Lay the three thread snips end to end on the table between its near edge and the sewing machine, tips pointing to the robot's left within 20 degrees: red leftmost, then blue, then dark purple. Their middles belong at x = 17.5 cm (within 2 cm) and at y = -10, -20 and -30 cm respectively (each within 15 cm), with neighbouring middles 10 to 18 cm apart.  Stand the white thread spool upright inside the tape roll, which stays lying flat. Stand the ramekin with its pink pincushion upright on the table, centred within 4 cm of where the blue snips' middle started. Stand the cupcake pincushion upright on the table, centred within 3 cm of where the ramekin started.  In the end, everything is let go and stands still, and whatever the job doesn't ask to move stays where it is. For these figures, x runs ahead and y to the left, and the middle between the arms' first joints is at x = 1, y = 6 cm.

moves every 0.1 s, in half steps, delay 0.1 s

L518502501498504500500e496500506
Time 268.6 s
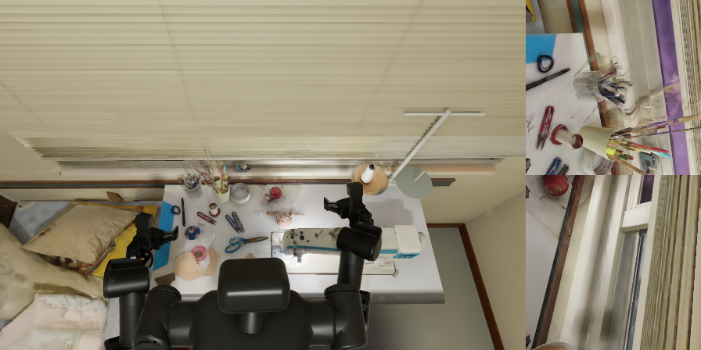C563 R575786374478558578596501527107e568781261 L412788346521561577596500473107e410773229

L564508502494514500500e489504519
L614512499490526503500e482506535
L643516487488534505500e479506545
L642516471486536507500e477504546
L614516463486532507500e480502539
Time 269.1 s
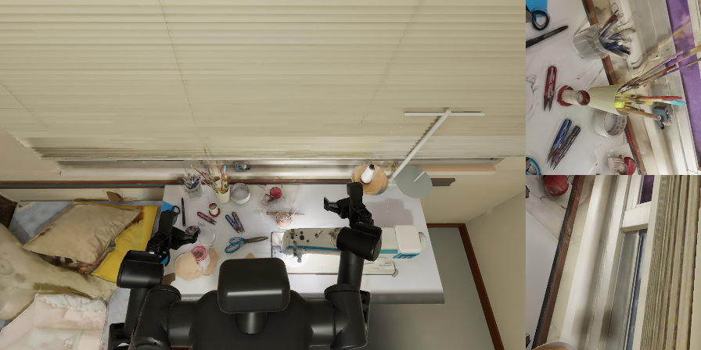C563 R575786374478558578596501527107e568781261 L435791344532568566590500456107e406774235

L570508473492522505500e488500525
L529504488498508502500e495500508
L508500497
hold
hold
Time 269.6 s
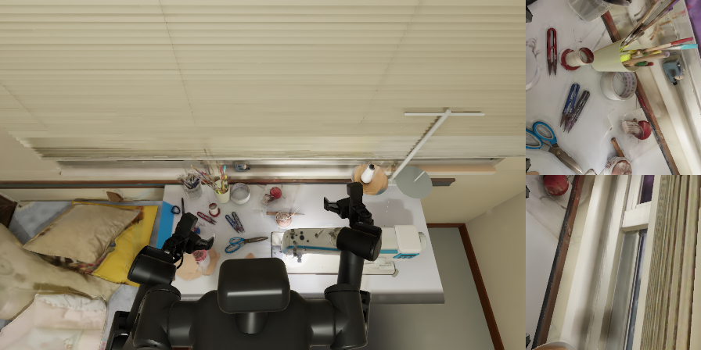C563 R575786374478558578596501527107e568781261 L447793340537572559584500446107e404774241

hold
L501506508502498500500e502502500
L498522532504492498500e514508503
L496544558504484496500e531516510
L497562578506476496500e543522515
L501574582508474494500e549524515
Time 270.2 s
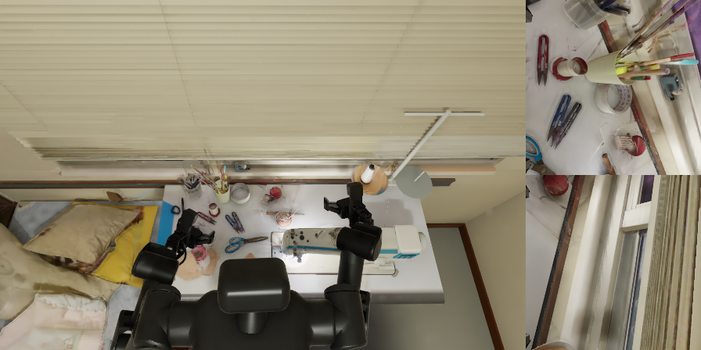C563 R575786374478558578596501527107e568781261 L446799349533569565589501454107e408776242

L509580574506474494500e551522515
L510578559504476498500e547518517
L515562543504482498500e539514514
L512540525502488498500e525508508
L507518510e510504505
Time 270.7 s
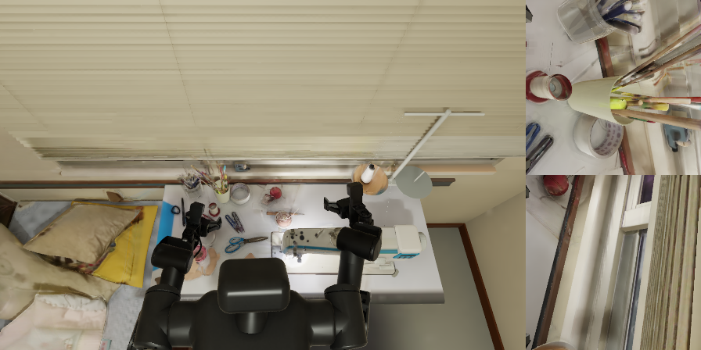C563 R575786374478558578596501527107e568781261 L447816365520564574596501473107e418781245

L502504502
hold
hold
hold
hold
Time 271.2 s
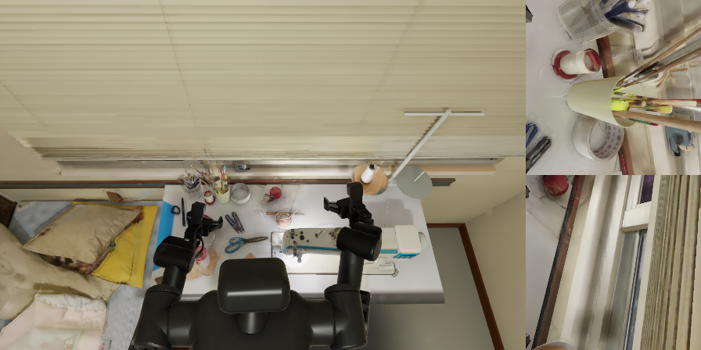C563 R575786374478558578596501527107e568781261 L448817365520564574597500474107e419781246

hold
L500502506500504500500e494500506
L497504522502512498500e481498519
L489504545508520495500e466494534
L475504556510528497500e455490545
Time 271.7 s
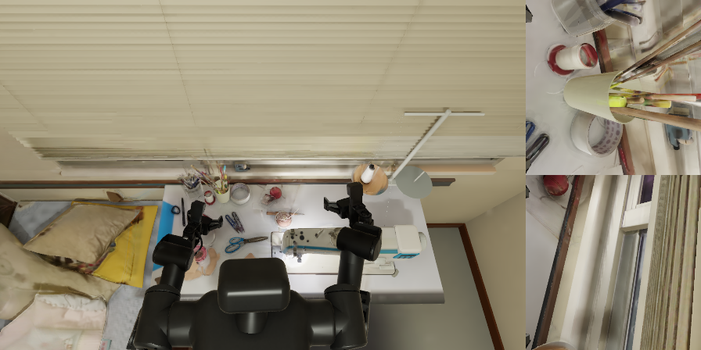C563 R575786374478558578596501527107e568781261 L449818368526562574595498468107e417781248

L462504557508532499500e447484551
L451498553506532500500e447480553
L447494543506530502500e453478549
L450492531504524504500e462480538
L465496518502514504500e475486524
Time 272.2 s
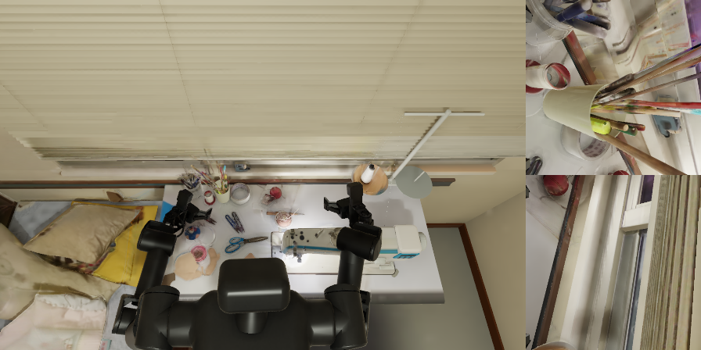C563 R575786374478558578596501527107e568781261 L441818379547557567582498443107e406777259

L485496511e491494511
L496500504
hold
hold
hold
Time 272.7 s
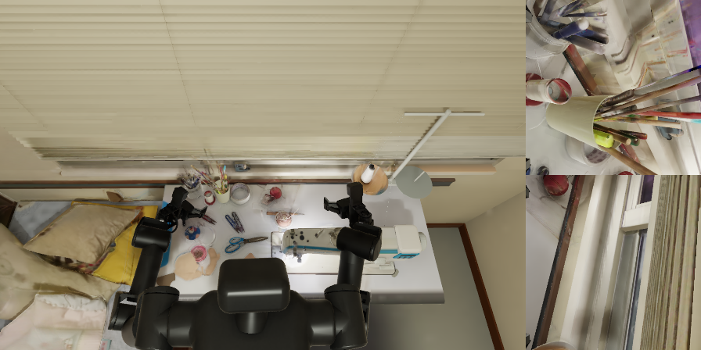C563 R575786374478558578596501527107e568781261 L437817381550557565579500438107e403775262

hold
L509510509500502500460
L515522517500504500460
L519528521500506500460
L519528523500506500466
L520528525500506500479
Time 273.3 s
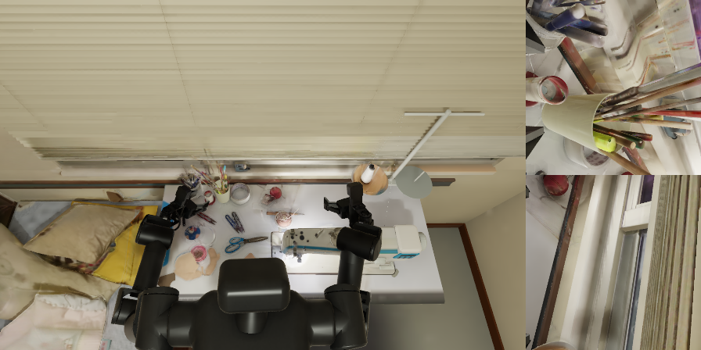C563 R575786374478558578596501527107e568781261 L440822385552557563577500436061e405776266

L522528525500506500489
L519524523
L519520521
L515516519
L513514517
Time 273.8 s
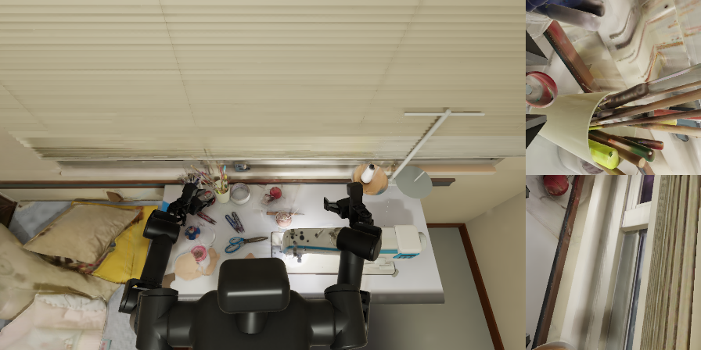C563 R575786374478558578596501527107e568781261 L445828390554557561575500433046e408776273

L507508510500500500460
L502502504500500500460
L500500502500500500466
L500500502500500500472
L500500500500500500472
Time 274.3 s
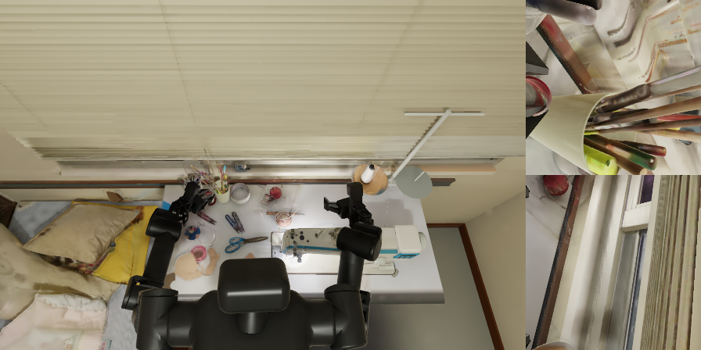C563 R575786374478558578596501527107e568781261 L446829392555557561575500433028e410776275

L500500500500500500472
L496488494
L489474489
L479462479
L474456474
L470452468
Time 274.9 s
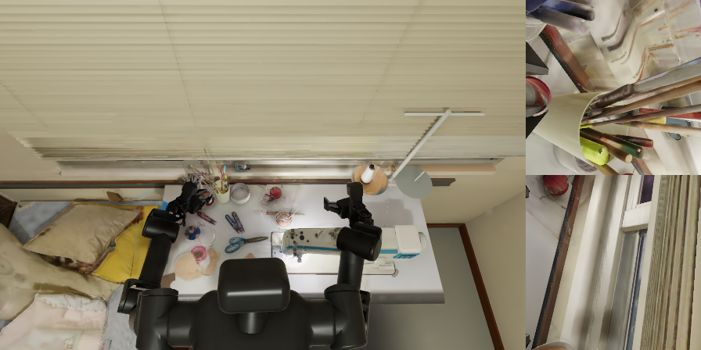C563 R575786374478558578596501527107e568781261 L443824389555557561574500433028e407776272

L470450466
L481472479
L494492494
hold
hold
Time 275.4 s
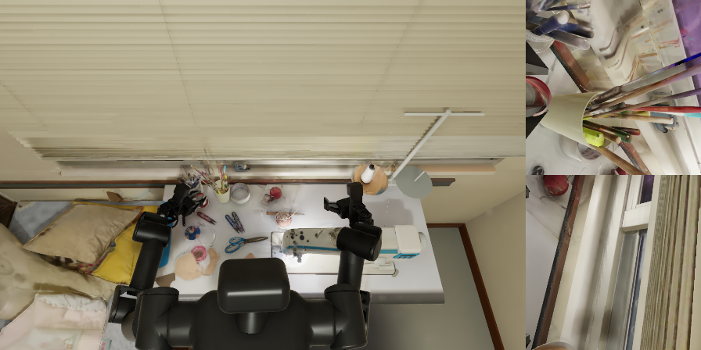C563 R575786374478558578596501527107e568781261 L439816384554557561575501433028e403775266

hold
L519496487500492500490
L539492477500484500490
L558488466500482498490
L560486464500478498490
L562486464500478498490
L564486464500476500490
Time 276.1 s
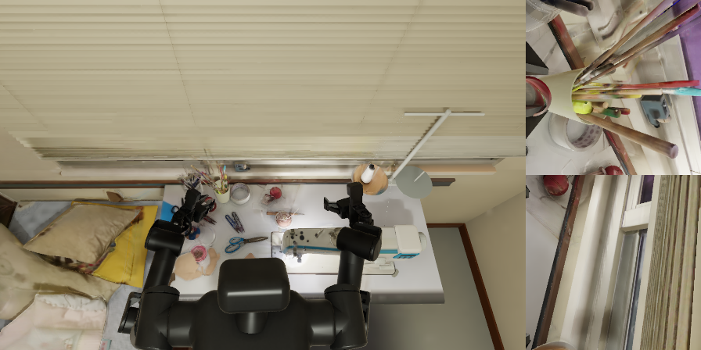C563 R575786374478558578596501527107e568781261 L448814379545558569584500445028e410779259

L566486464500476500490
L568486466500478498490
L566488474500472498490
L571488477500468498490e571508479
L555492484500480496490e530502492
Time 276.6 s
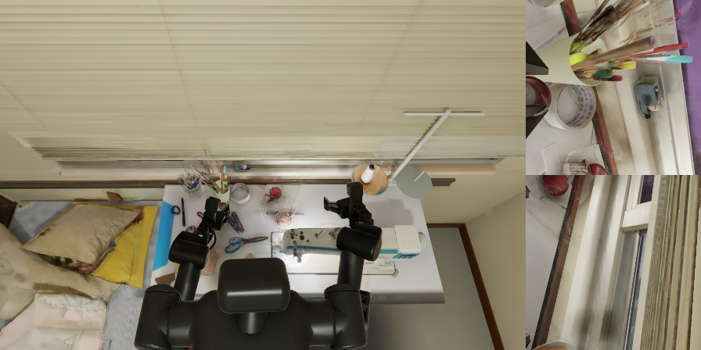C563 R575786374478558578596501527107e568781261 L463811372526558578595502468028e429784250

L546496499500480498490
L545496513500468500490
L556498529500466498490
L541502547500466498490
L526506564502468500490
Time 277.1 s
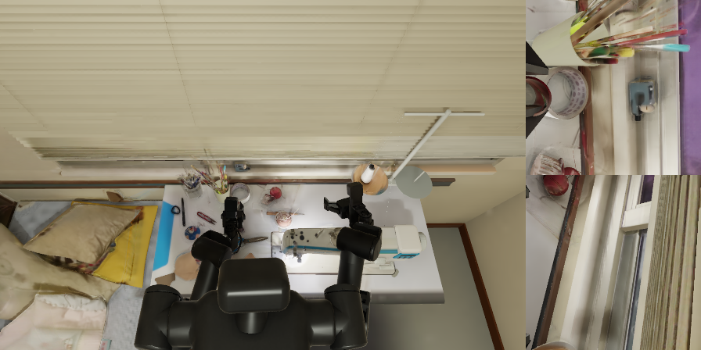C563 R575786374478558578596501527107e568781261 L476811374501558581600500499028e442784254

L517506571502472502490
L510506558500478502490e495490580
L504508560500482500490e495486578
L498516568500480502490
L496516568502480502490
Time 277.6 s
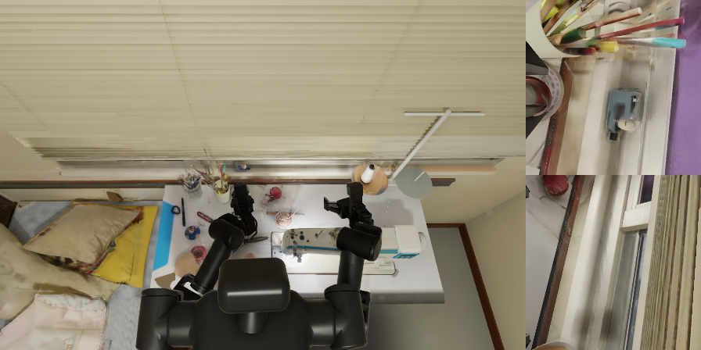C563 R575786374478558578596501527107e568781261 L479814389482558579597500523028e443782274

L501536544502488500490
L500558524500494502490
L500544506e490490525
L500532502
L498536504
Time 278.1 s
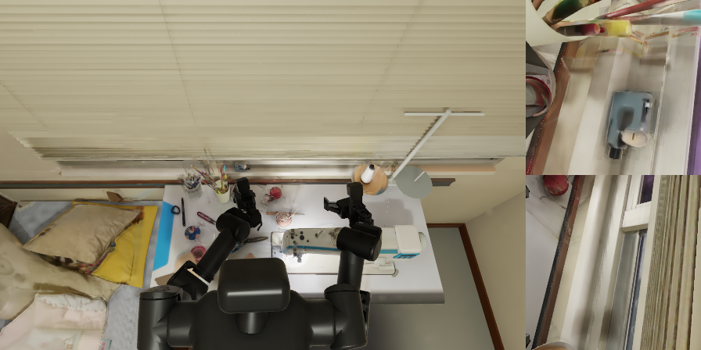C563 R575786374478558578596501527107e568781261 L479823397475558578595499531028e443779285

L500538498
L500522500e485492521
L500508502500500500514e481492521
L496498504502500504512
L500500500500500500510
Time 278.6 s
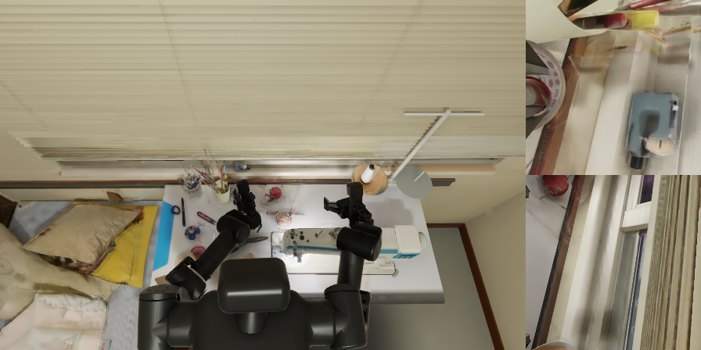C563 R575786374478558578596501527107e568781261 L478829397475558578595500531033e441778288

hold
hold
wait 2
L503488486
L508476471
L517458453
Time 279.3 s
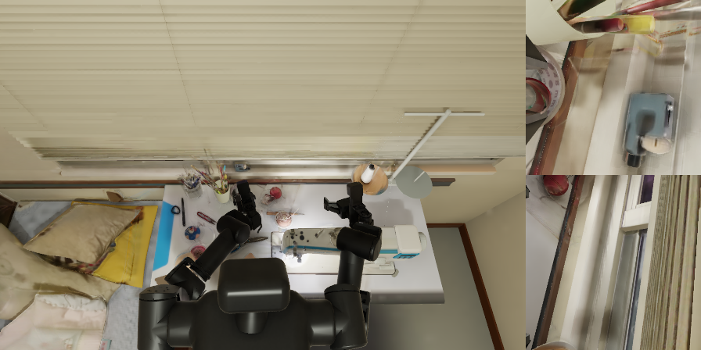C563 R575786374478558578596501527107e568781261 L479827396475557578595500531038e440778287

L522444440e461506484
L521432449e462502494
L518424463
L513452481
L506488494
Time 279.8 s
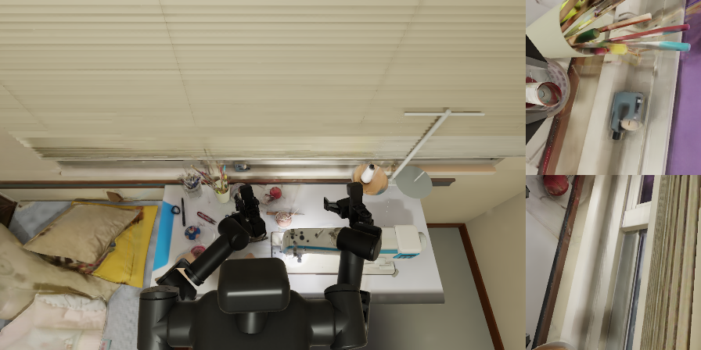C563 R575786374478558578596501527107e568781261 L483812385475558578595500531038e434779284

L498504496
L500504498
L500502498
hold
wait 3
L495508486496494498488
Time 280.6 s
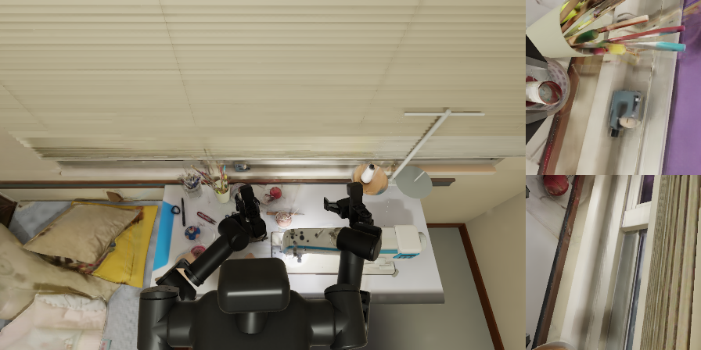C563 R575786374478558578596501527107e568781261 L483811384475558578595500531038e434780283

L490518471490488497488
L485530455486484493491
L480536445481480491500
L485528457486484495500
L487526459488484493500
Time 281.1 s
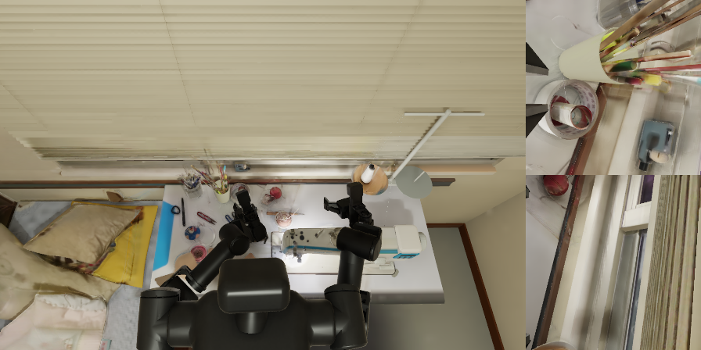C563 R575786374478558578596501527107e568781261 L479818374468567567591500542027e435781278

L485530455485482491500
L485530455486484493500e499506478
L492516474494492494500e494502492
L493512482496494496500
L493514478494492496500
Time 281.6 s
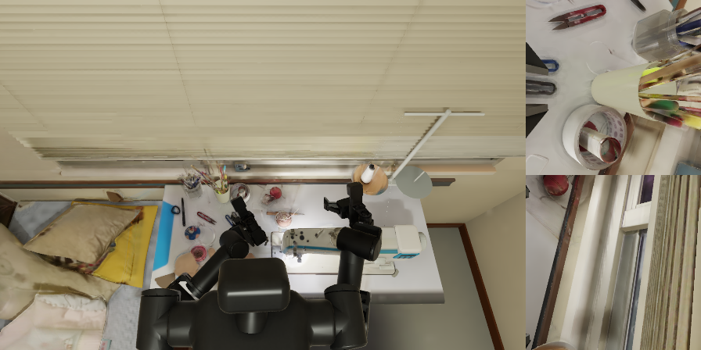C563 R575786374478558578596501527107e568781261 L476823365465575556585500553027e436783273

L493514478494492494500
L495512482494492494500
L493510486496494496500
L495506488498496498500
L495506490498496498500
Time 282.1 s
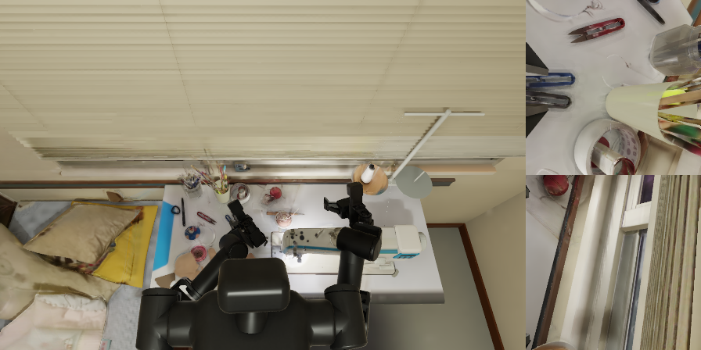C563 R575786374478558578596501527107e568781261 L474826360465579550582500558027e436783270

L495506490498496498500
L497506490496496498500
L497506490496496498500
L498504496
hold
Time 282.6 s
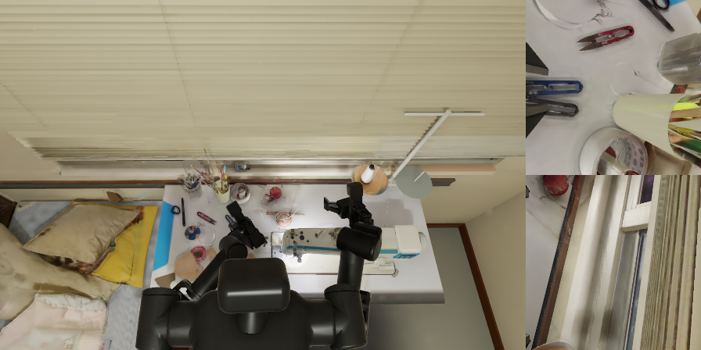C563 R575786374478558578596501527107e568781261 L474828358464581547580501560027e437784268

hold
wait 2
L487510517
L472522534500498500500
L459528547500494500500
L457530551
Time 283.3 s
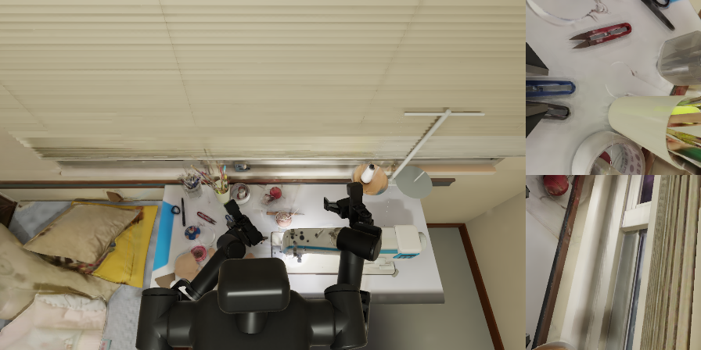C563 R575786374478558578596501527107e568781261 L470831362464581546579500561027e436783270

L464524540
L474522528
L483526521502498500500e486492525
L487526515e485494523
L491522511
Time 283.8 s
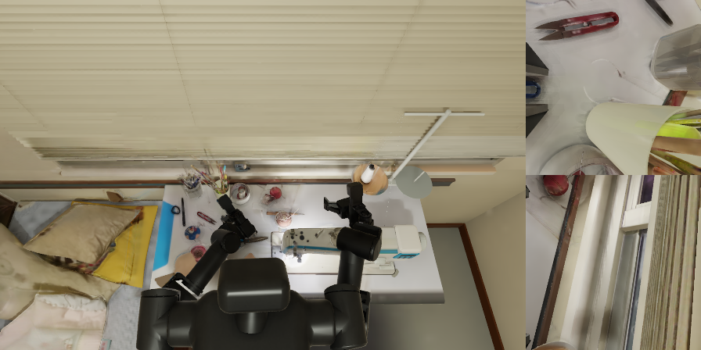C563 R575786374478558578596501527107e568781261 L464838369464581546578499563027e434782275

L498512504500500500473
L500504502500500500473
L502504498498500500483
L502504498498500500483
L502504498498500500483
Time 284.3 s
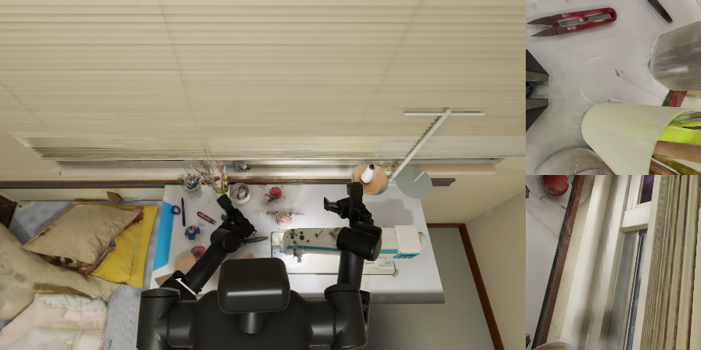C563 R575786374478558578596501527107e568781261 L463840371463580546578500563017e433782277

L502490496
L504474494498502500490
L507454492502512500490
L513444489502520500490e454496497
L513448485502522500490e454494499
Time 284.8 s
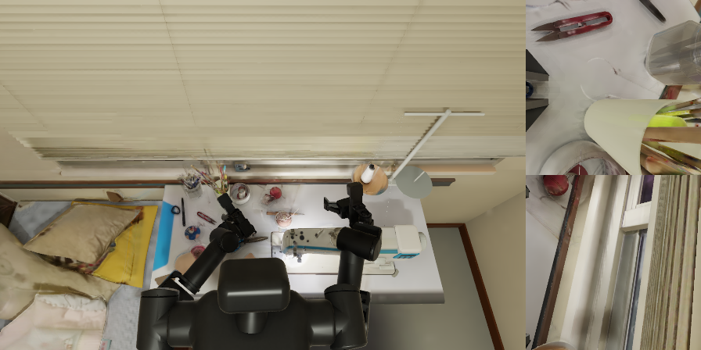C563 R575786374478558578596501527107e568781261 L464834369465581547581501558017e431781276

L513448491504522500490
L508470495502512500490
L502488500
L500496500
L500496502
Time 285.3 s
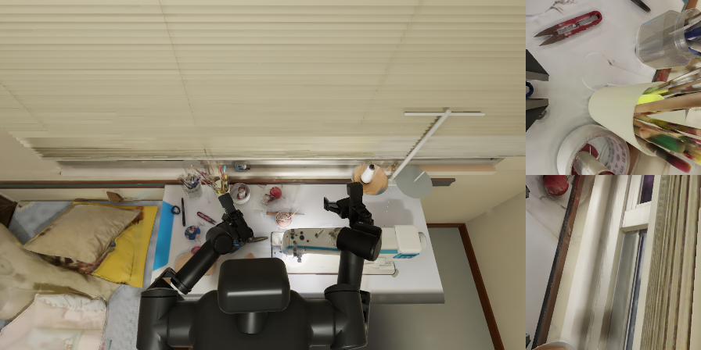C563 R575786374478558578596501527107e568781261 L466827367471581551587500549017e424781276

L500496502
L500496502
L498496502
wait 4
L513500483500508500490
L524500468500518500490
L537506450498526500490
L540506439498528500490
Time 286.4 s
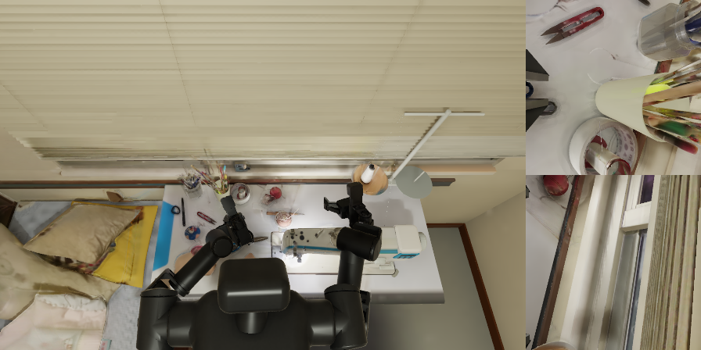C563 R575786374478558578596501527107e568781261 L469826363475580554591500541017e422781274

L539506445500526500490
L539506447500526500490
L540504443500528500490e492504464
L537504446500526500490e496504462
L536506444498524498490
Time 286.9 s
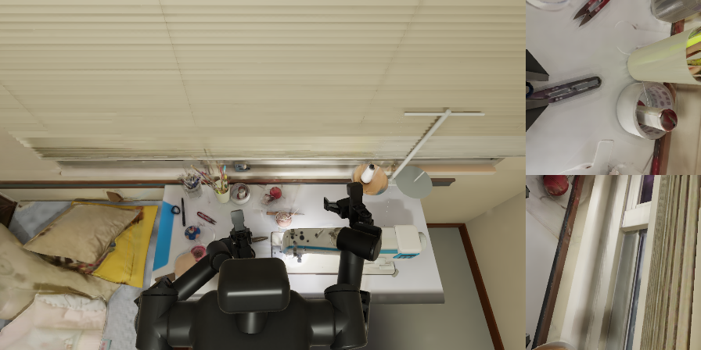C563 R575786374478558578596501527107e568781261 L480827350489580559598500518017e417781268

L540504441498528500490
L539504445498526500490
L539504447500526500490
L542504443500530500490e494500476
L539504447500526500490e498502476
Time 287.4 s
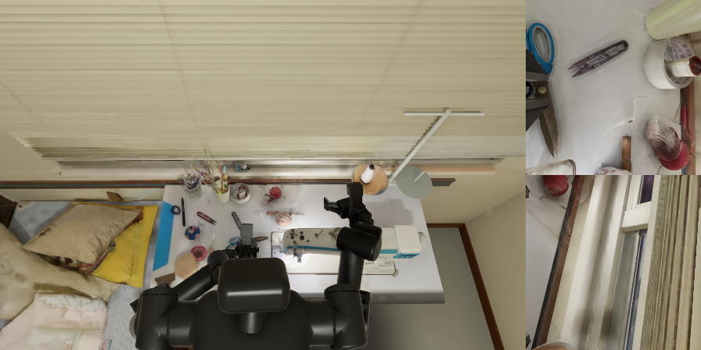C563 R575786374478558578596501527107e568781261 L489828336504581559600500494017e414780264

L539502449500526498490
L545504445498532500490
L535504456500524502490
L538500460500526500490
L545502451500534500490
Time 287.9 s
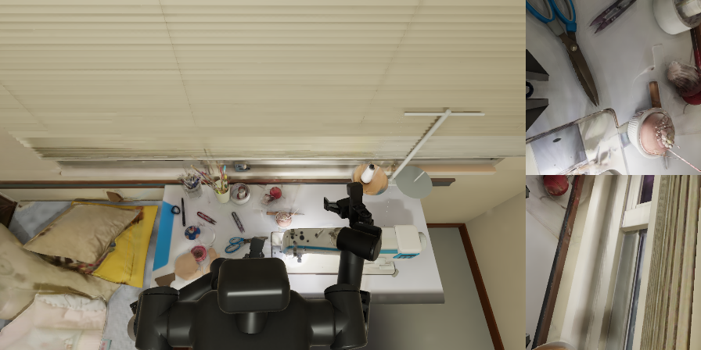C563 R575786374478558578596501527107e568781261 L499828324518581556595500470017e413780262

L534502464500524500490
L536502464500526500490e506502504
L549502457500534500490
L536500470500522498490
L534500474500524500490
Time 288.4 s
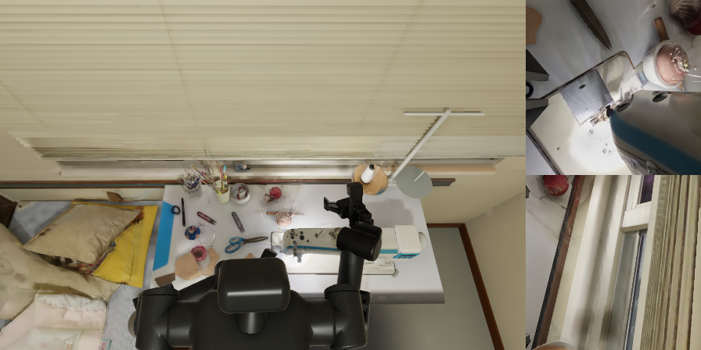C563 R575786374478558578596501527107e568781261 L510829313532581549584500446017e414780265

L546504463500534500490
L556504462502540500490
L554504465502540500490
L554504470500540500490
L554504474500540502490
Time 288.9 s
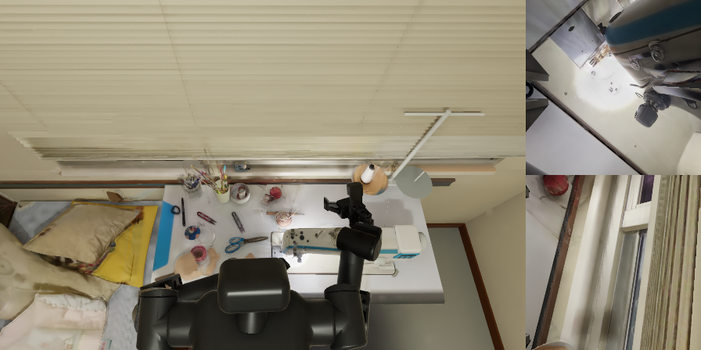C563 R575786374478558578596501527107e568781261 L522830304546581536563499422017e418780273

L553504483502538502490
L553504485502538500490
L551506487502540500490
L552506491502540500490
L550506495504540502490
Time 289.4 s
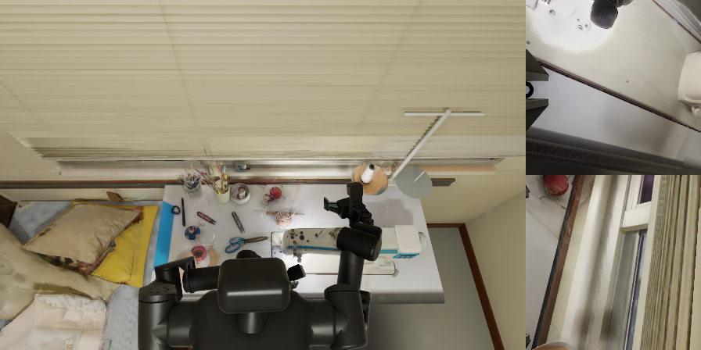C563 R575786374478558578596501527107e568781261 L536831298557581517531499405017e427776288

L550506499504538502490
L552514501502534500490
L552522501502530502490
L540534501502516502490
L534538504e537508488
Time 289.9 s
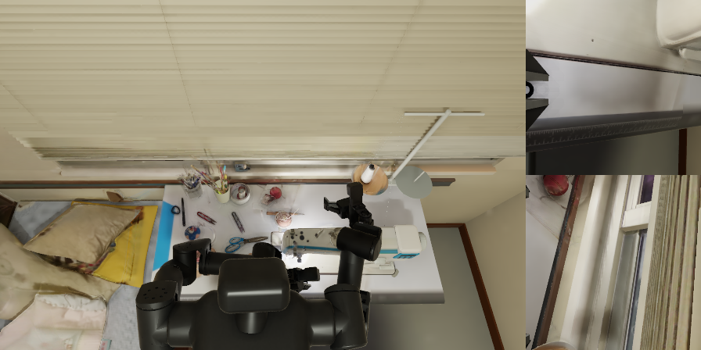C563 R575786374478558578596501527107e568781261 L550834297559580500501500400017e438770301

L516536499e521512481
L510524493
L504512498500500500518
L502506496500500500518
L498506496500500502515
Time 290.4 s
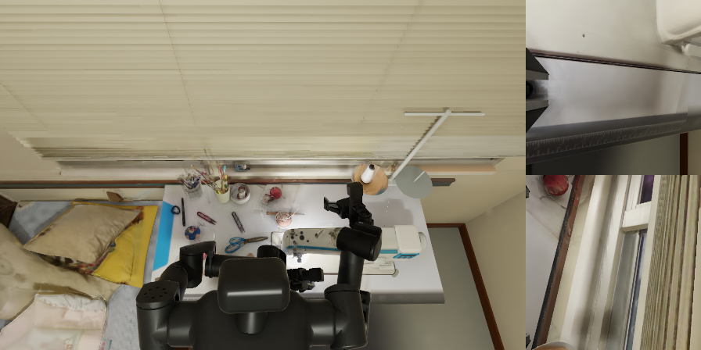C563 R575786374478558578596501527107e568781261 L554840298560580500500500400024e443771299

L498504496500500502505
L498504496
L498504496
L500504496
L492488497
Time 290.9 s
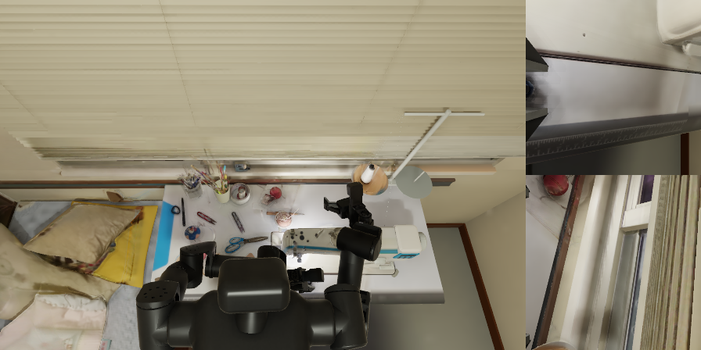C563 R575786374478558578596501527107e568781261 L554840297559581501500501400034e443771299

L486472499
L474446504
L462430506
L456430509
L458432507
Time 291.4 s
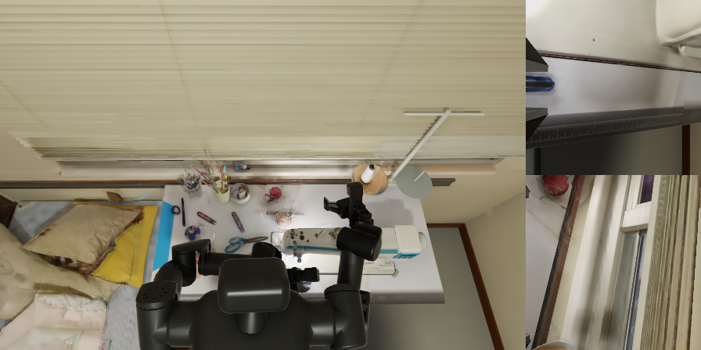C563 R575786374478558578596501527107e568781261 L546830296558581500500500400034e437770301

L478458505
L496482506
L500496504
L500496504
L502496504
L502496504
hold
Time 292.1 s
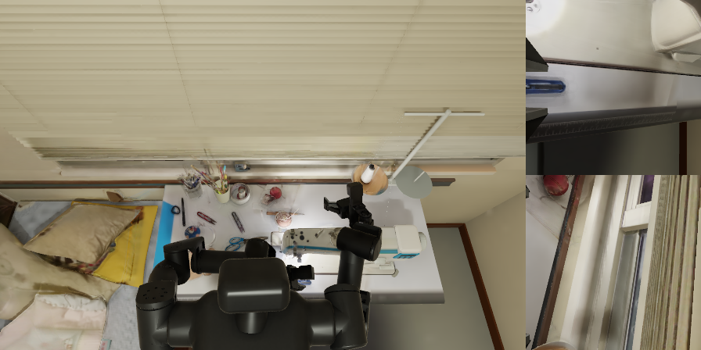C563 R575786374478558578596501527107e568781261 L542824297559581500500500400034e432769301

hold
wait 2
L494500500500492498500
L486500501500484496500
L472506496498474496500
L464504496498468494500
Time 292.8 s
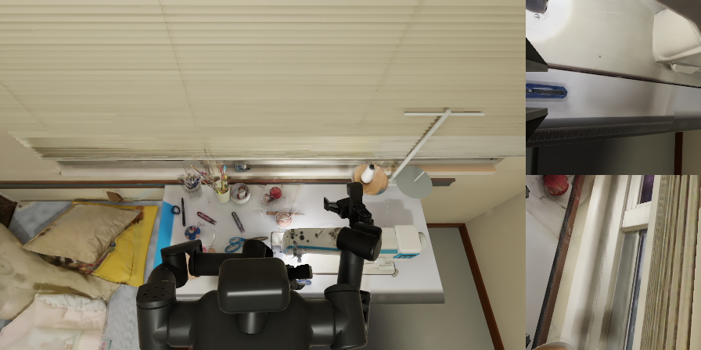C563 R575786374478558578596501527107e568781261 L540823298560580507509502400034e429771297

L460506495498464494500
L460506499498462494500
L462506498498464494500
L460506503500464494500
L458506509500462494500
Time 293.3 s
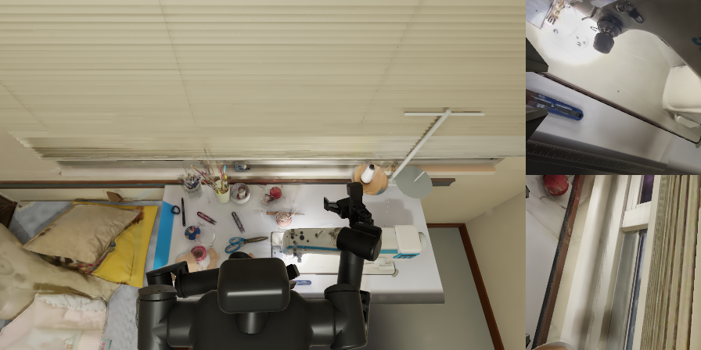C563 R575786374478558578596501527107e568781261 L530824300559576527541501409034e419778281

L459508511500462496500
L459508517502462496500
L459506519502464496500
L457508523502464498500
L458506529502462498500e494504440
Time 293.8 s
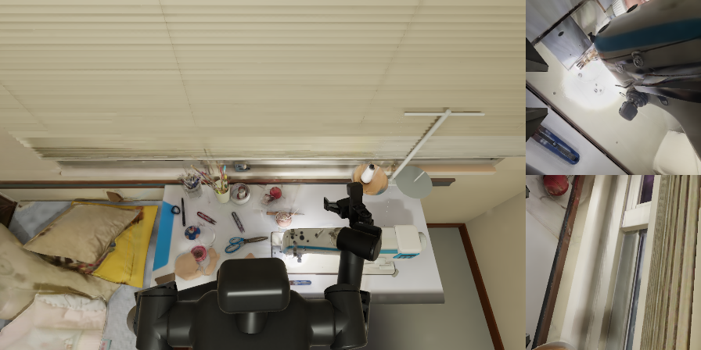C563 R575786374478558578596501527107e568781261 L520824306549573548570500428034e412779266

L458508531502462498500e500504444
L458508533500462498500
L458510539502462498500
L459508545502462498500
L459510545502462500500
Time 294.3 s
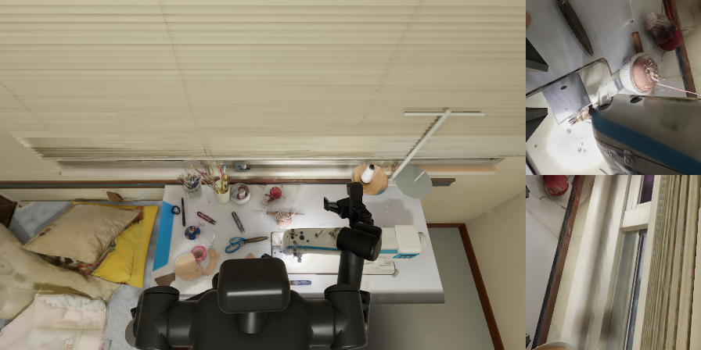C563 R575786374478558578596501527107e568781261 L510825315533570563589500454034e412780255

L459508549502462500500
L459510549502462500500
L457508551502462500500
L457508551502462500500
L457508553504462500500
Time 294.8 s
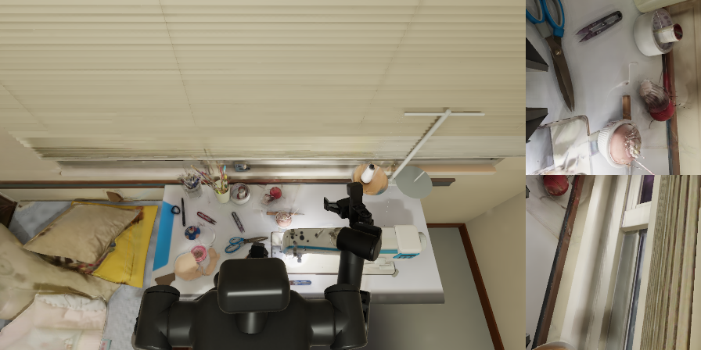C563 R575786374478558578596501527107e568781261 L499826330507568573600500491034e420782251

L459508553502462502500
L459508551502462502500
L476504532502478500500
L478504527502482502500
L472504532502478502500
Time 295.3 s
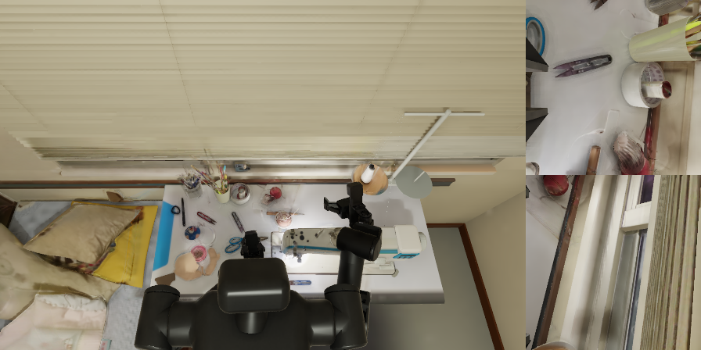C563 R575786374478558578596501527107e568781261 L490827341485566574598500520034e429784251

L474504534502478500500
L485504519500486502500
L489502517500488502500
L487502519502488502500
L485502517502488502500
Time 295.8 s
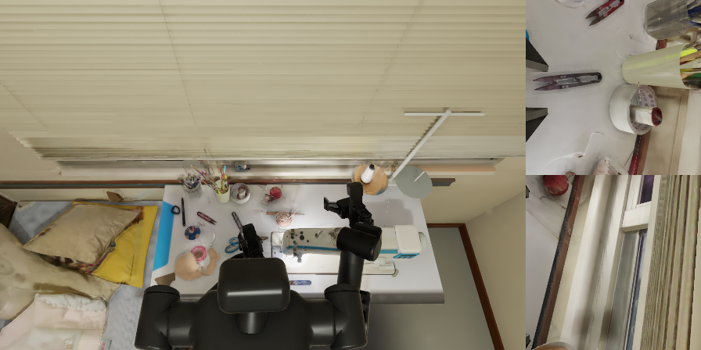C563 R575786374478558578596501527107e568781261 L485827347474565571594500534034e434784253

L487502513500492500500
L491502511500494500500e499500516
L491502511500492502500
L493502510500494502500
L495502508500494500500
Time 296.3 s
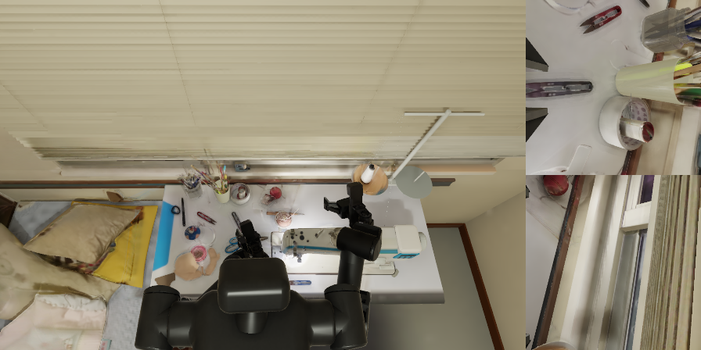C563 R575786374478558578596501527107e568781261 L483827350469565569591500541034e436785255

L493502508502494500500
L496502504
hold
hold
hold
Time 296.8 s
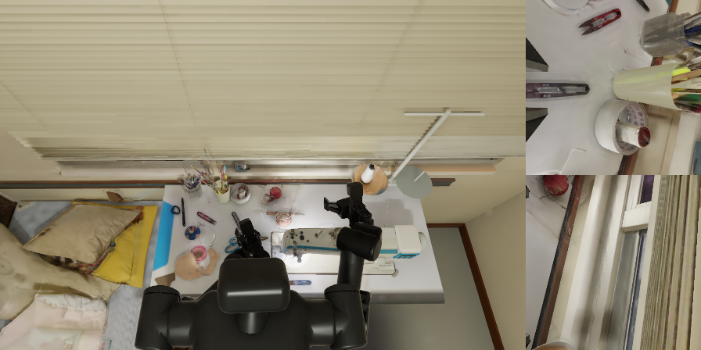C563 R575786374478558578596501527107e568781261 L482827352466564569590499544034e437785257

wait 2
L493514514498498502500
L488526527
L482534537500496500500
L481540541
L486536529e496498536
L491528517e492498533
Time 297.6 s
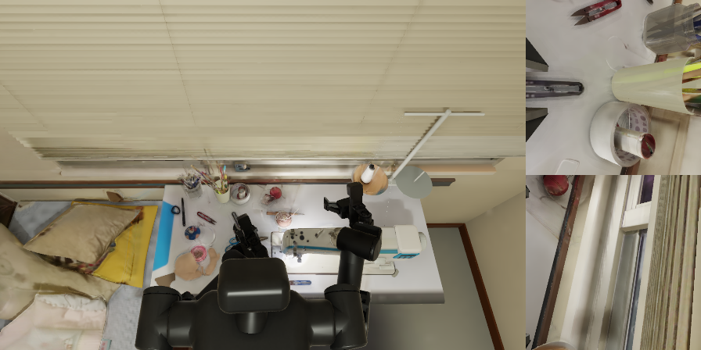C563 R575786374478558578596501527107e568781261 L479835359465564568589500546034e439784261

L495522510
L496520506
L498512502500500502466
L502504500500498500466
L500504498498500500478
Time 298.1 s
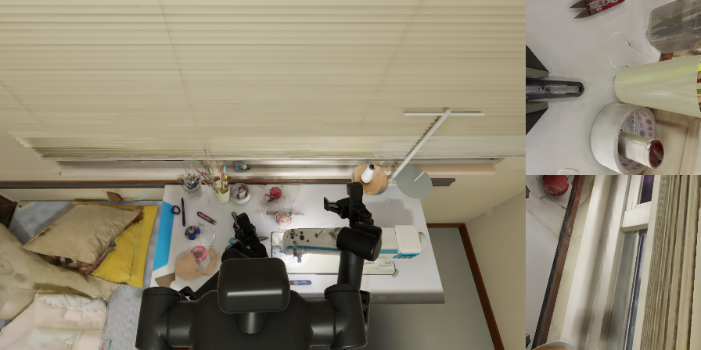C563 R575786374478558578596501527107e568781261 L477839362464564568589500546018e438784265

L500504498498500500486e493500508
L498504498498500500486
L498504496498500502486
L500488494
L501474492500502500490
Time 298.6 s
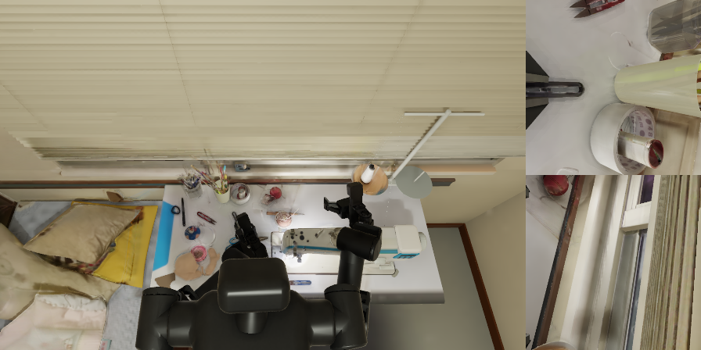C563 R575786374478558578596501527107e568781261 L477839361464564568588501547014e437784266

L509454489502512498490
L513446483500520500490
L513446483502522500490
L513452483502522498490
L509472489500514498490
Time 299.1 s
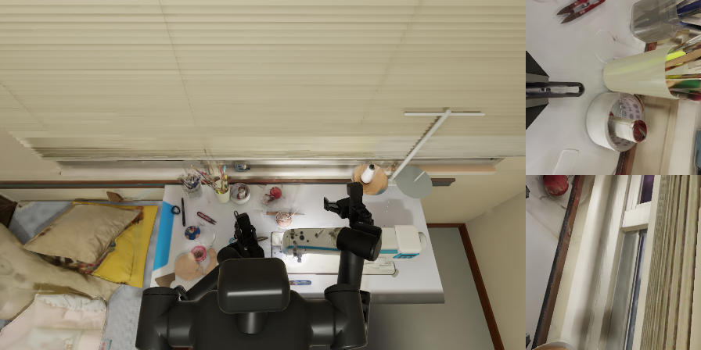C563 R575786374478558578596501527107e568781261 L479828358473564572594501534014e430784264

L504488498
L504498500
hold
hold
hold
hold
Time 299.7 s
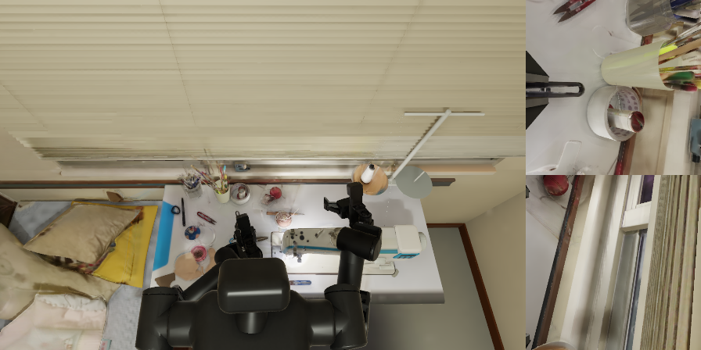C563 R575786374478558578596501527107e568781261 L480826357476564573595501530014e426783263

hold
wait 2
L505498484500508500490
L510498465500516500490
L518502443500524500490
L524504430500530500490
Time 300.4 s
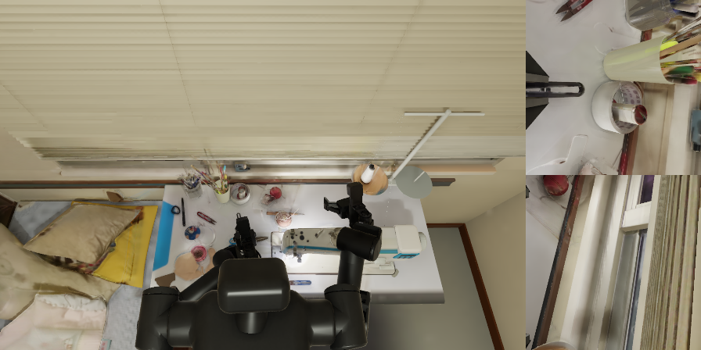C563 R575786374478558578596501527107e568781261 L481826353482564575597500523014e422783262

L519502445498524500490
L519500447498524500490e472492466
L524498436500530500490e464488464
L514504441498524500490
L516502443500524500490
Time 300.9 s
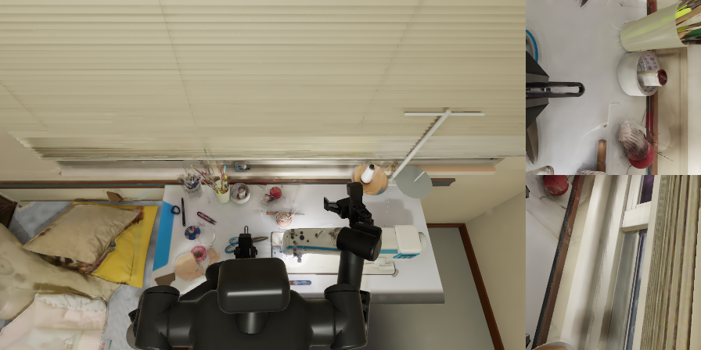C563 R575786374478558578596501527107e568781261 L487826338501564577600501499014e412780255

L522500436500530500490
L520502441498526500490
L519500445500524500490
L524500436500530500490
L518502443500526500490
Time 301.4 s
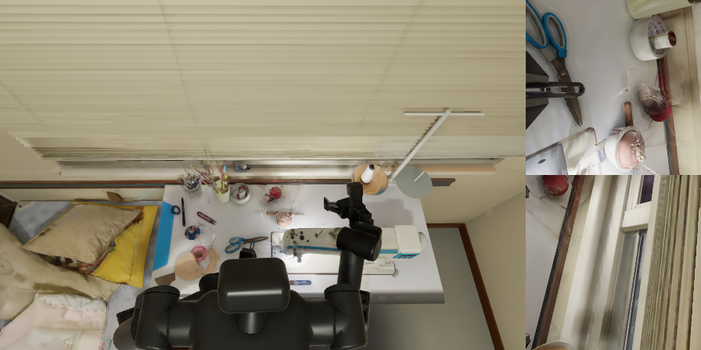C563 R575786374478558578596501527107e568781261 L492826324519564574597500475014e403776252

L523500446500526500490
L532500438500532500490
L523500454500524500490e488492493
L527500458500524500490e494496496
L539502447500532500490
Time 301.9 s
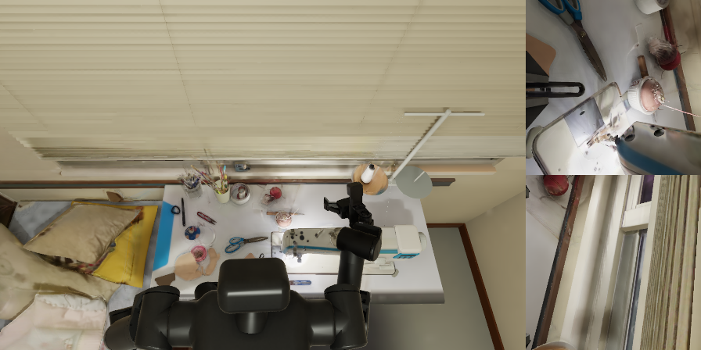C563 R575786374478558578596501527107e568781261 L498826310536564568588500452014e398773252

L528500462500522500490
L532500470500524500490
L552502461500534500490
L535500476500522500490
L539498481502522500490
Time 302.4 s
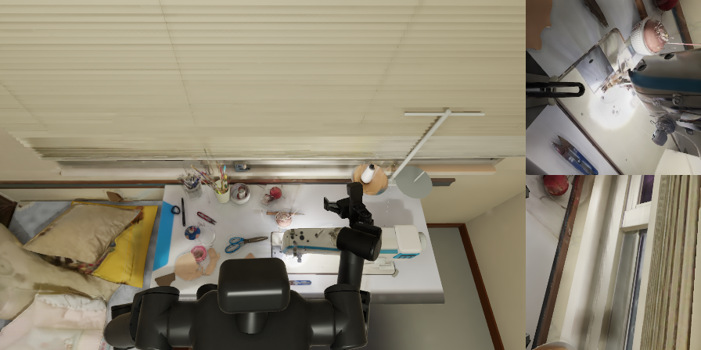C563 R575786374478558578596501527107e568781261 L508827300552565556573500432014e398773255

L556502474502532500490
L543502481500522500490
L544502491500522500490
L563506486500532500490
L550502495502522500490
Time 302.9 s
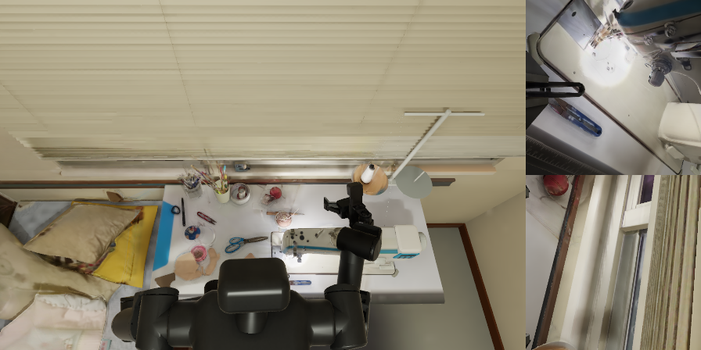C563 R575786374478558578596501527107e568781261 L520828294564565542555500417014e403775261

L550502499502520500490e536514524
L564506496500528500490
L560502502502524500490
L559504508502522500490
L567506506500526500490
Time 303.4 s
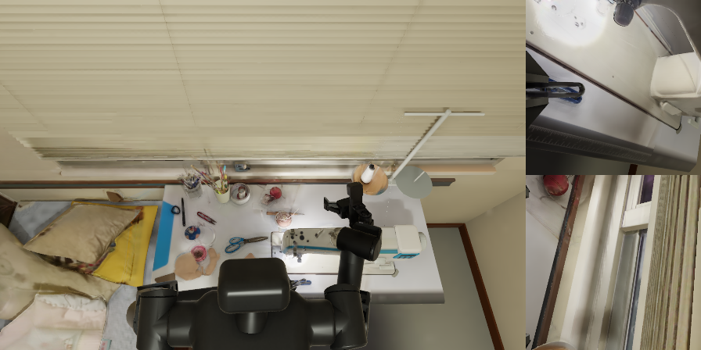C563 R575786374478558578596501527107e568781261 L535829293572564527536500407014e414779271

L567504512502526500490
L567506514504524500490
L569508516502524502490
L571506516502526500490
L545502515502514500490
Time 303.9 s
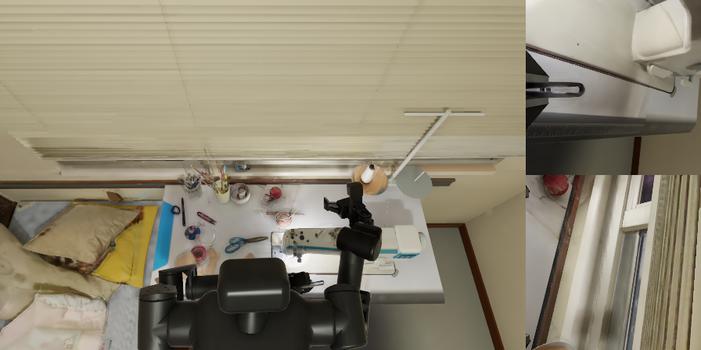C563 R575786374478558578596501527107e568781261 L552831295576564509513499401014e428779283

L541512511502512502490
L557522506500516502490
L553516513502512500490
L535524508
L528536502
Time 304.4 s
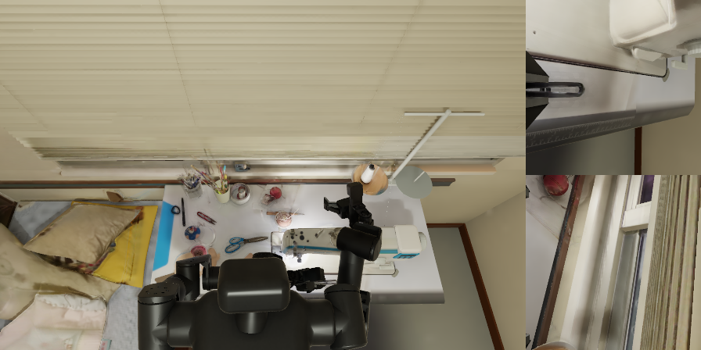C563 R575786374478558578596501527107e568781261 L565834297577564501501500400014e441777289

L520532497
L510524495
L502512498500502500518
L500504496500502500518
L498504498500500502515e501504490
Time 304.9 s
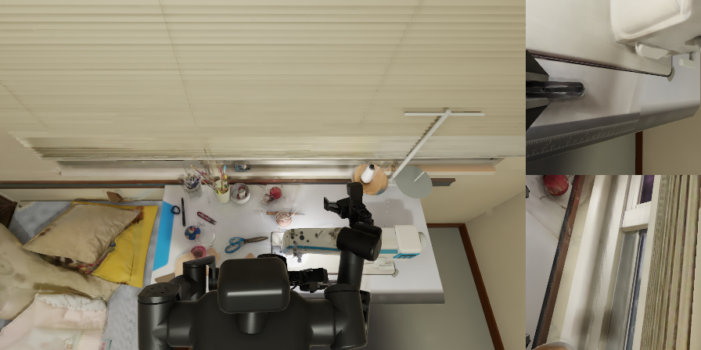C563 R575786374478558578596501527107e568781261 L568839298577564501501500400021e446777288

Le501504490
L500502496
L500502496
L500502496
L492488499
L486472499
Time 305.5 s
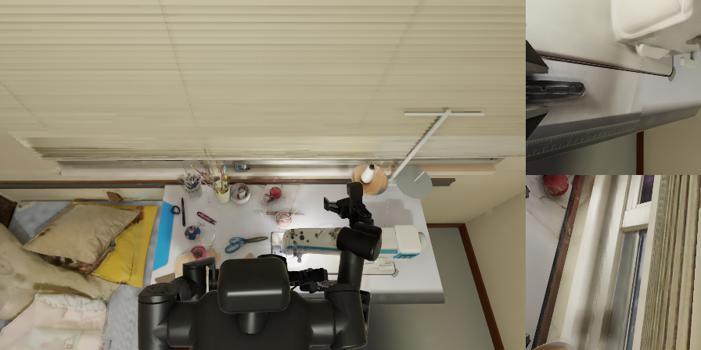C563 R575786374478558578596501527107e568781261 L568839297576565501501500400030e445777288

L474446504
L464428506
L458428507
L458430507
L476458508
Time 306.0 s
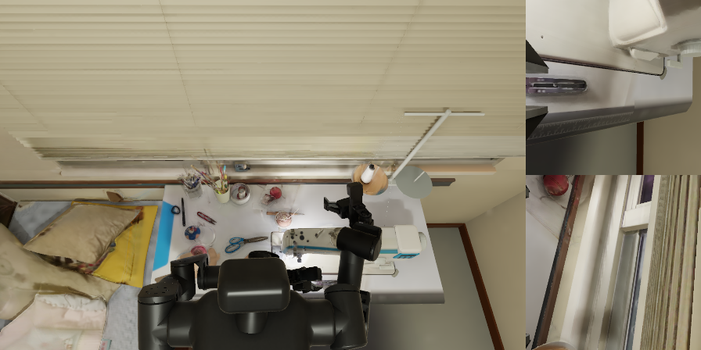C563 R575786374478558578596501527107e568781261 L559826296576565500500500400030e436777290

L497480508
L500494504
L500496506
L500496506
L502496506
L502496504
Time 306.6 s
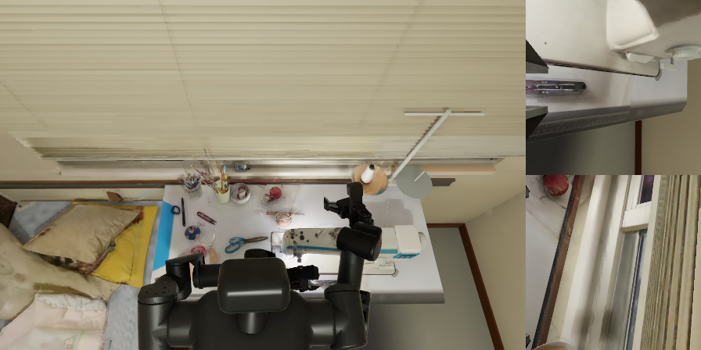C563 R575786374478558578596501527107e568781261 L557823297576565500500500400030e433776290

hold
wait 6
L476502500
L454504497500498498500
L434510496
L429510492498498498500
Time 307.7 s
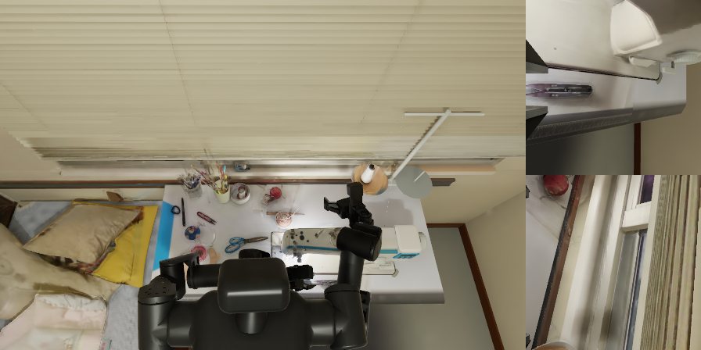C563 R575786374478558578596501527107e568781261 L551823298577564502502501400030e427776290

L425508493498496498500
L453508491
L456506495500498498500
L442504498
L422514499498498498500
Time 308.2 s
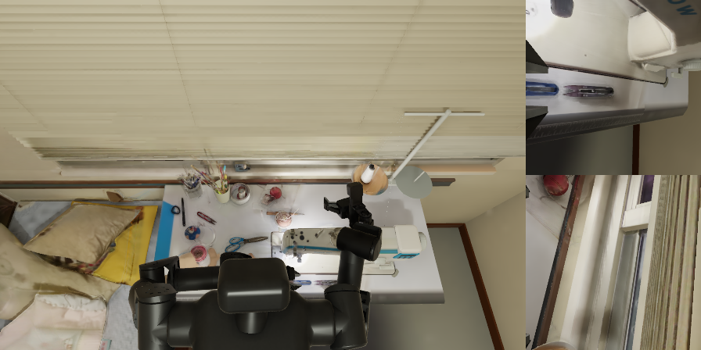C563 R575786374478558578596501527107e568781261 L536823297578562504504501400030e411773286

L452508497
L450510501500498500500
L440504506500498498500
L424512509498496498500e438472466
L450506505e460482472
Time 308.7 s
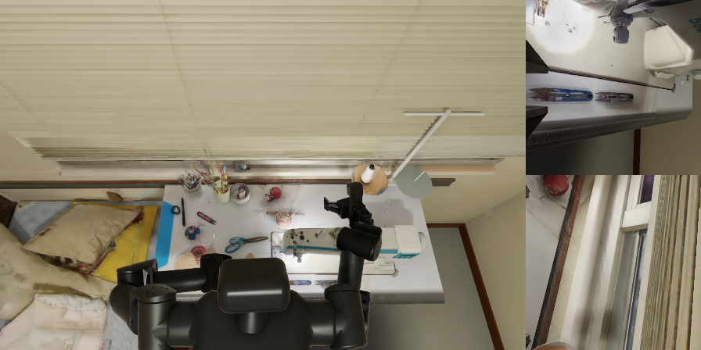C563 R575786374478558578596501527107e568781261 L521825299580560505506501400030e397767282

L457506519498496498540
L452502537500496496540
L439512548500494498540
L460508531500496500535
L472506540500496500523
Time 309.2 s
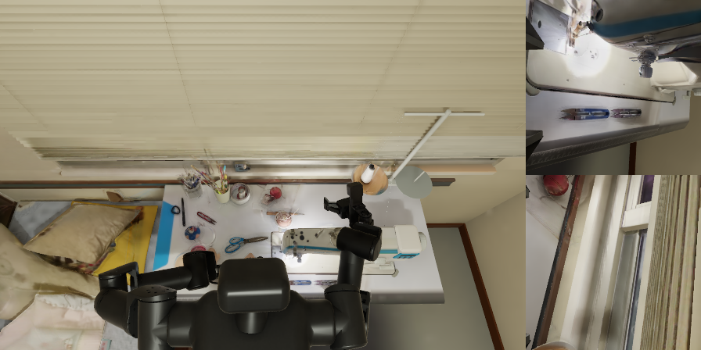C563 R575786374478558578596501527107e568781261 L509826306581557508509500400078e388761278

L477502556500496496511
L469504574502494496500
L479504547
L493504549500496500500
L504500560498496496500
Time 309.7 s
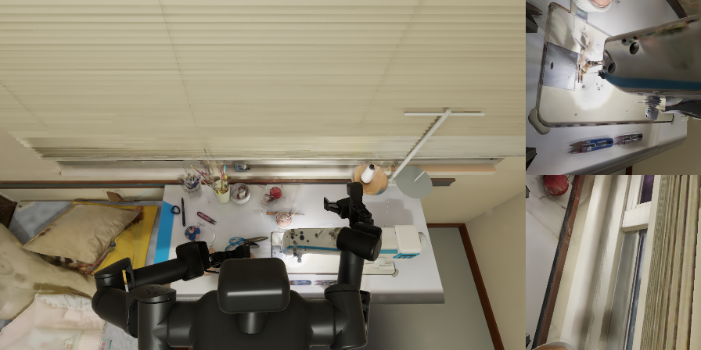C563 R575786374478558578596501527107e568781261 L504826319583555511512501401095e387759280

L507496576
L503500550
L511498549502498498500e523516511
L520500557e533520516
L524498569500496498500
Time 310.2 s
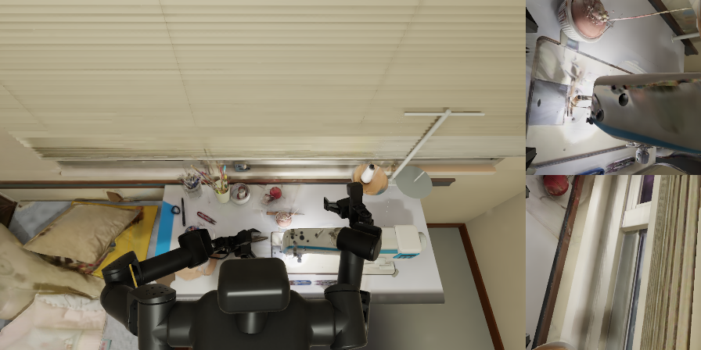C563 R575786374478558578596501527107e568781261 L506825333584553512514500401095e393762285

L515498547
L517498547500496498500
L524500557
L528496564500498496500
L517498547
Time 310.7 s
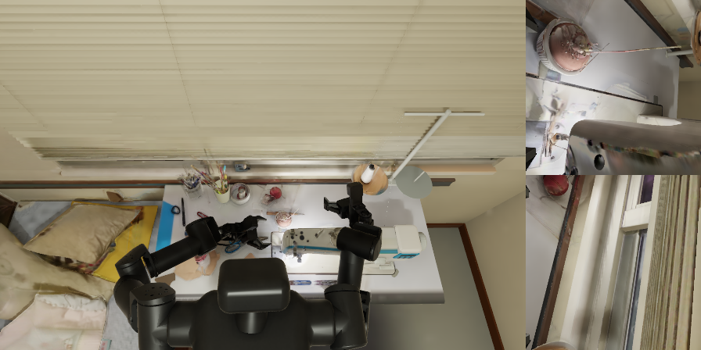C563 R575786374478558578596501527107e568781261 L513824348585551514516500401095e401765291

L512500535
L514500533
L516498533
L512500527
L509498521500498498500
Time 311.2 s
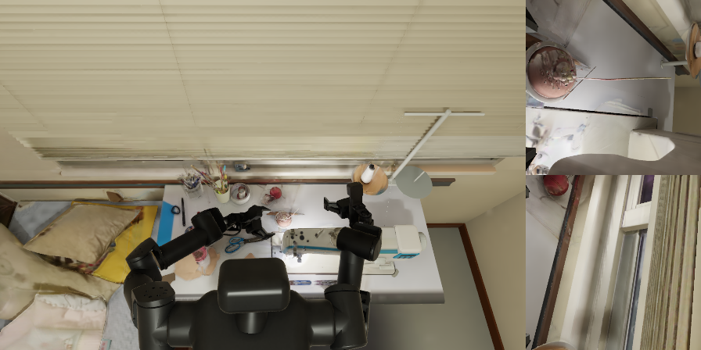C563 R575786374478558578596501527107e568781261 L517824357585551514516500401095e409766296

L507500518
L505502514
L505500512
L503500512
L505500510
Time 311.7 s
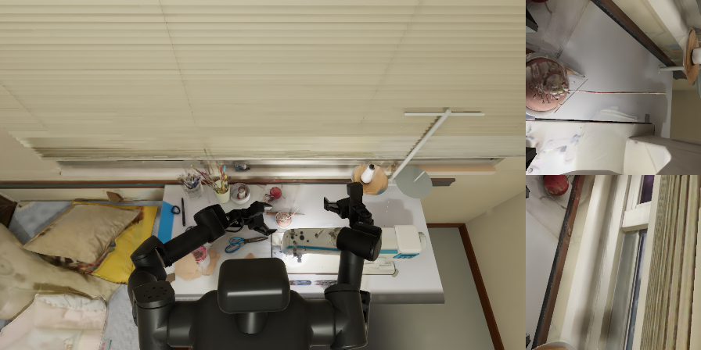C563 R575786374478558578596501527107e568781261 L519823361585550515517500401095e412766298

L505500510
L502500506
L498502504
hold
hold
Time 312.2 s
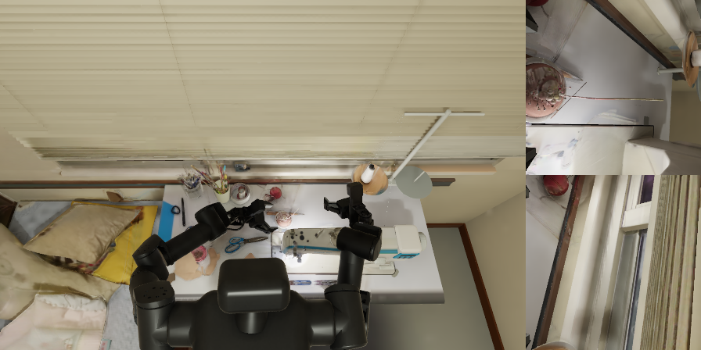C563 R575786374478558578596501527107e568781261 L520823362585550515517500402095e414766299

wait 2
L512514501
L526526502
L538540502
L544548501
L540542499
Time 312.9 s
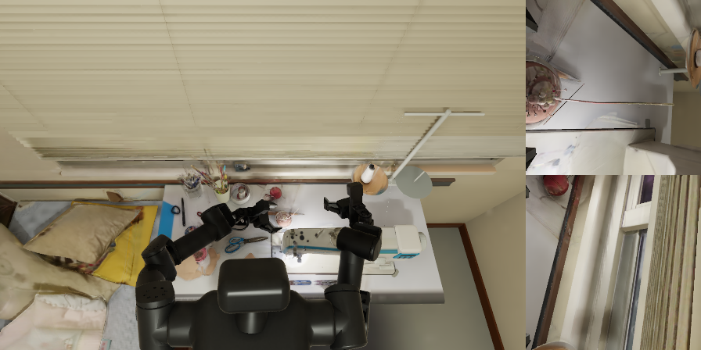C563 R575786374478558578596501527107e568781261 L525828364586549515517501402095e420768300

L532532500
L522522503
L518516501
L510510501500500500460
L502506500500500500460
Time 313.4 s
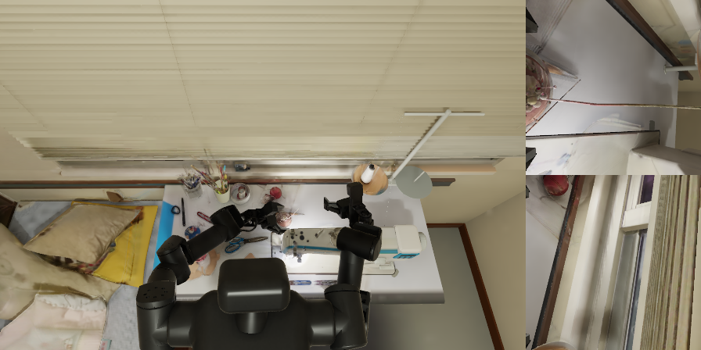C563 R575786374478558578596501527107e568781261 L533834364586549515518500402091e431769301

L498504498500500500460
L498504498500500502460
L498504498500500502460
L498504498500500502460
L498504498500500500460
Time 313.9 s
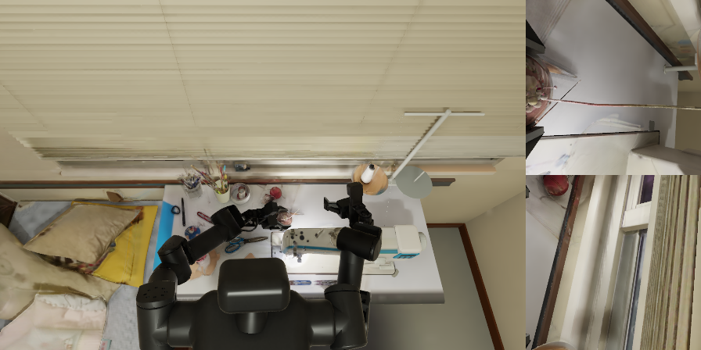C563 R575786374478558578596501527107e568781261 L533834364586549515518500402066e431769301

L498488498
L498474498
L502452500
L506436504
L504454506
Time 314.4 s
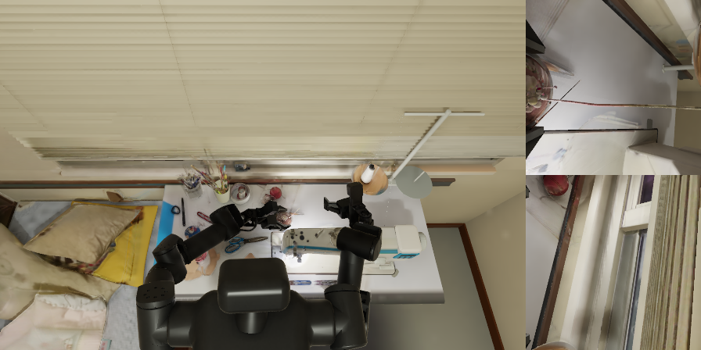C563 R575786374478558578596501527107e568781261 L532829363585551515518500402066e427768302

L504478506
L502494502
L502494502
L502494502
L502494502
L502494502
L502496502
hold
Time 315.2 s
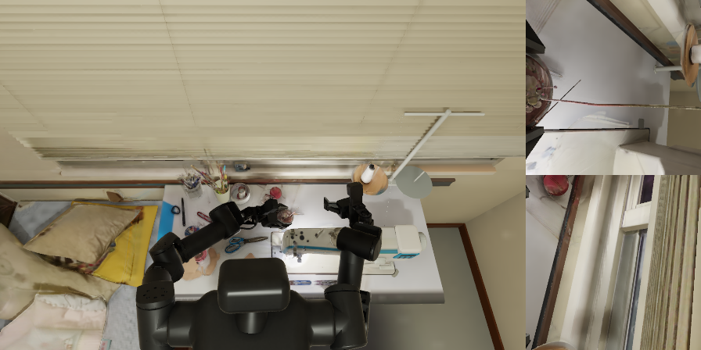C563 R575786374478558578596501527107e568781261 L533825364585550515517500402066e424768302

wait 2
L482500501500492500490
L462500500500484500490
L442504496498478502490
L433504492498474500490
L447502491498480500490
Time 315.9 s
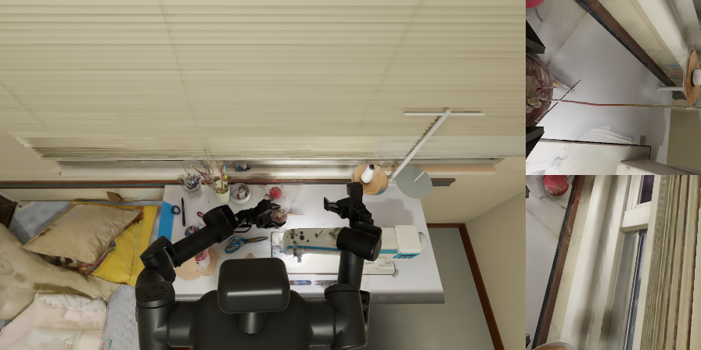C563 R575786374478558578596501527107e568781261 L526825365583550525528501404066e418768299

L445504491498480500490
L438500496500474498490
L445506493498478500490
L449506491498476500490
L440502496500470500490
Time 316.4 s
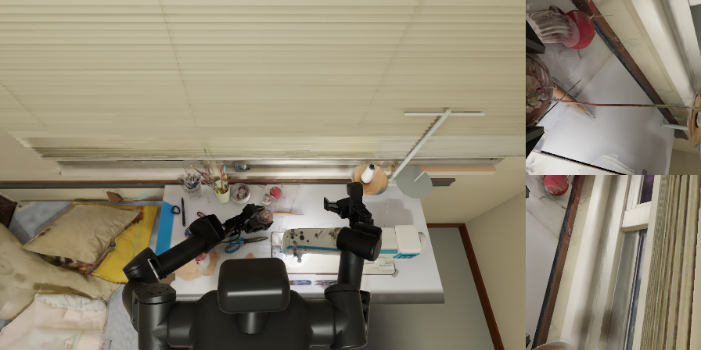C563 R575786374478558578596501527107e568781261 L509825365575549544551500414066e406769288

L455508491498482502490
L461506490498480500490e485508461
L448502497500468498490e485510451
L439512494498464500490
L443510494498466500490
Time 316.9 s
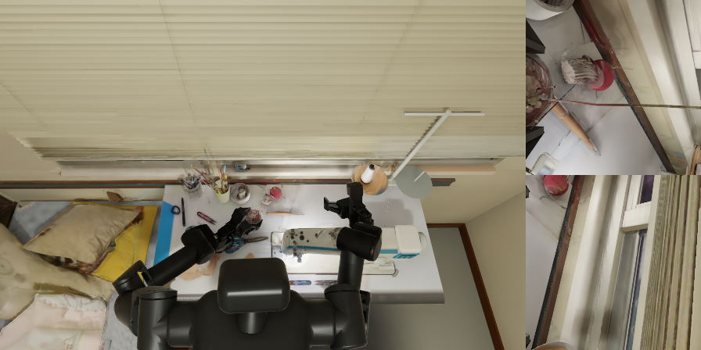C563 R575786374478558578596501527107e568781261 L495826366560549562572501430066e401771278

L450506495498466500490
L450508495498464500490
L452508495500466498490
L453508493500466498490
L454510495498466500490
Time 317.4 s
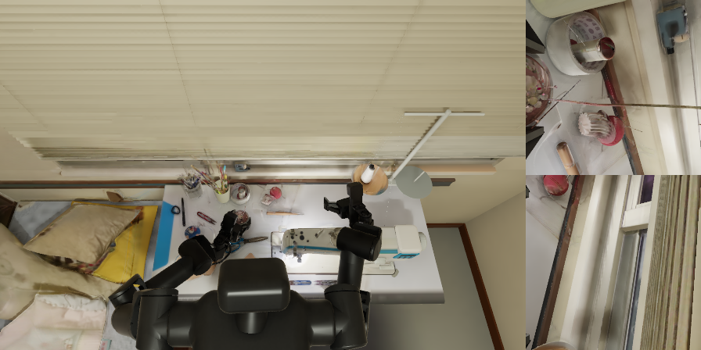C563 R575786374478558578596501527107e568781261 L480827366536549579591501458066e400773269

L458510495498468498490
L476524496500482498490e520516473
L494540494e523514483
L500538494
L500526496
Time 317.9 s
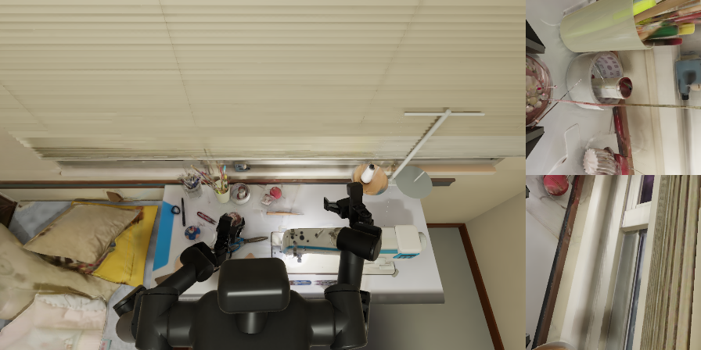C563 R575786374478558578596501527107e568781261 L473832366522549584597500474066e403776263

L502512496498500500530
L502506496498500500530
L502502498500500500526
L502504498500500500509
L502504496
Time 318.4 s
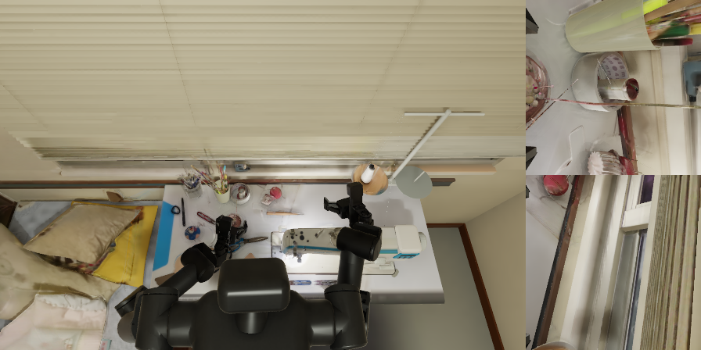C563 R575786374478558578596501527107e568781261 L473834366522549584597500475095e404776263

L502504496
L502504496
hold
L497492482
L492482466
L487462449
L484444439
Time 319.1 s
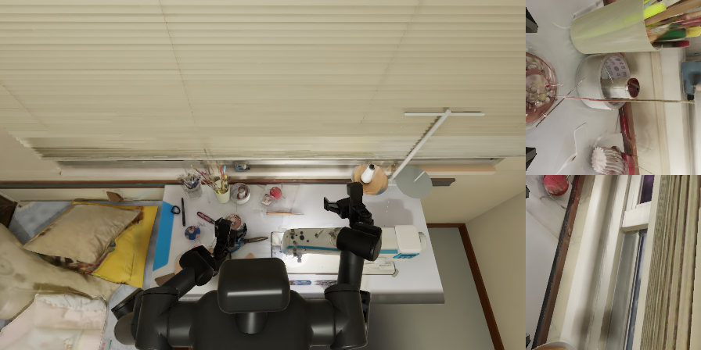C563 R575786374478558578596501527107e568781261 L472831361522550584597500475095e401775260

L487430449
L491426458
L495452480
L500484494
hold
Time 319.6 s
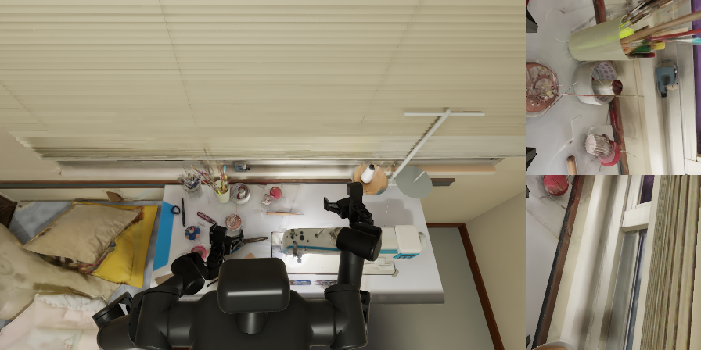C563 R575786374478558578596501527107e568781261 L470817351522550584597500475095e391768255

hold
hold
L480502497498498502490
L461504492496496502490
L443504488494494502493
L435506484494494500500
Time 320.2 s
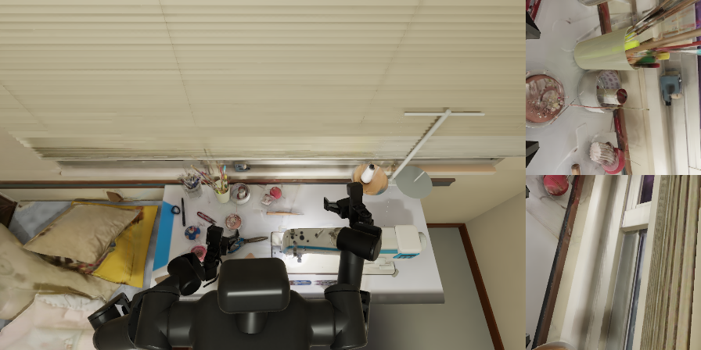C563 R575786374478558578596501527107e568781261 L465818350520552583597500477087e388766254

L443504488496496500500
L443506486494498502500
L437506486494498502500
L437506486494500502500
L437506484492504503500
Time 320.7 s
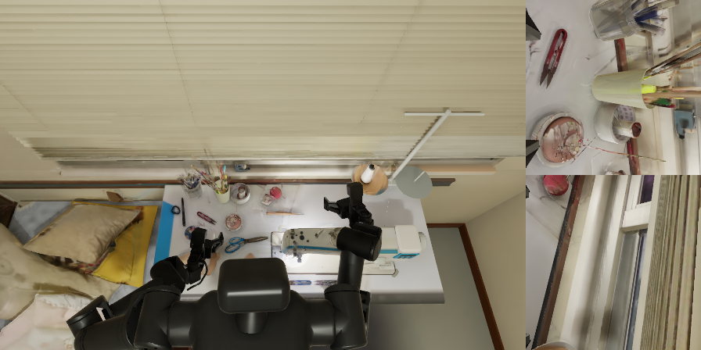C563 R575786374478558578596501527107e568781261 L449820347517556581598500480086e379755251

L435504486492508503500
L439504488494508502500
L461506492e482468497
L469506492496506502500e488474499
L469504492496508502500
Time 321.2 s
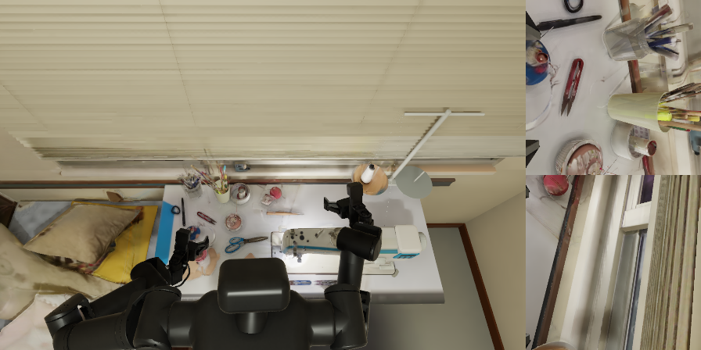C563 R575786374478558578596501527107e568781261 L436821343521561577597500474086e371742252

L466504494496506502500
L474504494496506500500
L478504495
L482502497498504502500
L486504497
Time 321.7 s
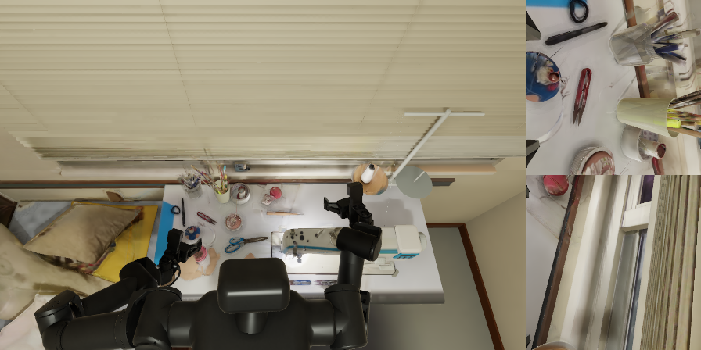C563 R575786374478558578596501527107e568781261 L430821342524563574595500469086e367735253

L486500501500504502500
L488502497
L488502499498502500500
L490504497
L492500501
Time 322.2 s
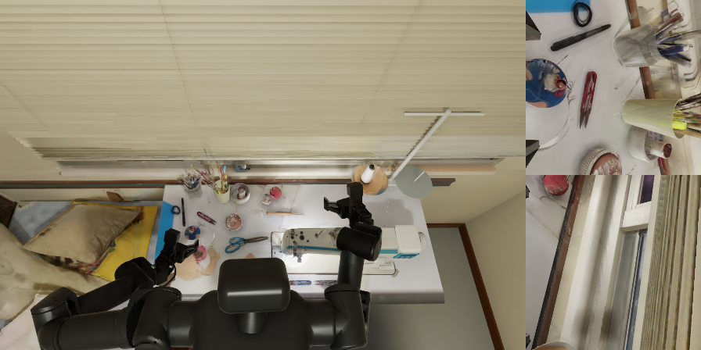C563 R575786374478558578596501527107e568781261 L427822341526564572594500466086e366732255

hold
hold
hold
L503516512
L504532524
L506542538
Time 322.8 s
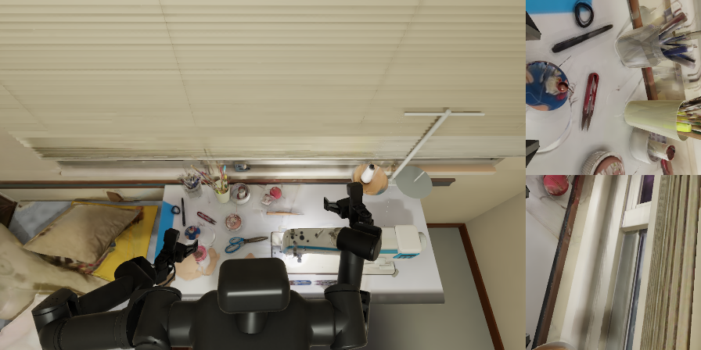C563 R575786374478558578596501527107e568781261 L427824342526565572594500466086e367734254

L507548546
L509540542
L508528536
L508520528
L507514522
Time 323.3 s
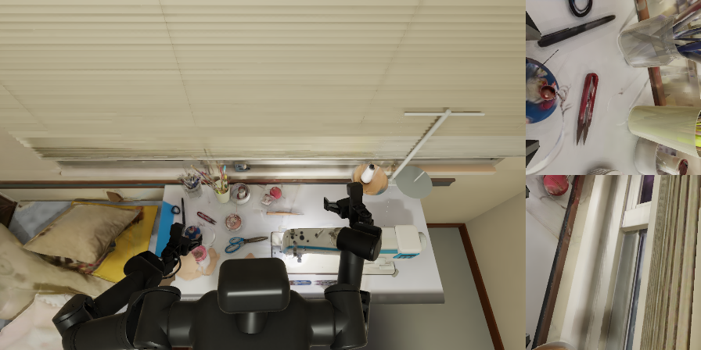C563 R575786374478558578596501527107e568781261 L428834351526565572594500466086e374749253

L505508512502502500460
L502502504502502500460
L500500500500500500460
L500500500500500500460
L502500500500500500460
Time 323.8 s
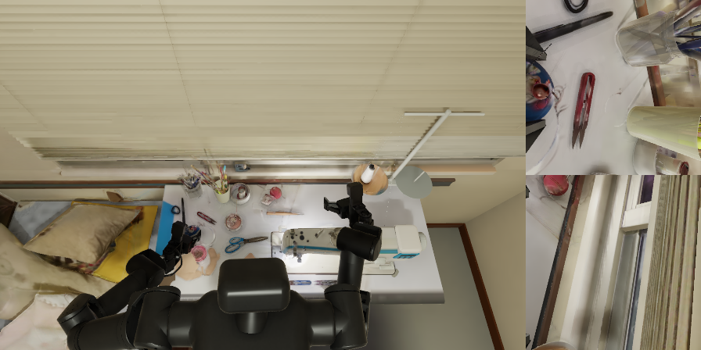C563 R575786374478558578596501527107e568781261 L429836353526564572594500466054e376752254

L502500500500500500460
L500500500500500500460
L500486500
L500472500
L500454502
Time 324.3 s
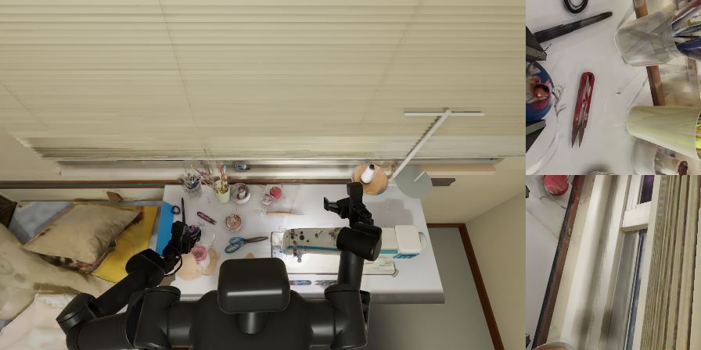C563 R575786374478558578596501527107e568781261 L429834353526564572594500466054e375750254

L500444502
L502464502
L502488500
hold
hold
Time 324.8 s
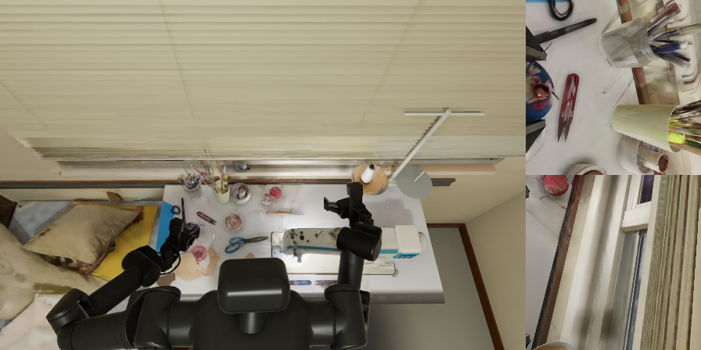C563 R575786374478558578596501527107e568781261 L429826353526564572594500466054e372745255

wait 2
L518488501500506500490
L538474504500512500490
L567456508502520500490
L587446509502526500490
L585448511502524500490
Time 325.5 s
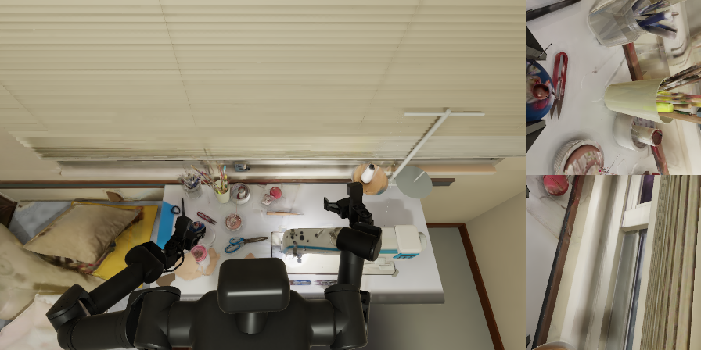C563 R575786374478558578596501527107e568781261 L436822353532565569591500458054e372744257

L575456511502520500490
L569464510502520498490
L545476509502514498490
L545482509502512500490
L563482506500518500490
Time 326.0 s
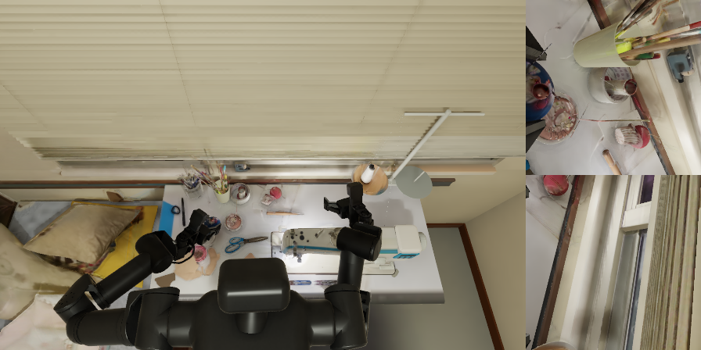C563 R575786374478558578596501527107e568781261 L454813354544565563582500443054e374748262

L577474509502522498490
L547482509504512500490
L547490507502512500490
L563496506500520500490
L575492511502522498490
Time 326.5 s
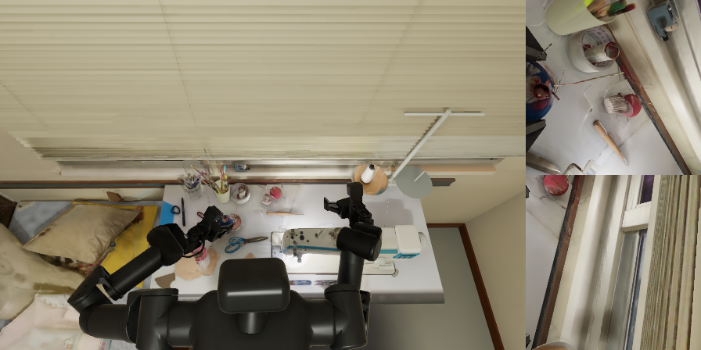C563 R575786374478558578596501527107e568781261 L469810355553565555572500430054e380755270

L545496509502512500490
L547502507500512500490
L561510508500518500490
L575508509500522498490
L545506507500512500490e534520524
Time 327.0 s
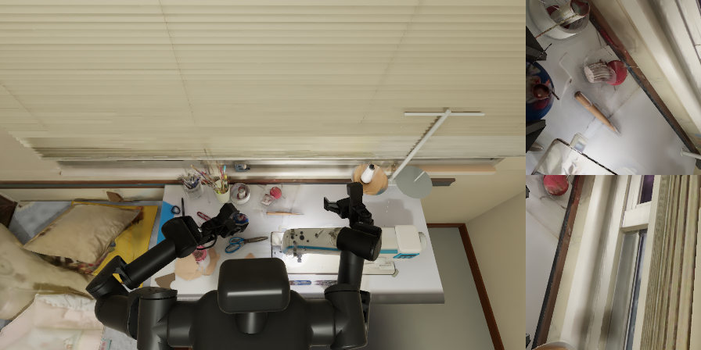C563 R575786374478558578596501527107e568781261 L483810356561564547561500421054e387761278

L543510509502512502490e533520522
L559520508500516500490
L571522508500520500490
L543514507500512500490
L543516507500512500490
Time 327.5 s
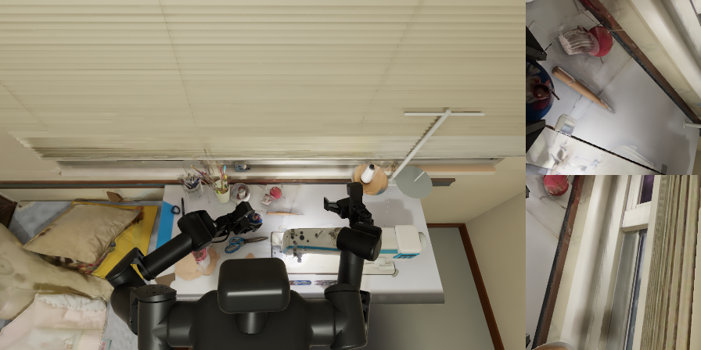C563 R575786374478558578596501527107e568781261 L499815358567564537548500412054e398766286

L557524508500516500490
L569526508500520500490
L541518507500512500490
L541518507502510500490
L555528509502516500490
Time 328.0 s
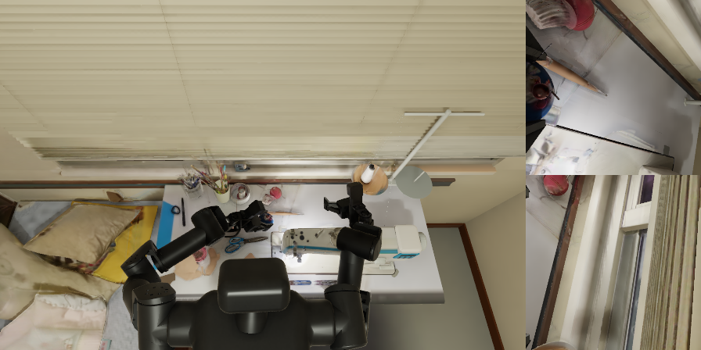C563 R575786374478558578596501527107e568781261 L511820360571564528537500407054e408767293

L568530506500520500490
L541520507500512502490
L541520507500512502490
L553528509500516500490
L561528506500516500490
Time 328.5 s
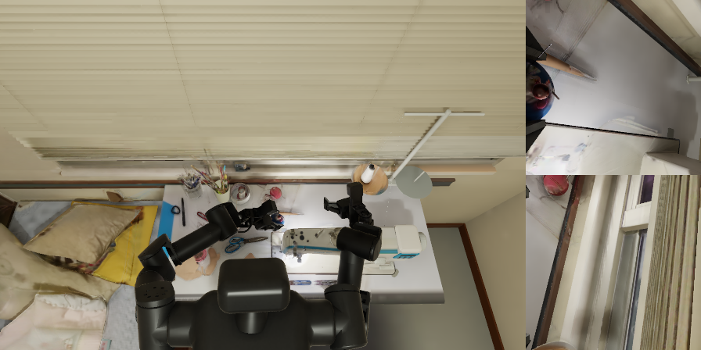C563 R575786374478558578596501527107e568781261 L522826361574565519525500403054e418768299

L532536506502510502490
L512540505
L500538502
L502526498
L502512498498500500524
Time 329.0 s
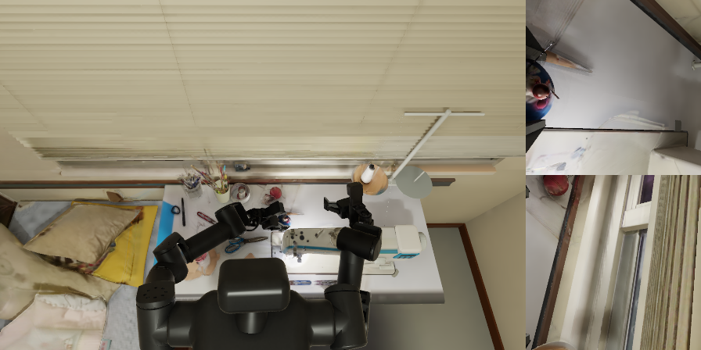C563 R575786374478558578596501527107e568781261 L531835362575564514518501402054e428768302

L500504498498500500524
L500502498500500500520
L500502498500500500506
hold
hold
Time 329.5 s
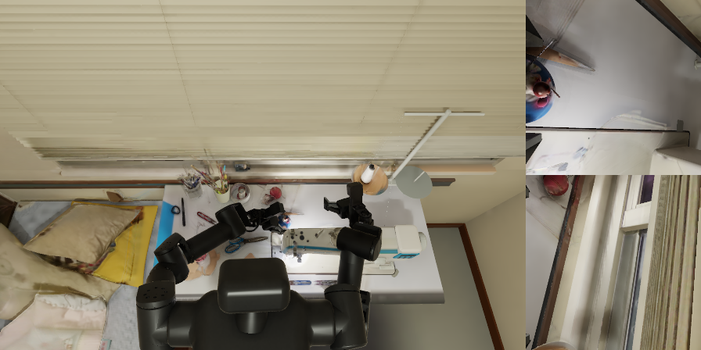C563 R575786374478558578596501527107e568781261 L531836362575564514518500402076e429769302

hold
L486488497
L472476494
L454452495
L445434491
L452422495
L464418496
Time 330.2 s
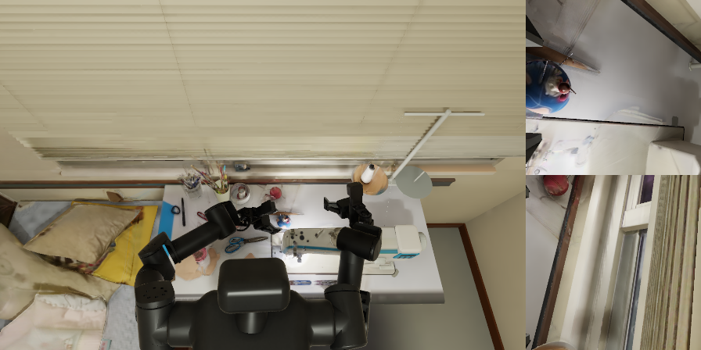C563 R575786374478558578596501527107e568781261 L521826360575565513518499402076e417766301

L484448499
L496482504
hold
hold
L490498501500492502460
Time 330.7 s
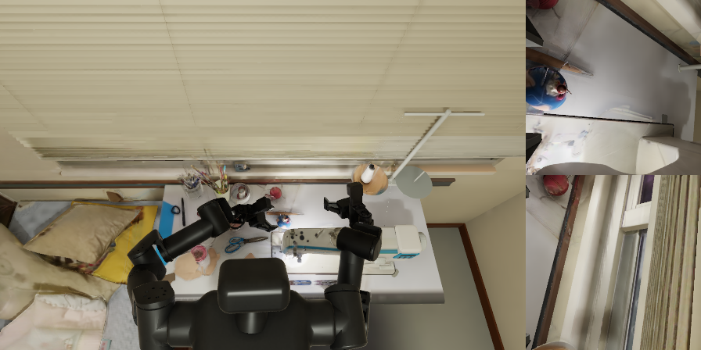C563 R575786374478558578596501527107e568781261 L517817359575564514517500402076e411764301

L478496499500484502460
L464494496498476500466
L452494497498468502485
L448494497498464502494
L450492495498464502500
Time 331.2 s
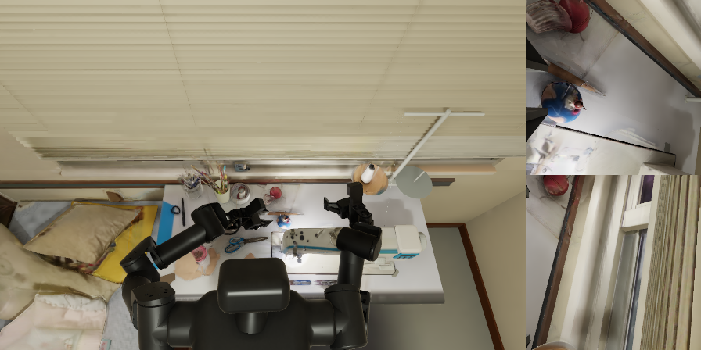C563 R575786374478558578596501527107e568781261 L509816360569566529538501408033e406766294

L448494495498464502500
L448492495498464500500
L446492495496464500500
L446492495496462502500
L448492497498462502500
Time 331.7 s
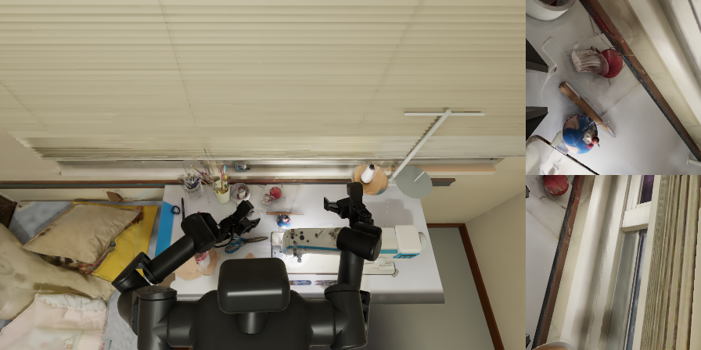C563 R575786374478558578596501527107e568781261 L494814360554568550567501426032e402770281

L452492495498464500500
L450494495496464500500
L450496497496462500500e532530442
L450496497496462500500e540530443
L452498495496462498500
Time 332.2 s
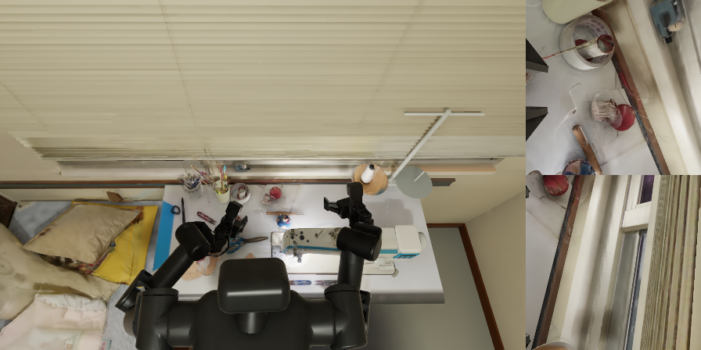C563 R575786374478558578596501527107e568781261 L480813360532570563588502453032e407777269

L454500499498464498500
L456502499496464500500
L458504499496462500500
L460504501496462498500
L460508501496462498500
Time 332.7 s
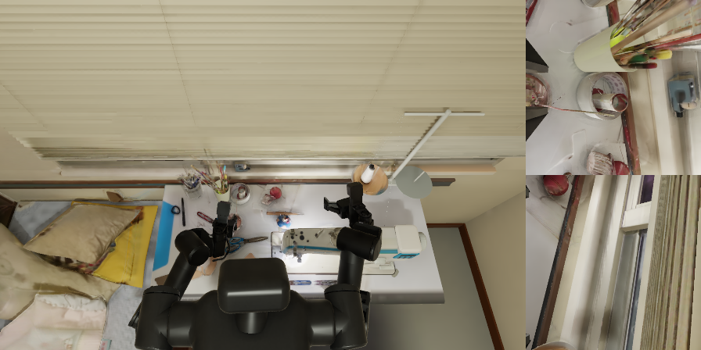C563 R575786374478558578596501527107e568781261 L468813360509572569599501486032e418782259

L462510502496462498500
L464514500494462498500e528506492
L466516502494462498500e518502499
L468518504496464498500
L476518506496464496500
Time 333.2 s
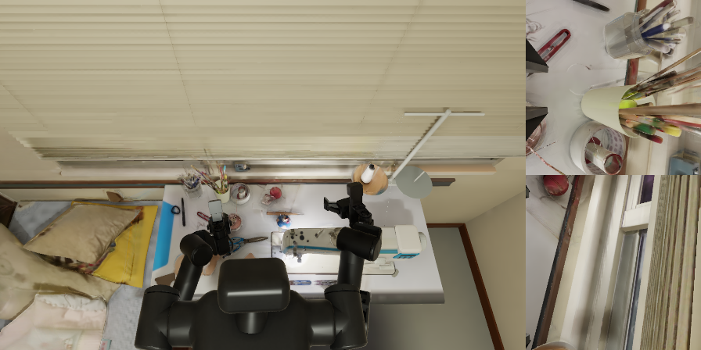C563 R575786374478558578596501527107e568781261 L458815361485575565598501521032e427784255

L474522504494464498500
L474522506494464498500e513502517
L476522508496462496500e504500524
L479524511496464498500
L487524509496468496500
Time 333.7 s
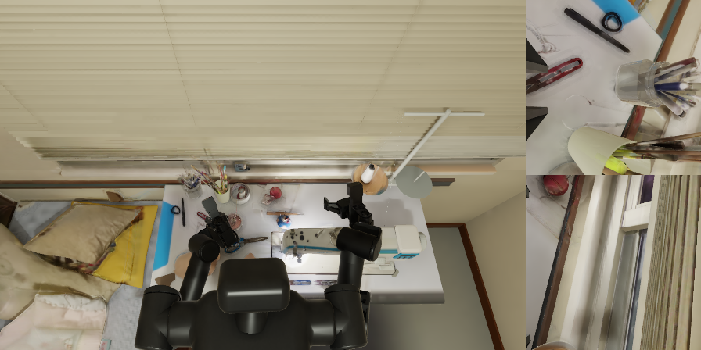C563 R575786374478558578596501527107e568781261 L451821362466578553585500553032e434784257

L489520509496472496500
L488518505498476498500e496498524
L494510504500488500500e473498522
L494508504498494502500
L496508504498490498500
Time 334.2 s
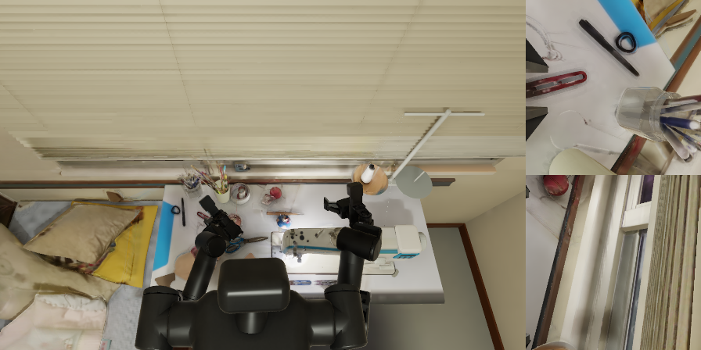C563 R575786374478558578596501527107e568781261 L448825363458579544572500569032e437784262

L496508504498486498500
L492508505500486498500e489498521
L494508504500488498500e481498521
L492508505498490502500
L502504504
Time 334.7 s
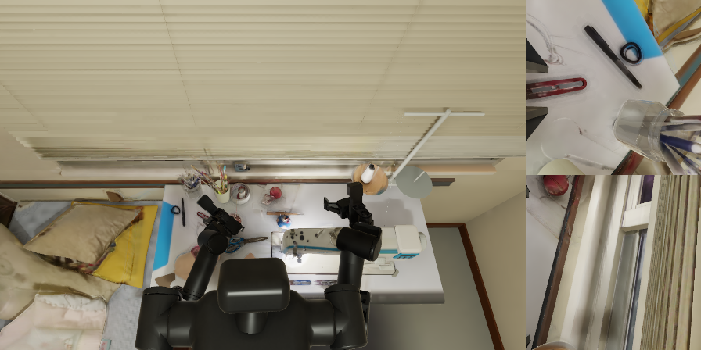C563 R575786374478558578596501527107e568781261 L446827364454581538564500577032e436784265

hold
hold
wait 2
L487512509500494500500
L471526518500488500500
L460536527502482500500
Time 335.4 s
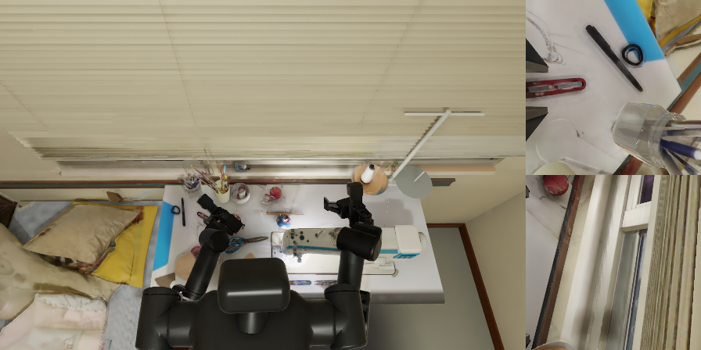C563 R575786374478558578596501527107e568781261 L445829365453581535560501580032e437784267

L456542529502480500500e488492539
L469536520500486498500e478492535
L479526513
L493522508
L492524505
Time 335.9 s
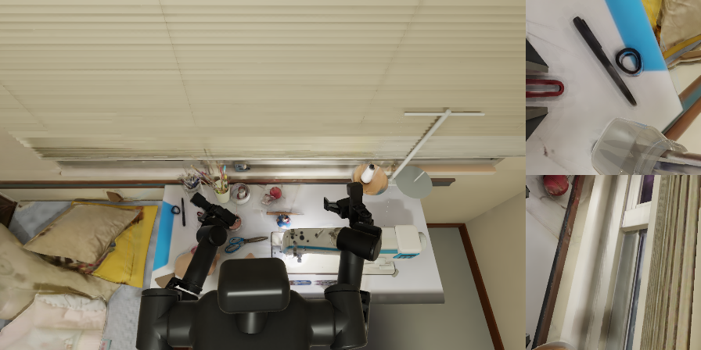C563 R575786374478558578596501527107e568781261 L437838370450581531551499586032e436783274

L496512502500498500468
L498504500500498500468e489498509
L500502500500500500480e486498507
L498502500498502502485
L500502498498500500485
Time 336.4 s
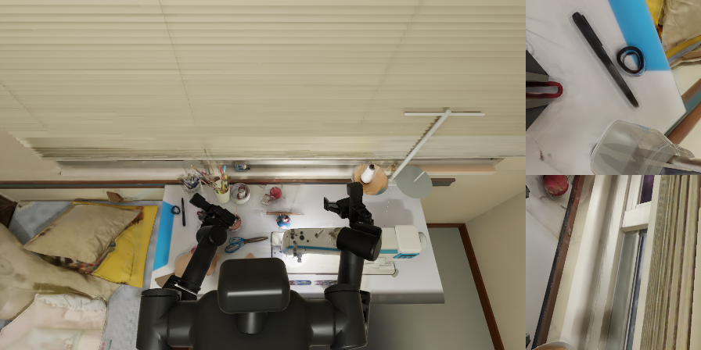C563 R575786374478558578596501527107e568781261 L436840371449581530551499586015e434782275

L500502498500500500485
L502486496
L506472496500502500490
L514456495500512500490
L518448493500520500490
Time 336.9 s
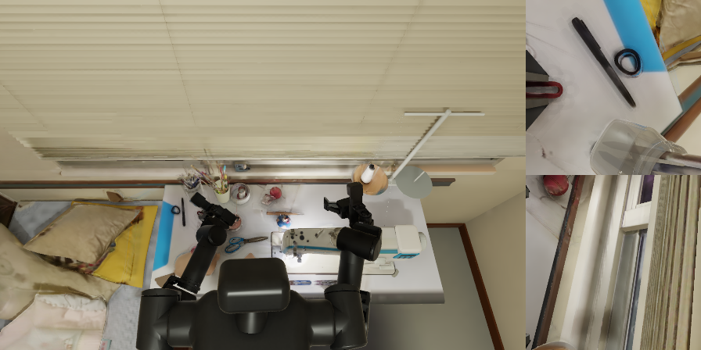C563 R575786374478558578596501527107e568781261 L437836370450581531552500585015e433782274

L517448491502522500490e453496489
L517452491502524500490e453496491
L510474495500516502490
L504492498
hold
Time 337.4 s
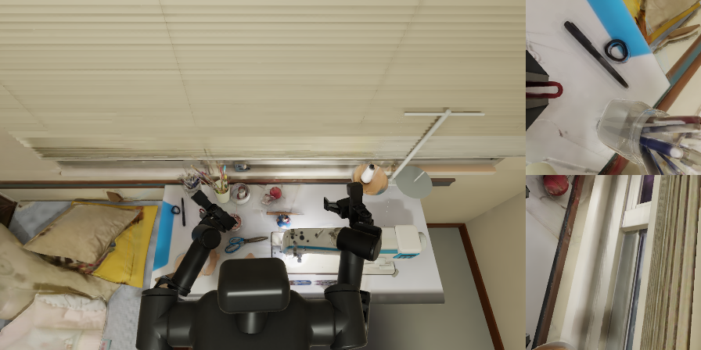C563 R575786374478558578596501527107e568781261 L441827368455581539565500576015e425782271

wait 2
L507498490500508500490
L515498479500516500490
L526500464500526500490
L535500454500534500490
L539502447500538500490
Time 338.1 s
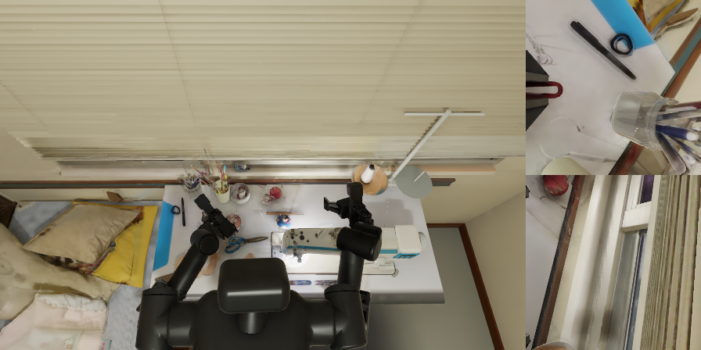C563 R575786374478558578596501527107e568781261 L445826363461581545575500566015e420782267

L539502447500538500490
L539502447500538500490e469492454
L539500447500538500490e473492456
L535500448500538500490
L535500452500538500490
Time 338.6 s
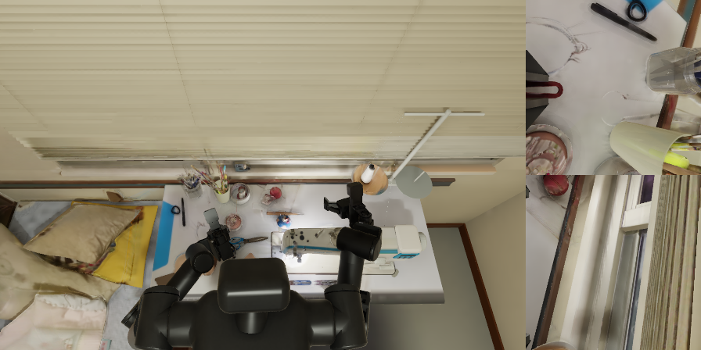C563 R575786374478558578596501527107e568781261 L455826350479581555594500535015e411779257

L539502451500538500490
L541502453500538500490
L539502453500538502490e473484488
L539500455500538500490e475486492
L539502455500538500490
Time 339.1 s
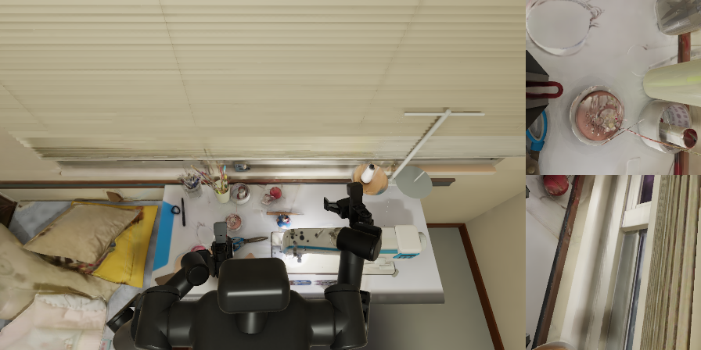C563 R575786374478558578596501527107e568781261 L465827338500581559600500501015e401775253

L538502460500538502490
L539502459500538500490
L540498465502538500490
L540500463500538500490
L542500465500538500490
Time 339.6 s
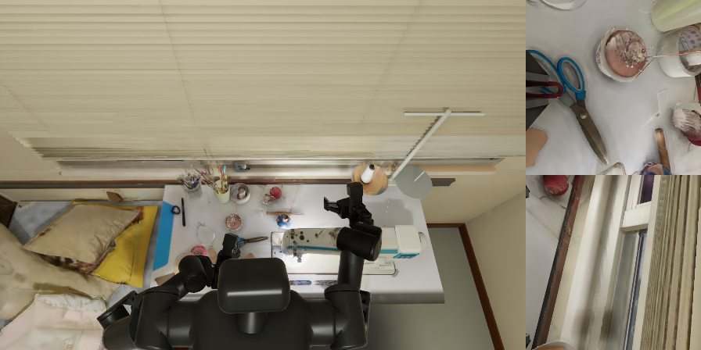C563 R575786374478558578596501527107e568781261 L475828328518581556595500469015e395771255

L540502467502538502490
L540502467502538500490
L542502467502540500490
L540502469502538500490
L542502471500538500490
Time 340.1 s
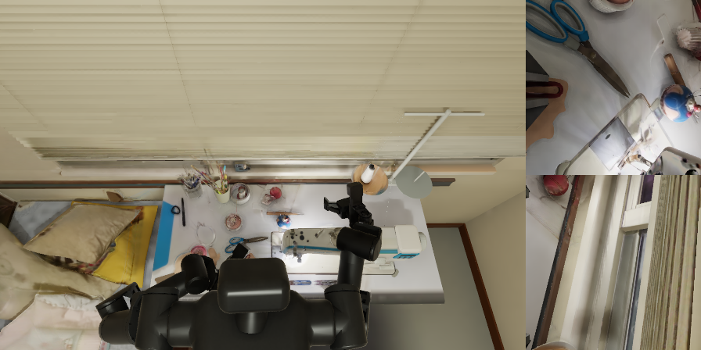C563 R575786374478558578596501527107e568781261 L486829318537581546578500438015e392769261

L542502471500538502490
L542500473502538500490
L544502471502538500490
L540504471502538500490
L542502471502538500490
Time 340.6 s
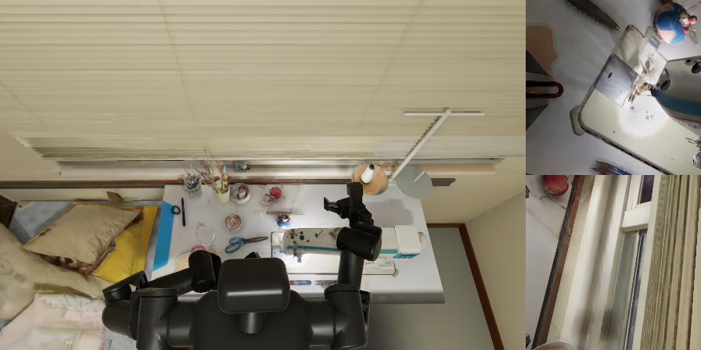C563 R575786374478558578596501527107e568781261 L498830309551581528549499413015e394768271

L540504473502538500490
L544504473502538500490
L540506473502538500490
L542504471502540500490
L543514477502532502490
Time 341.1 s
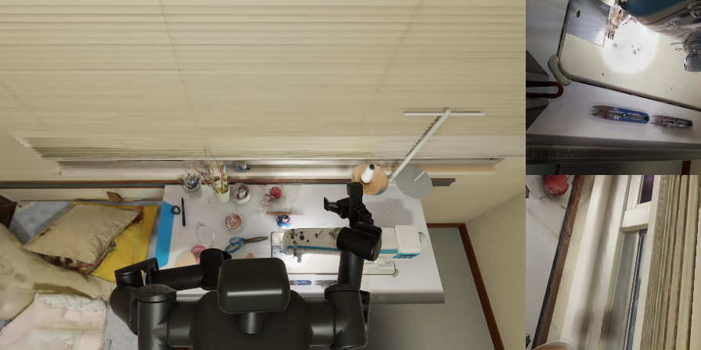C563 R575786374478558578596501527107e568781261 L509831300559581509516499401015e399768283

L547522483502526500490e544510531
L539530489500516500490
L530536498
L518530503
L508522499
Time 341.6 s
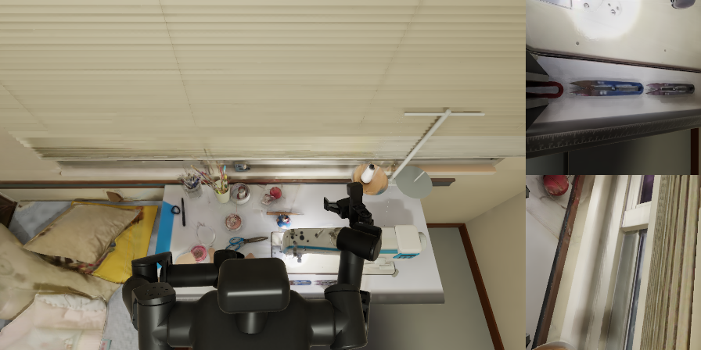C563 R575786374478558578596501527107e568781261 L518838297559581500500500400015e408770289

L504510500500500500518
L502502498500500500518
L500502500500500500515
hold
hold
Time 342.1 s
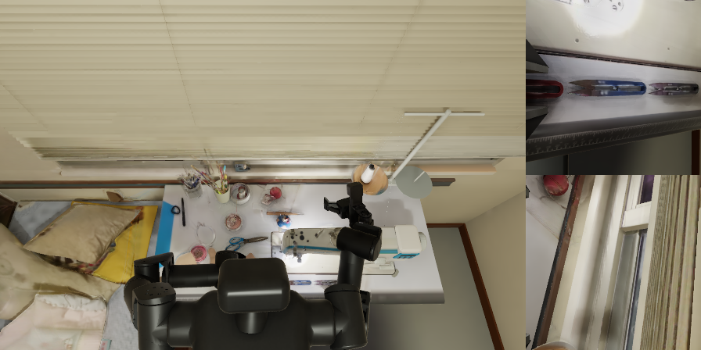C563 R575786374478558578596501527107e568781261 L519840297559581500500500400032e408770289

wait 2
L494484500
L488468499
L472446504502500500540
L460434505502500500540
L456432507502498498540
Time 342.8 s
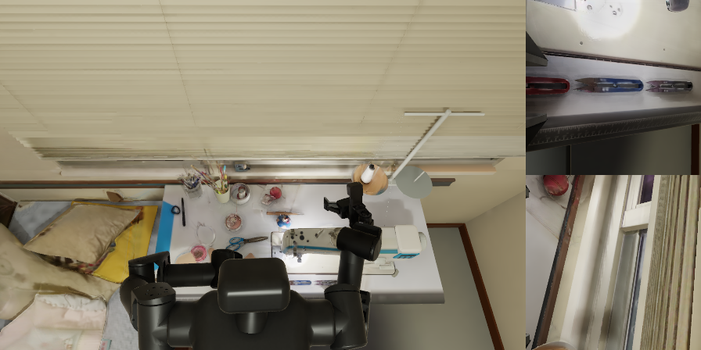C563 R575786374478558578596501527107e568781261 L514833296558581500500500400053e405768289

L456436507502498498540
L472464506502500500532
L492486506502500500519
L500498502500500500506
L500498500
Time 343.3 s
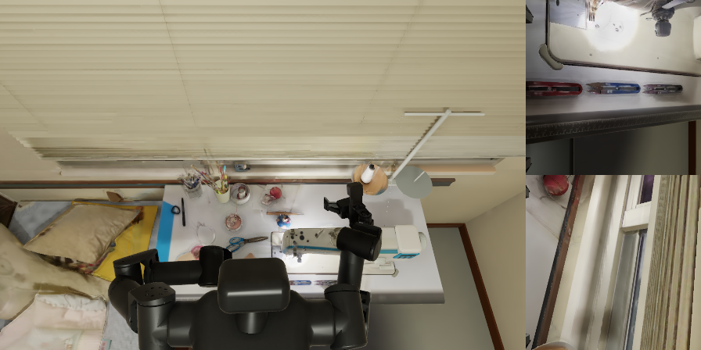C563 R575786374478558578596501527107e568781261 L508823297559581501500500400106e397764289

hold
hold
hold
hold
hold
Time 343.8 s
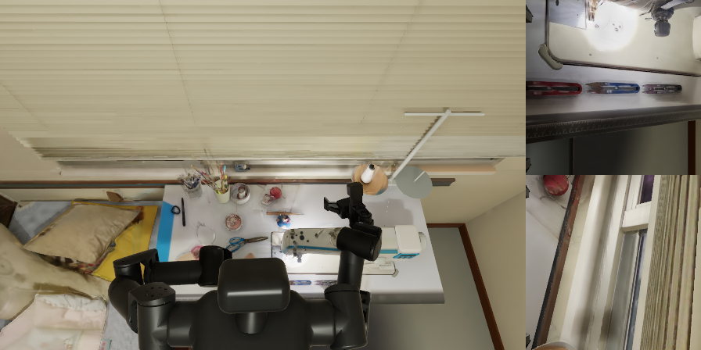C563 R575786374478558578596501527107e568781261 L508823297559581500500500400106e397764289

hold
hold
hold
hold
hold
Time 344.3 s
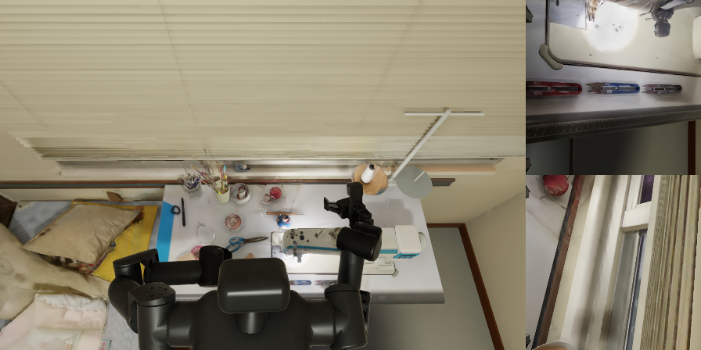C563 R575786374478558578596501527107e568781261 L508823297559581500500500400106e397764289

hold
hold
hold
hold
hold
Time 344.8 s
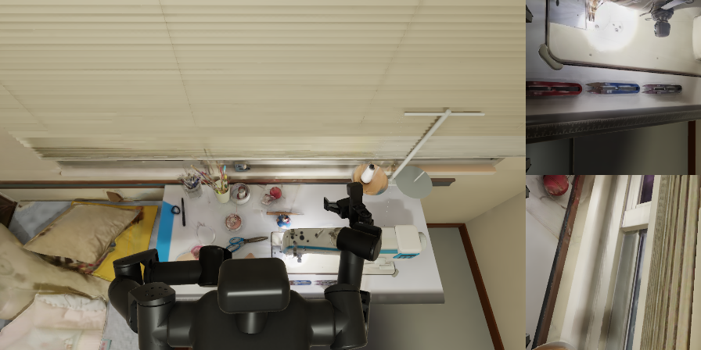C563 R575786374478558578596501527107e568781261 L508823297559581501500500400106e397764289

done
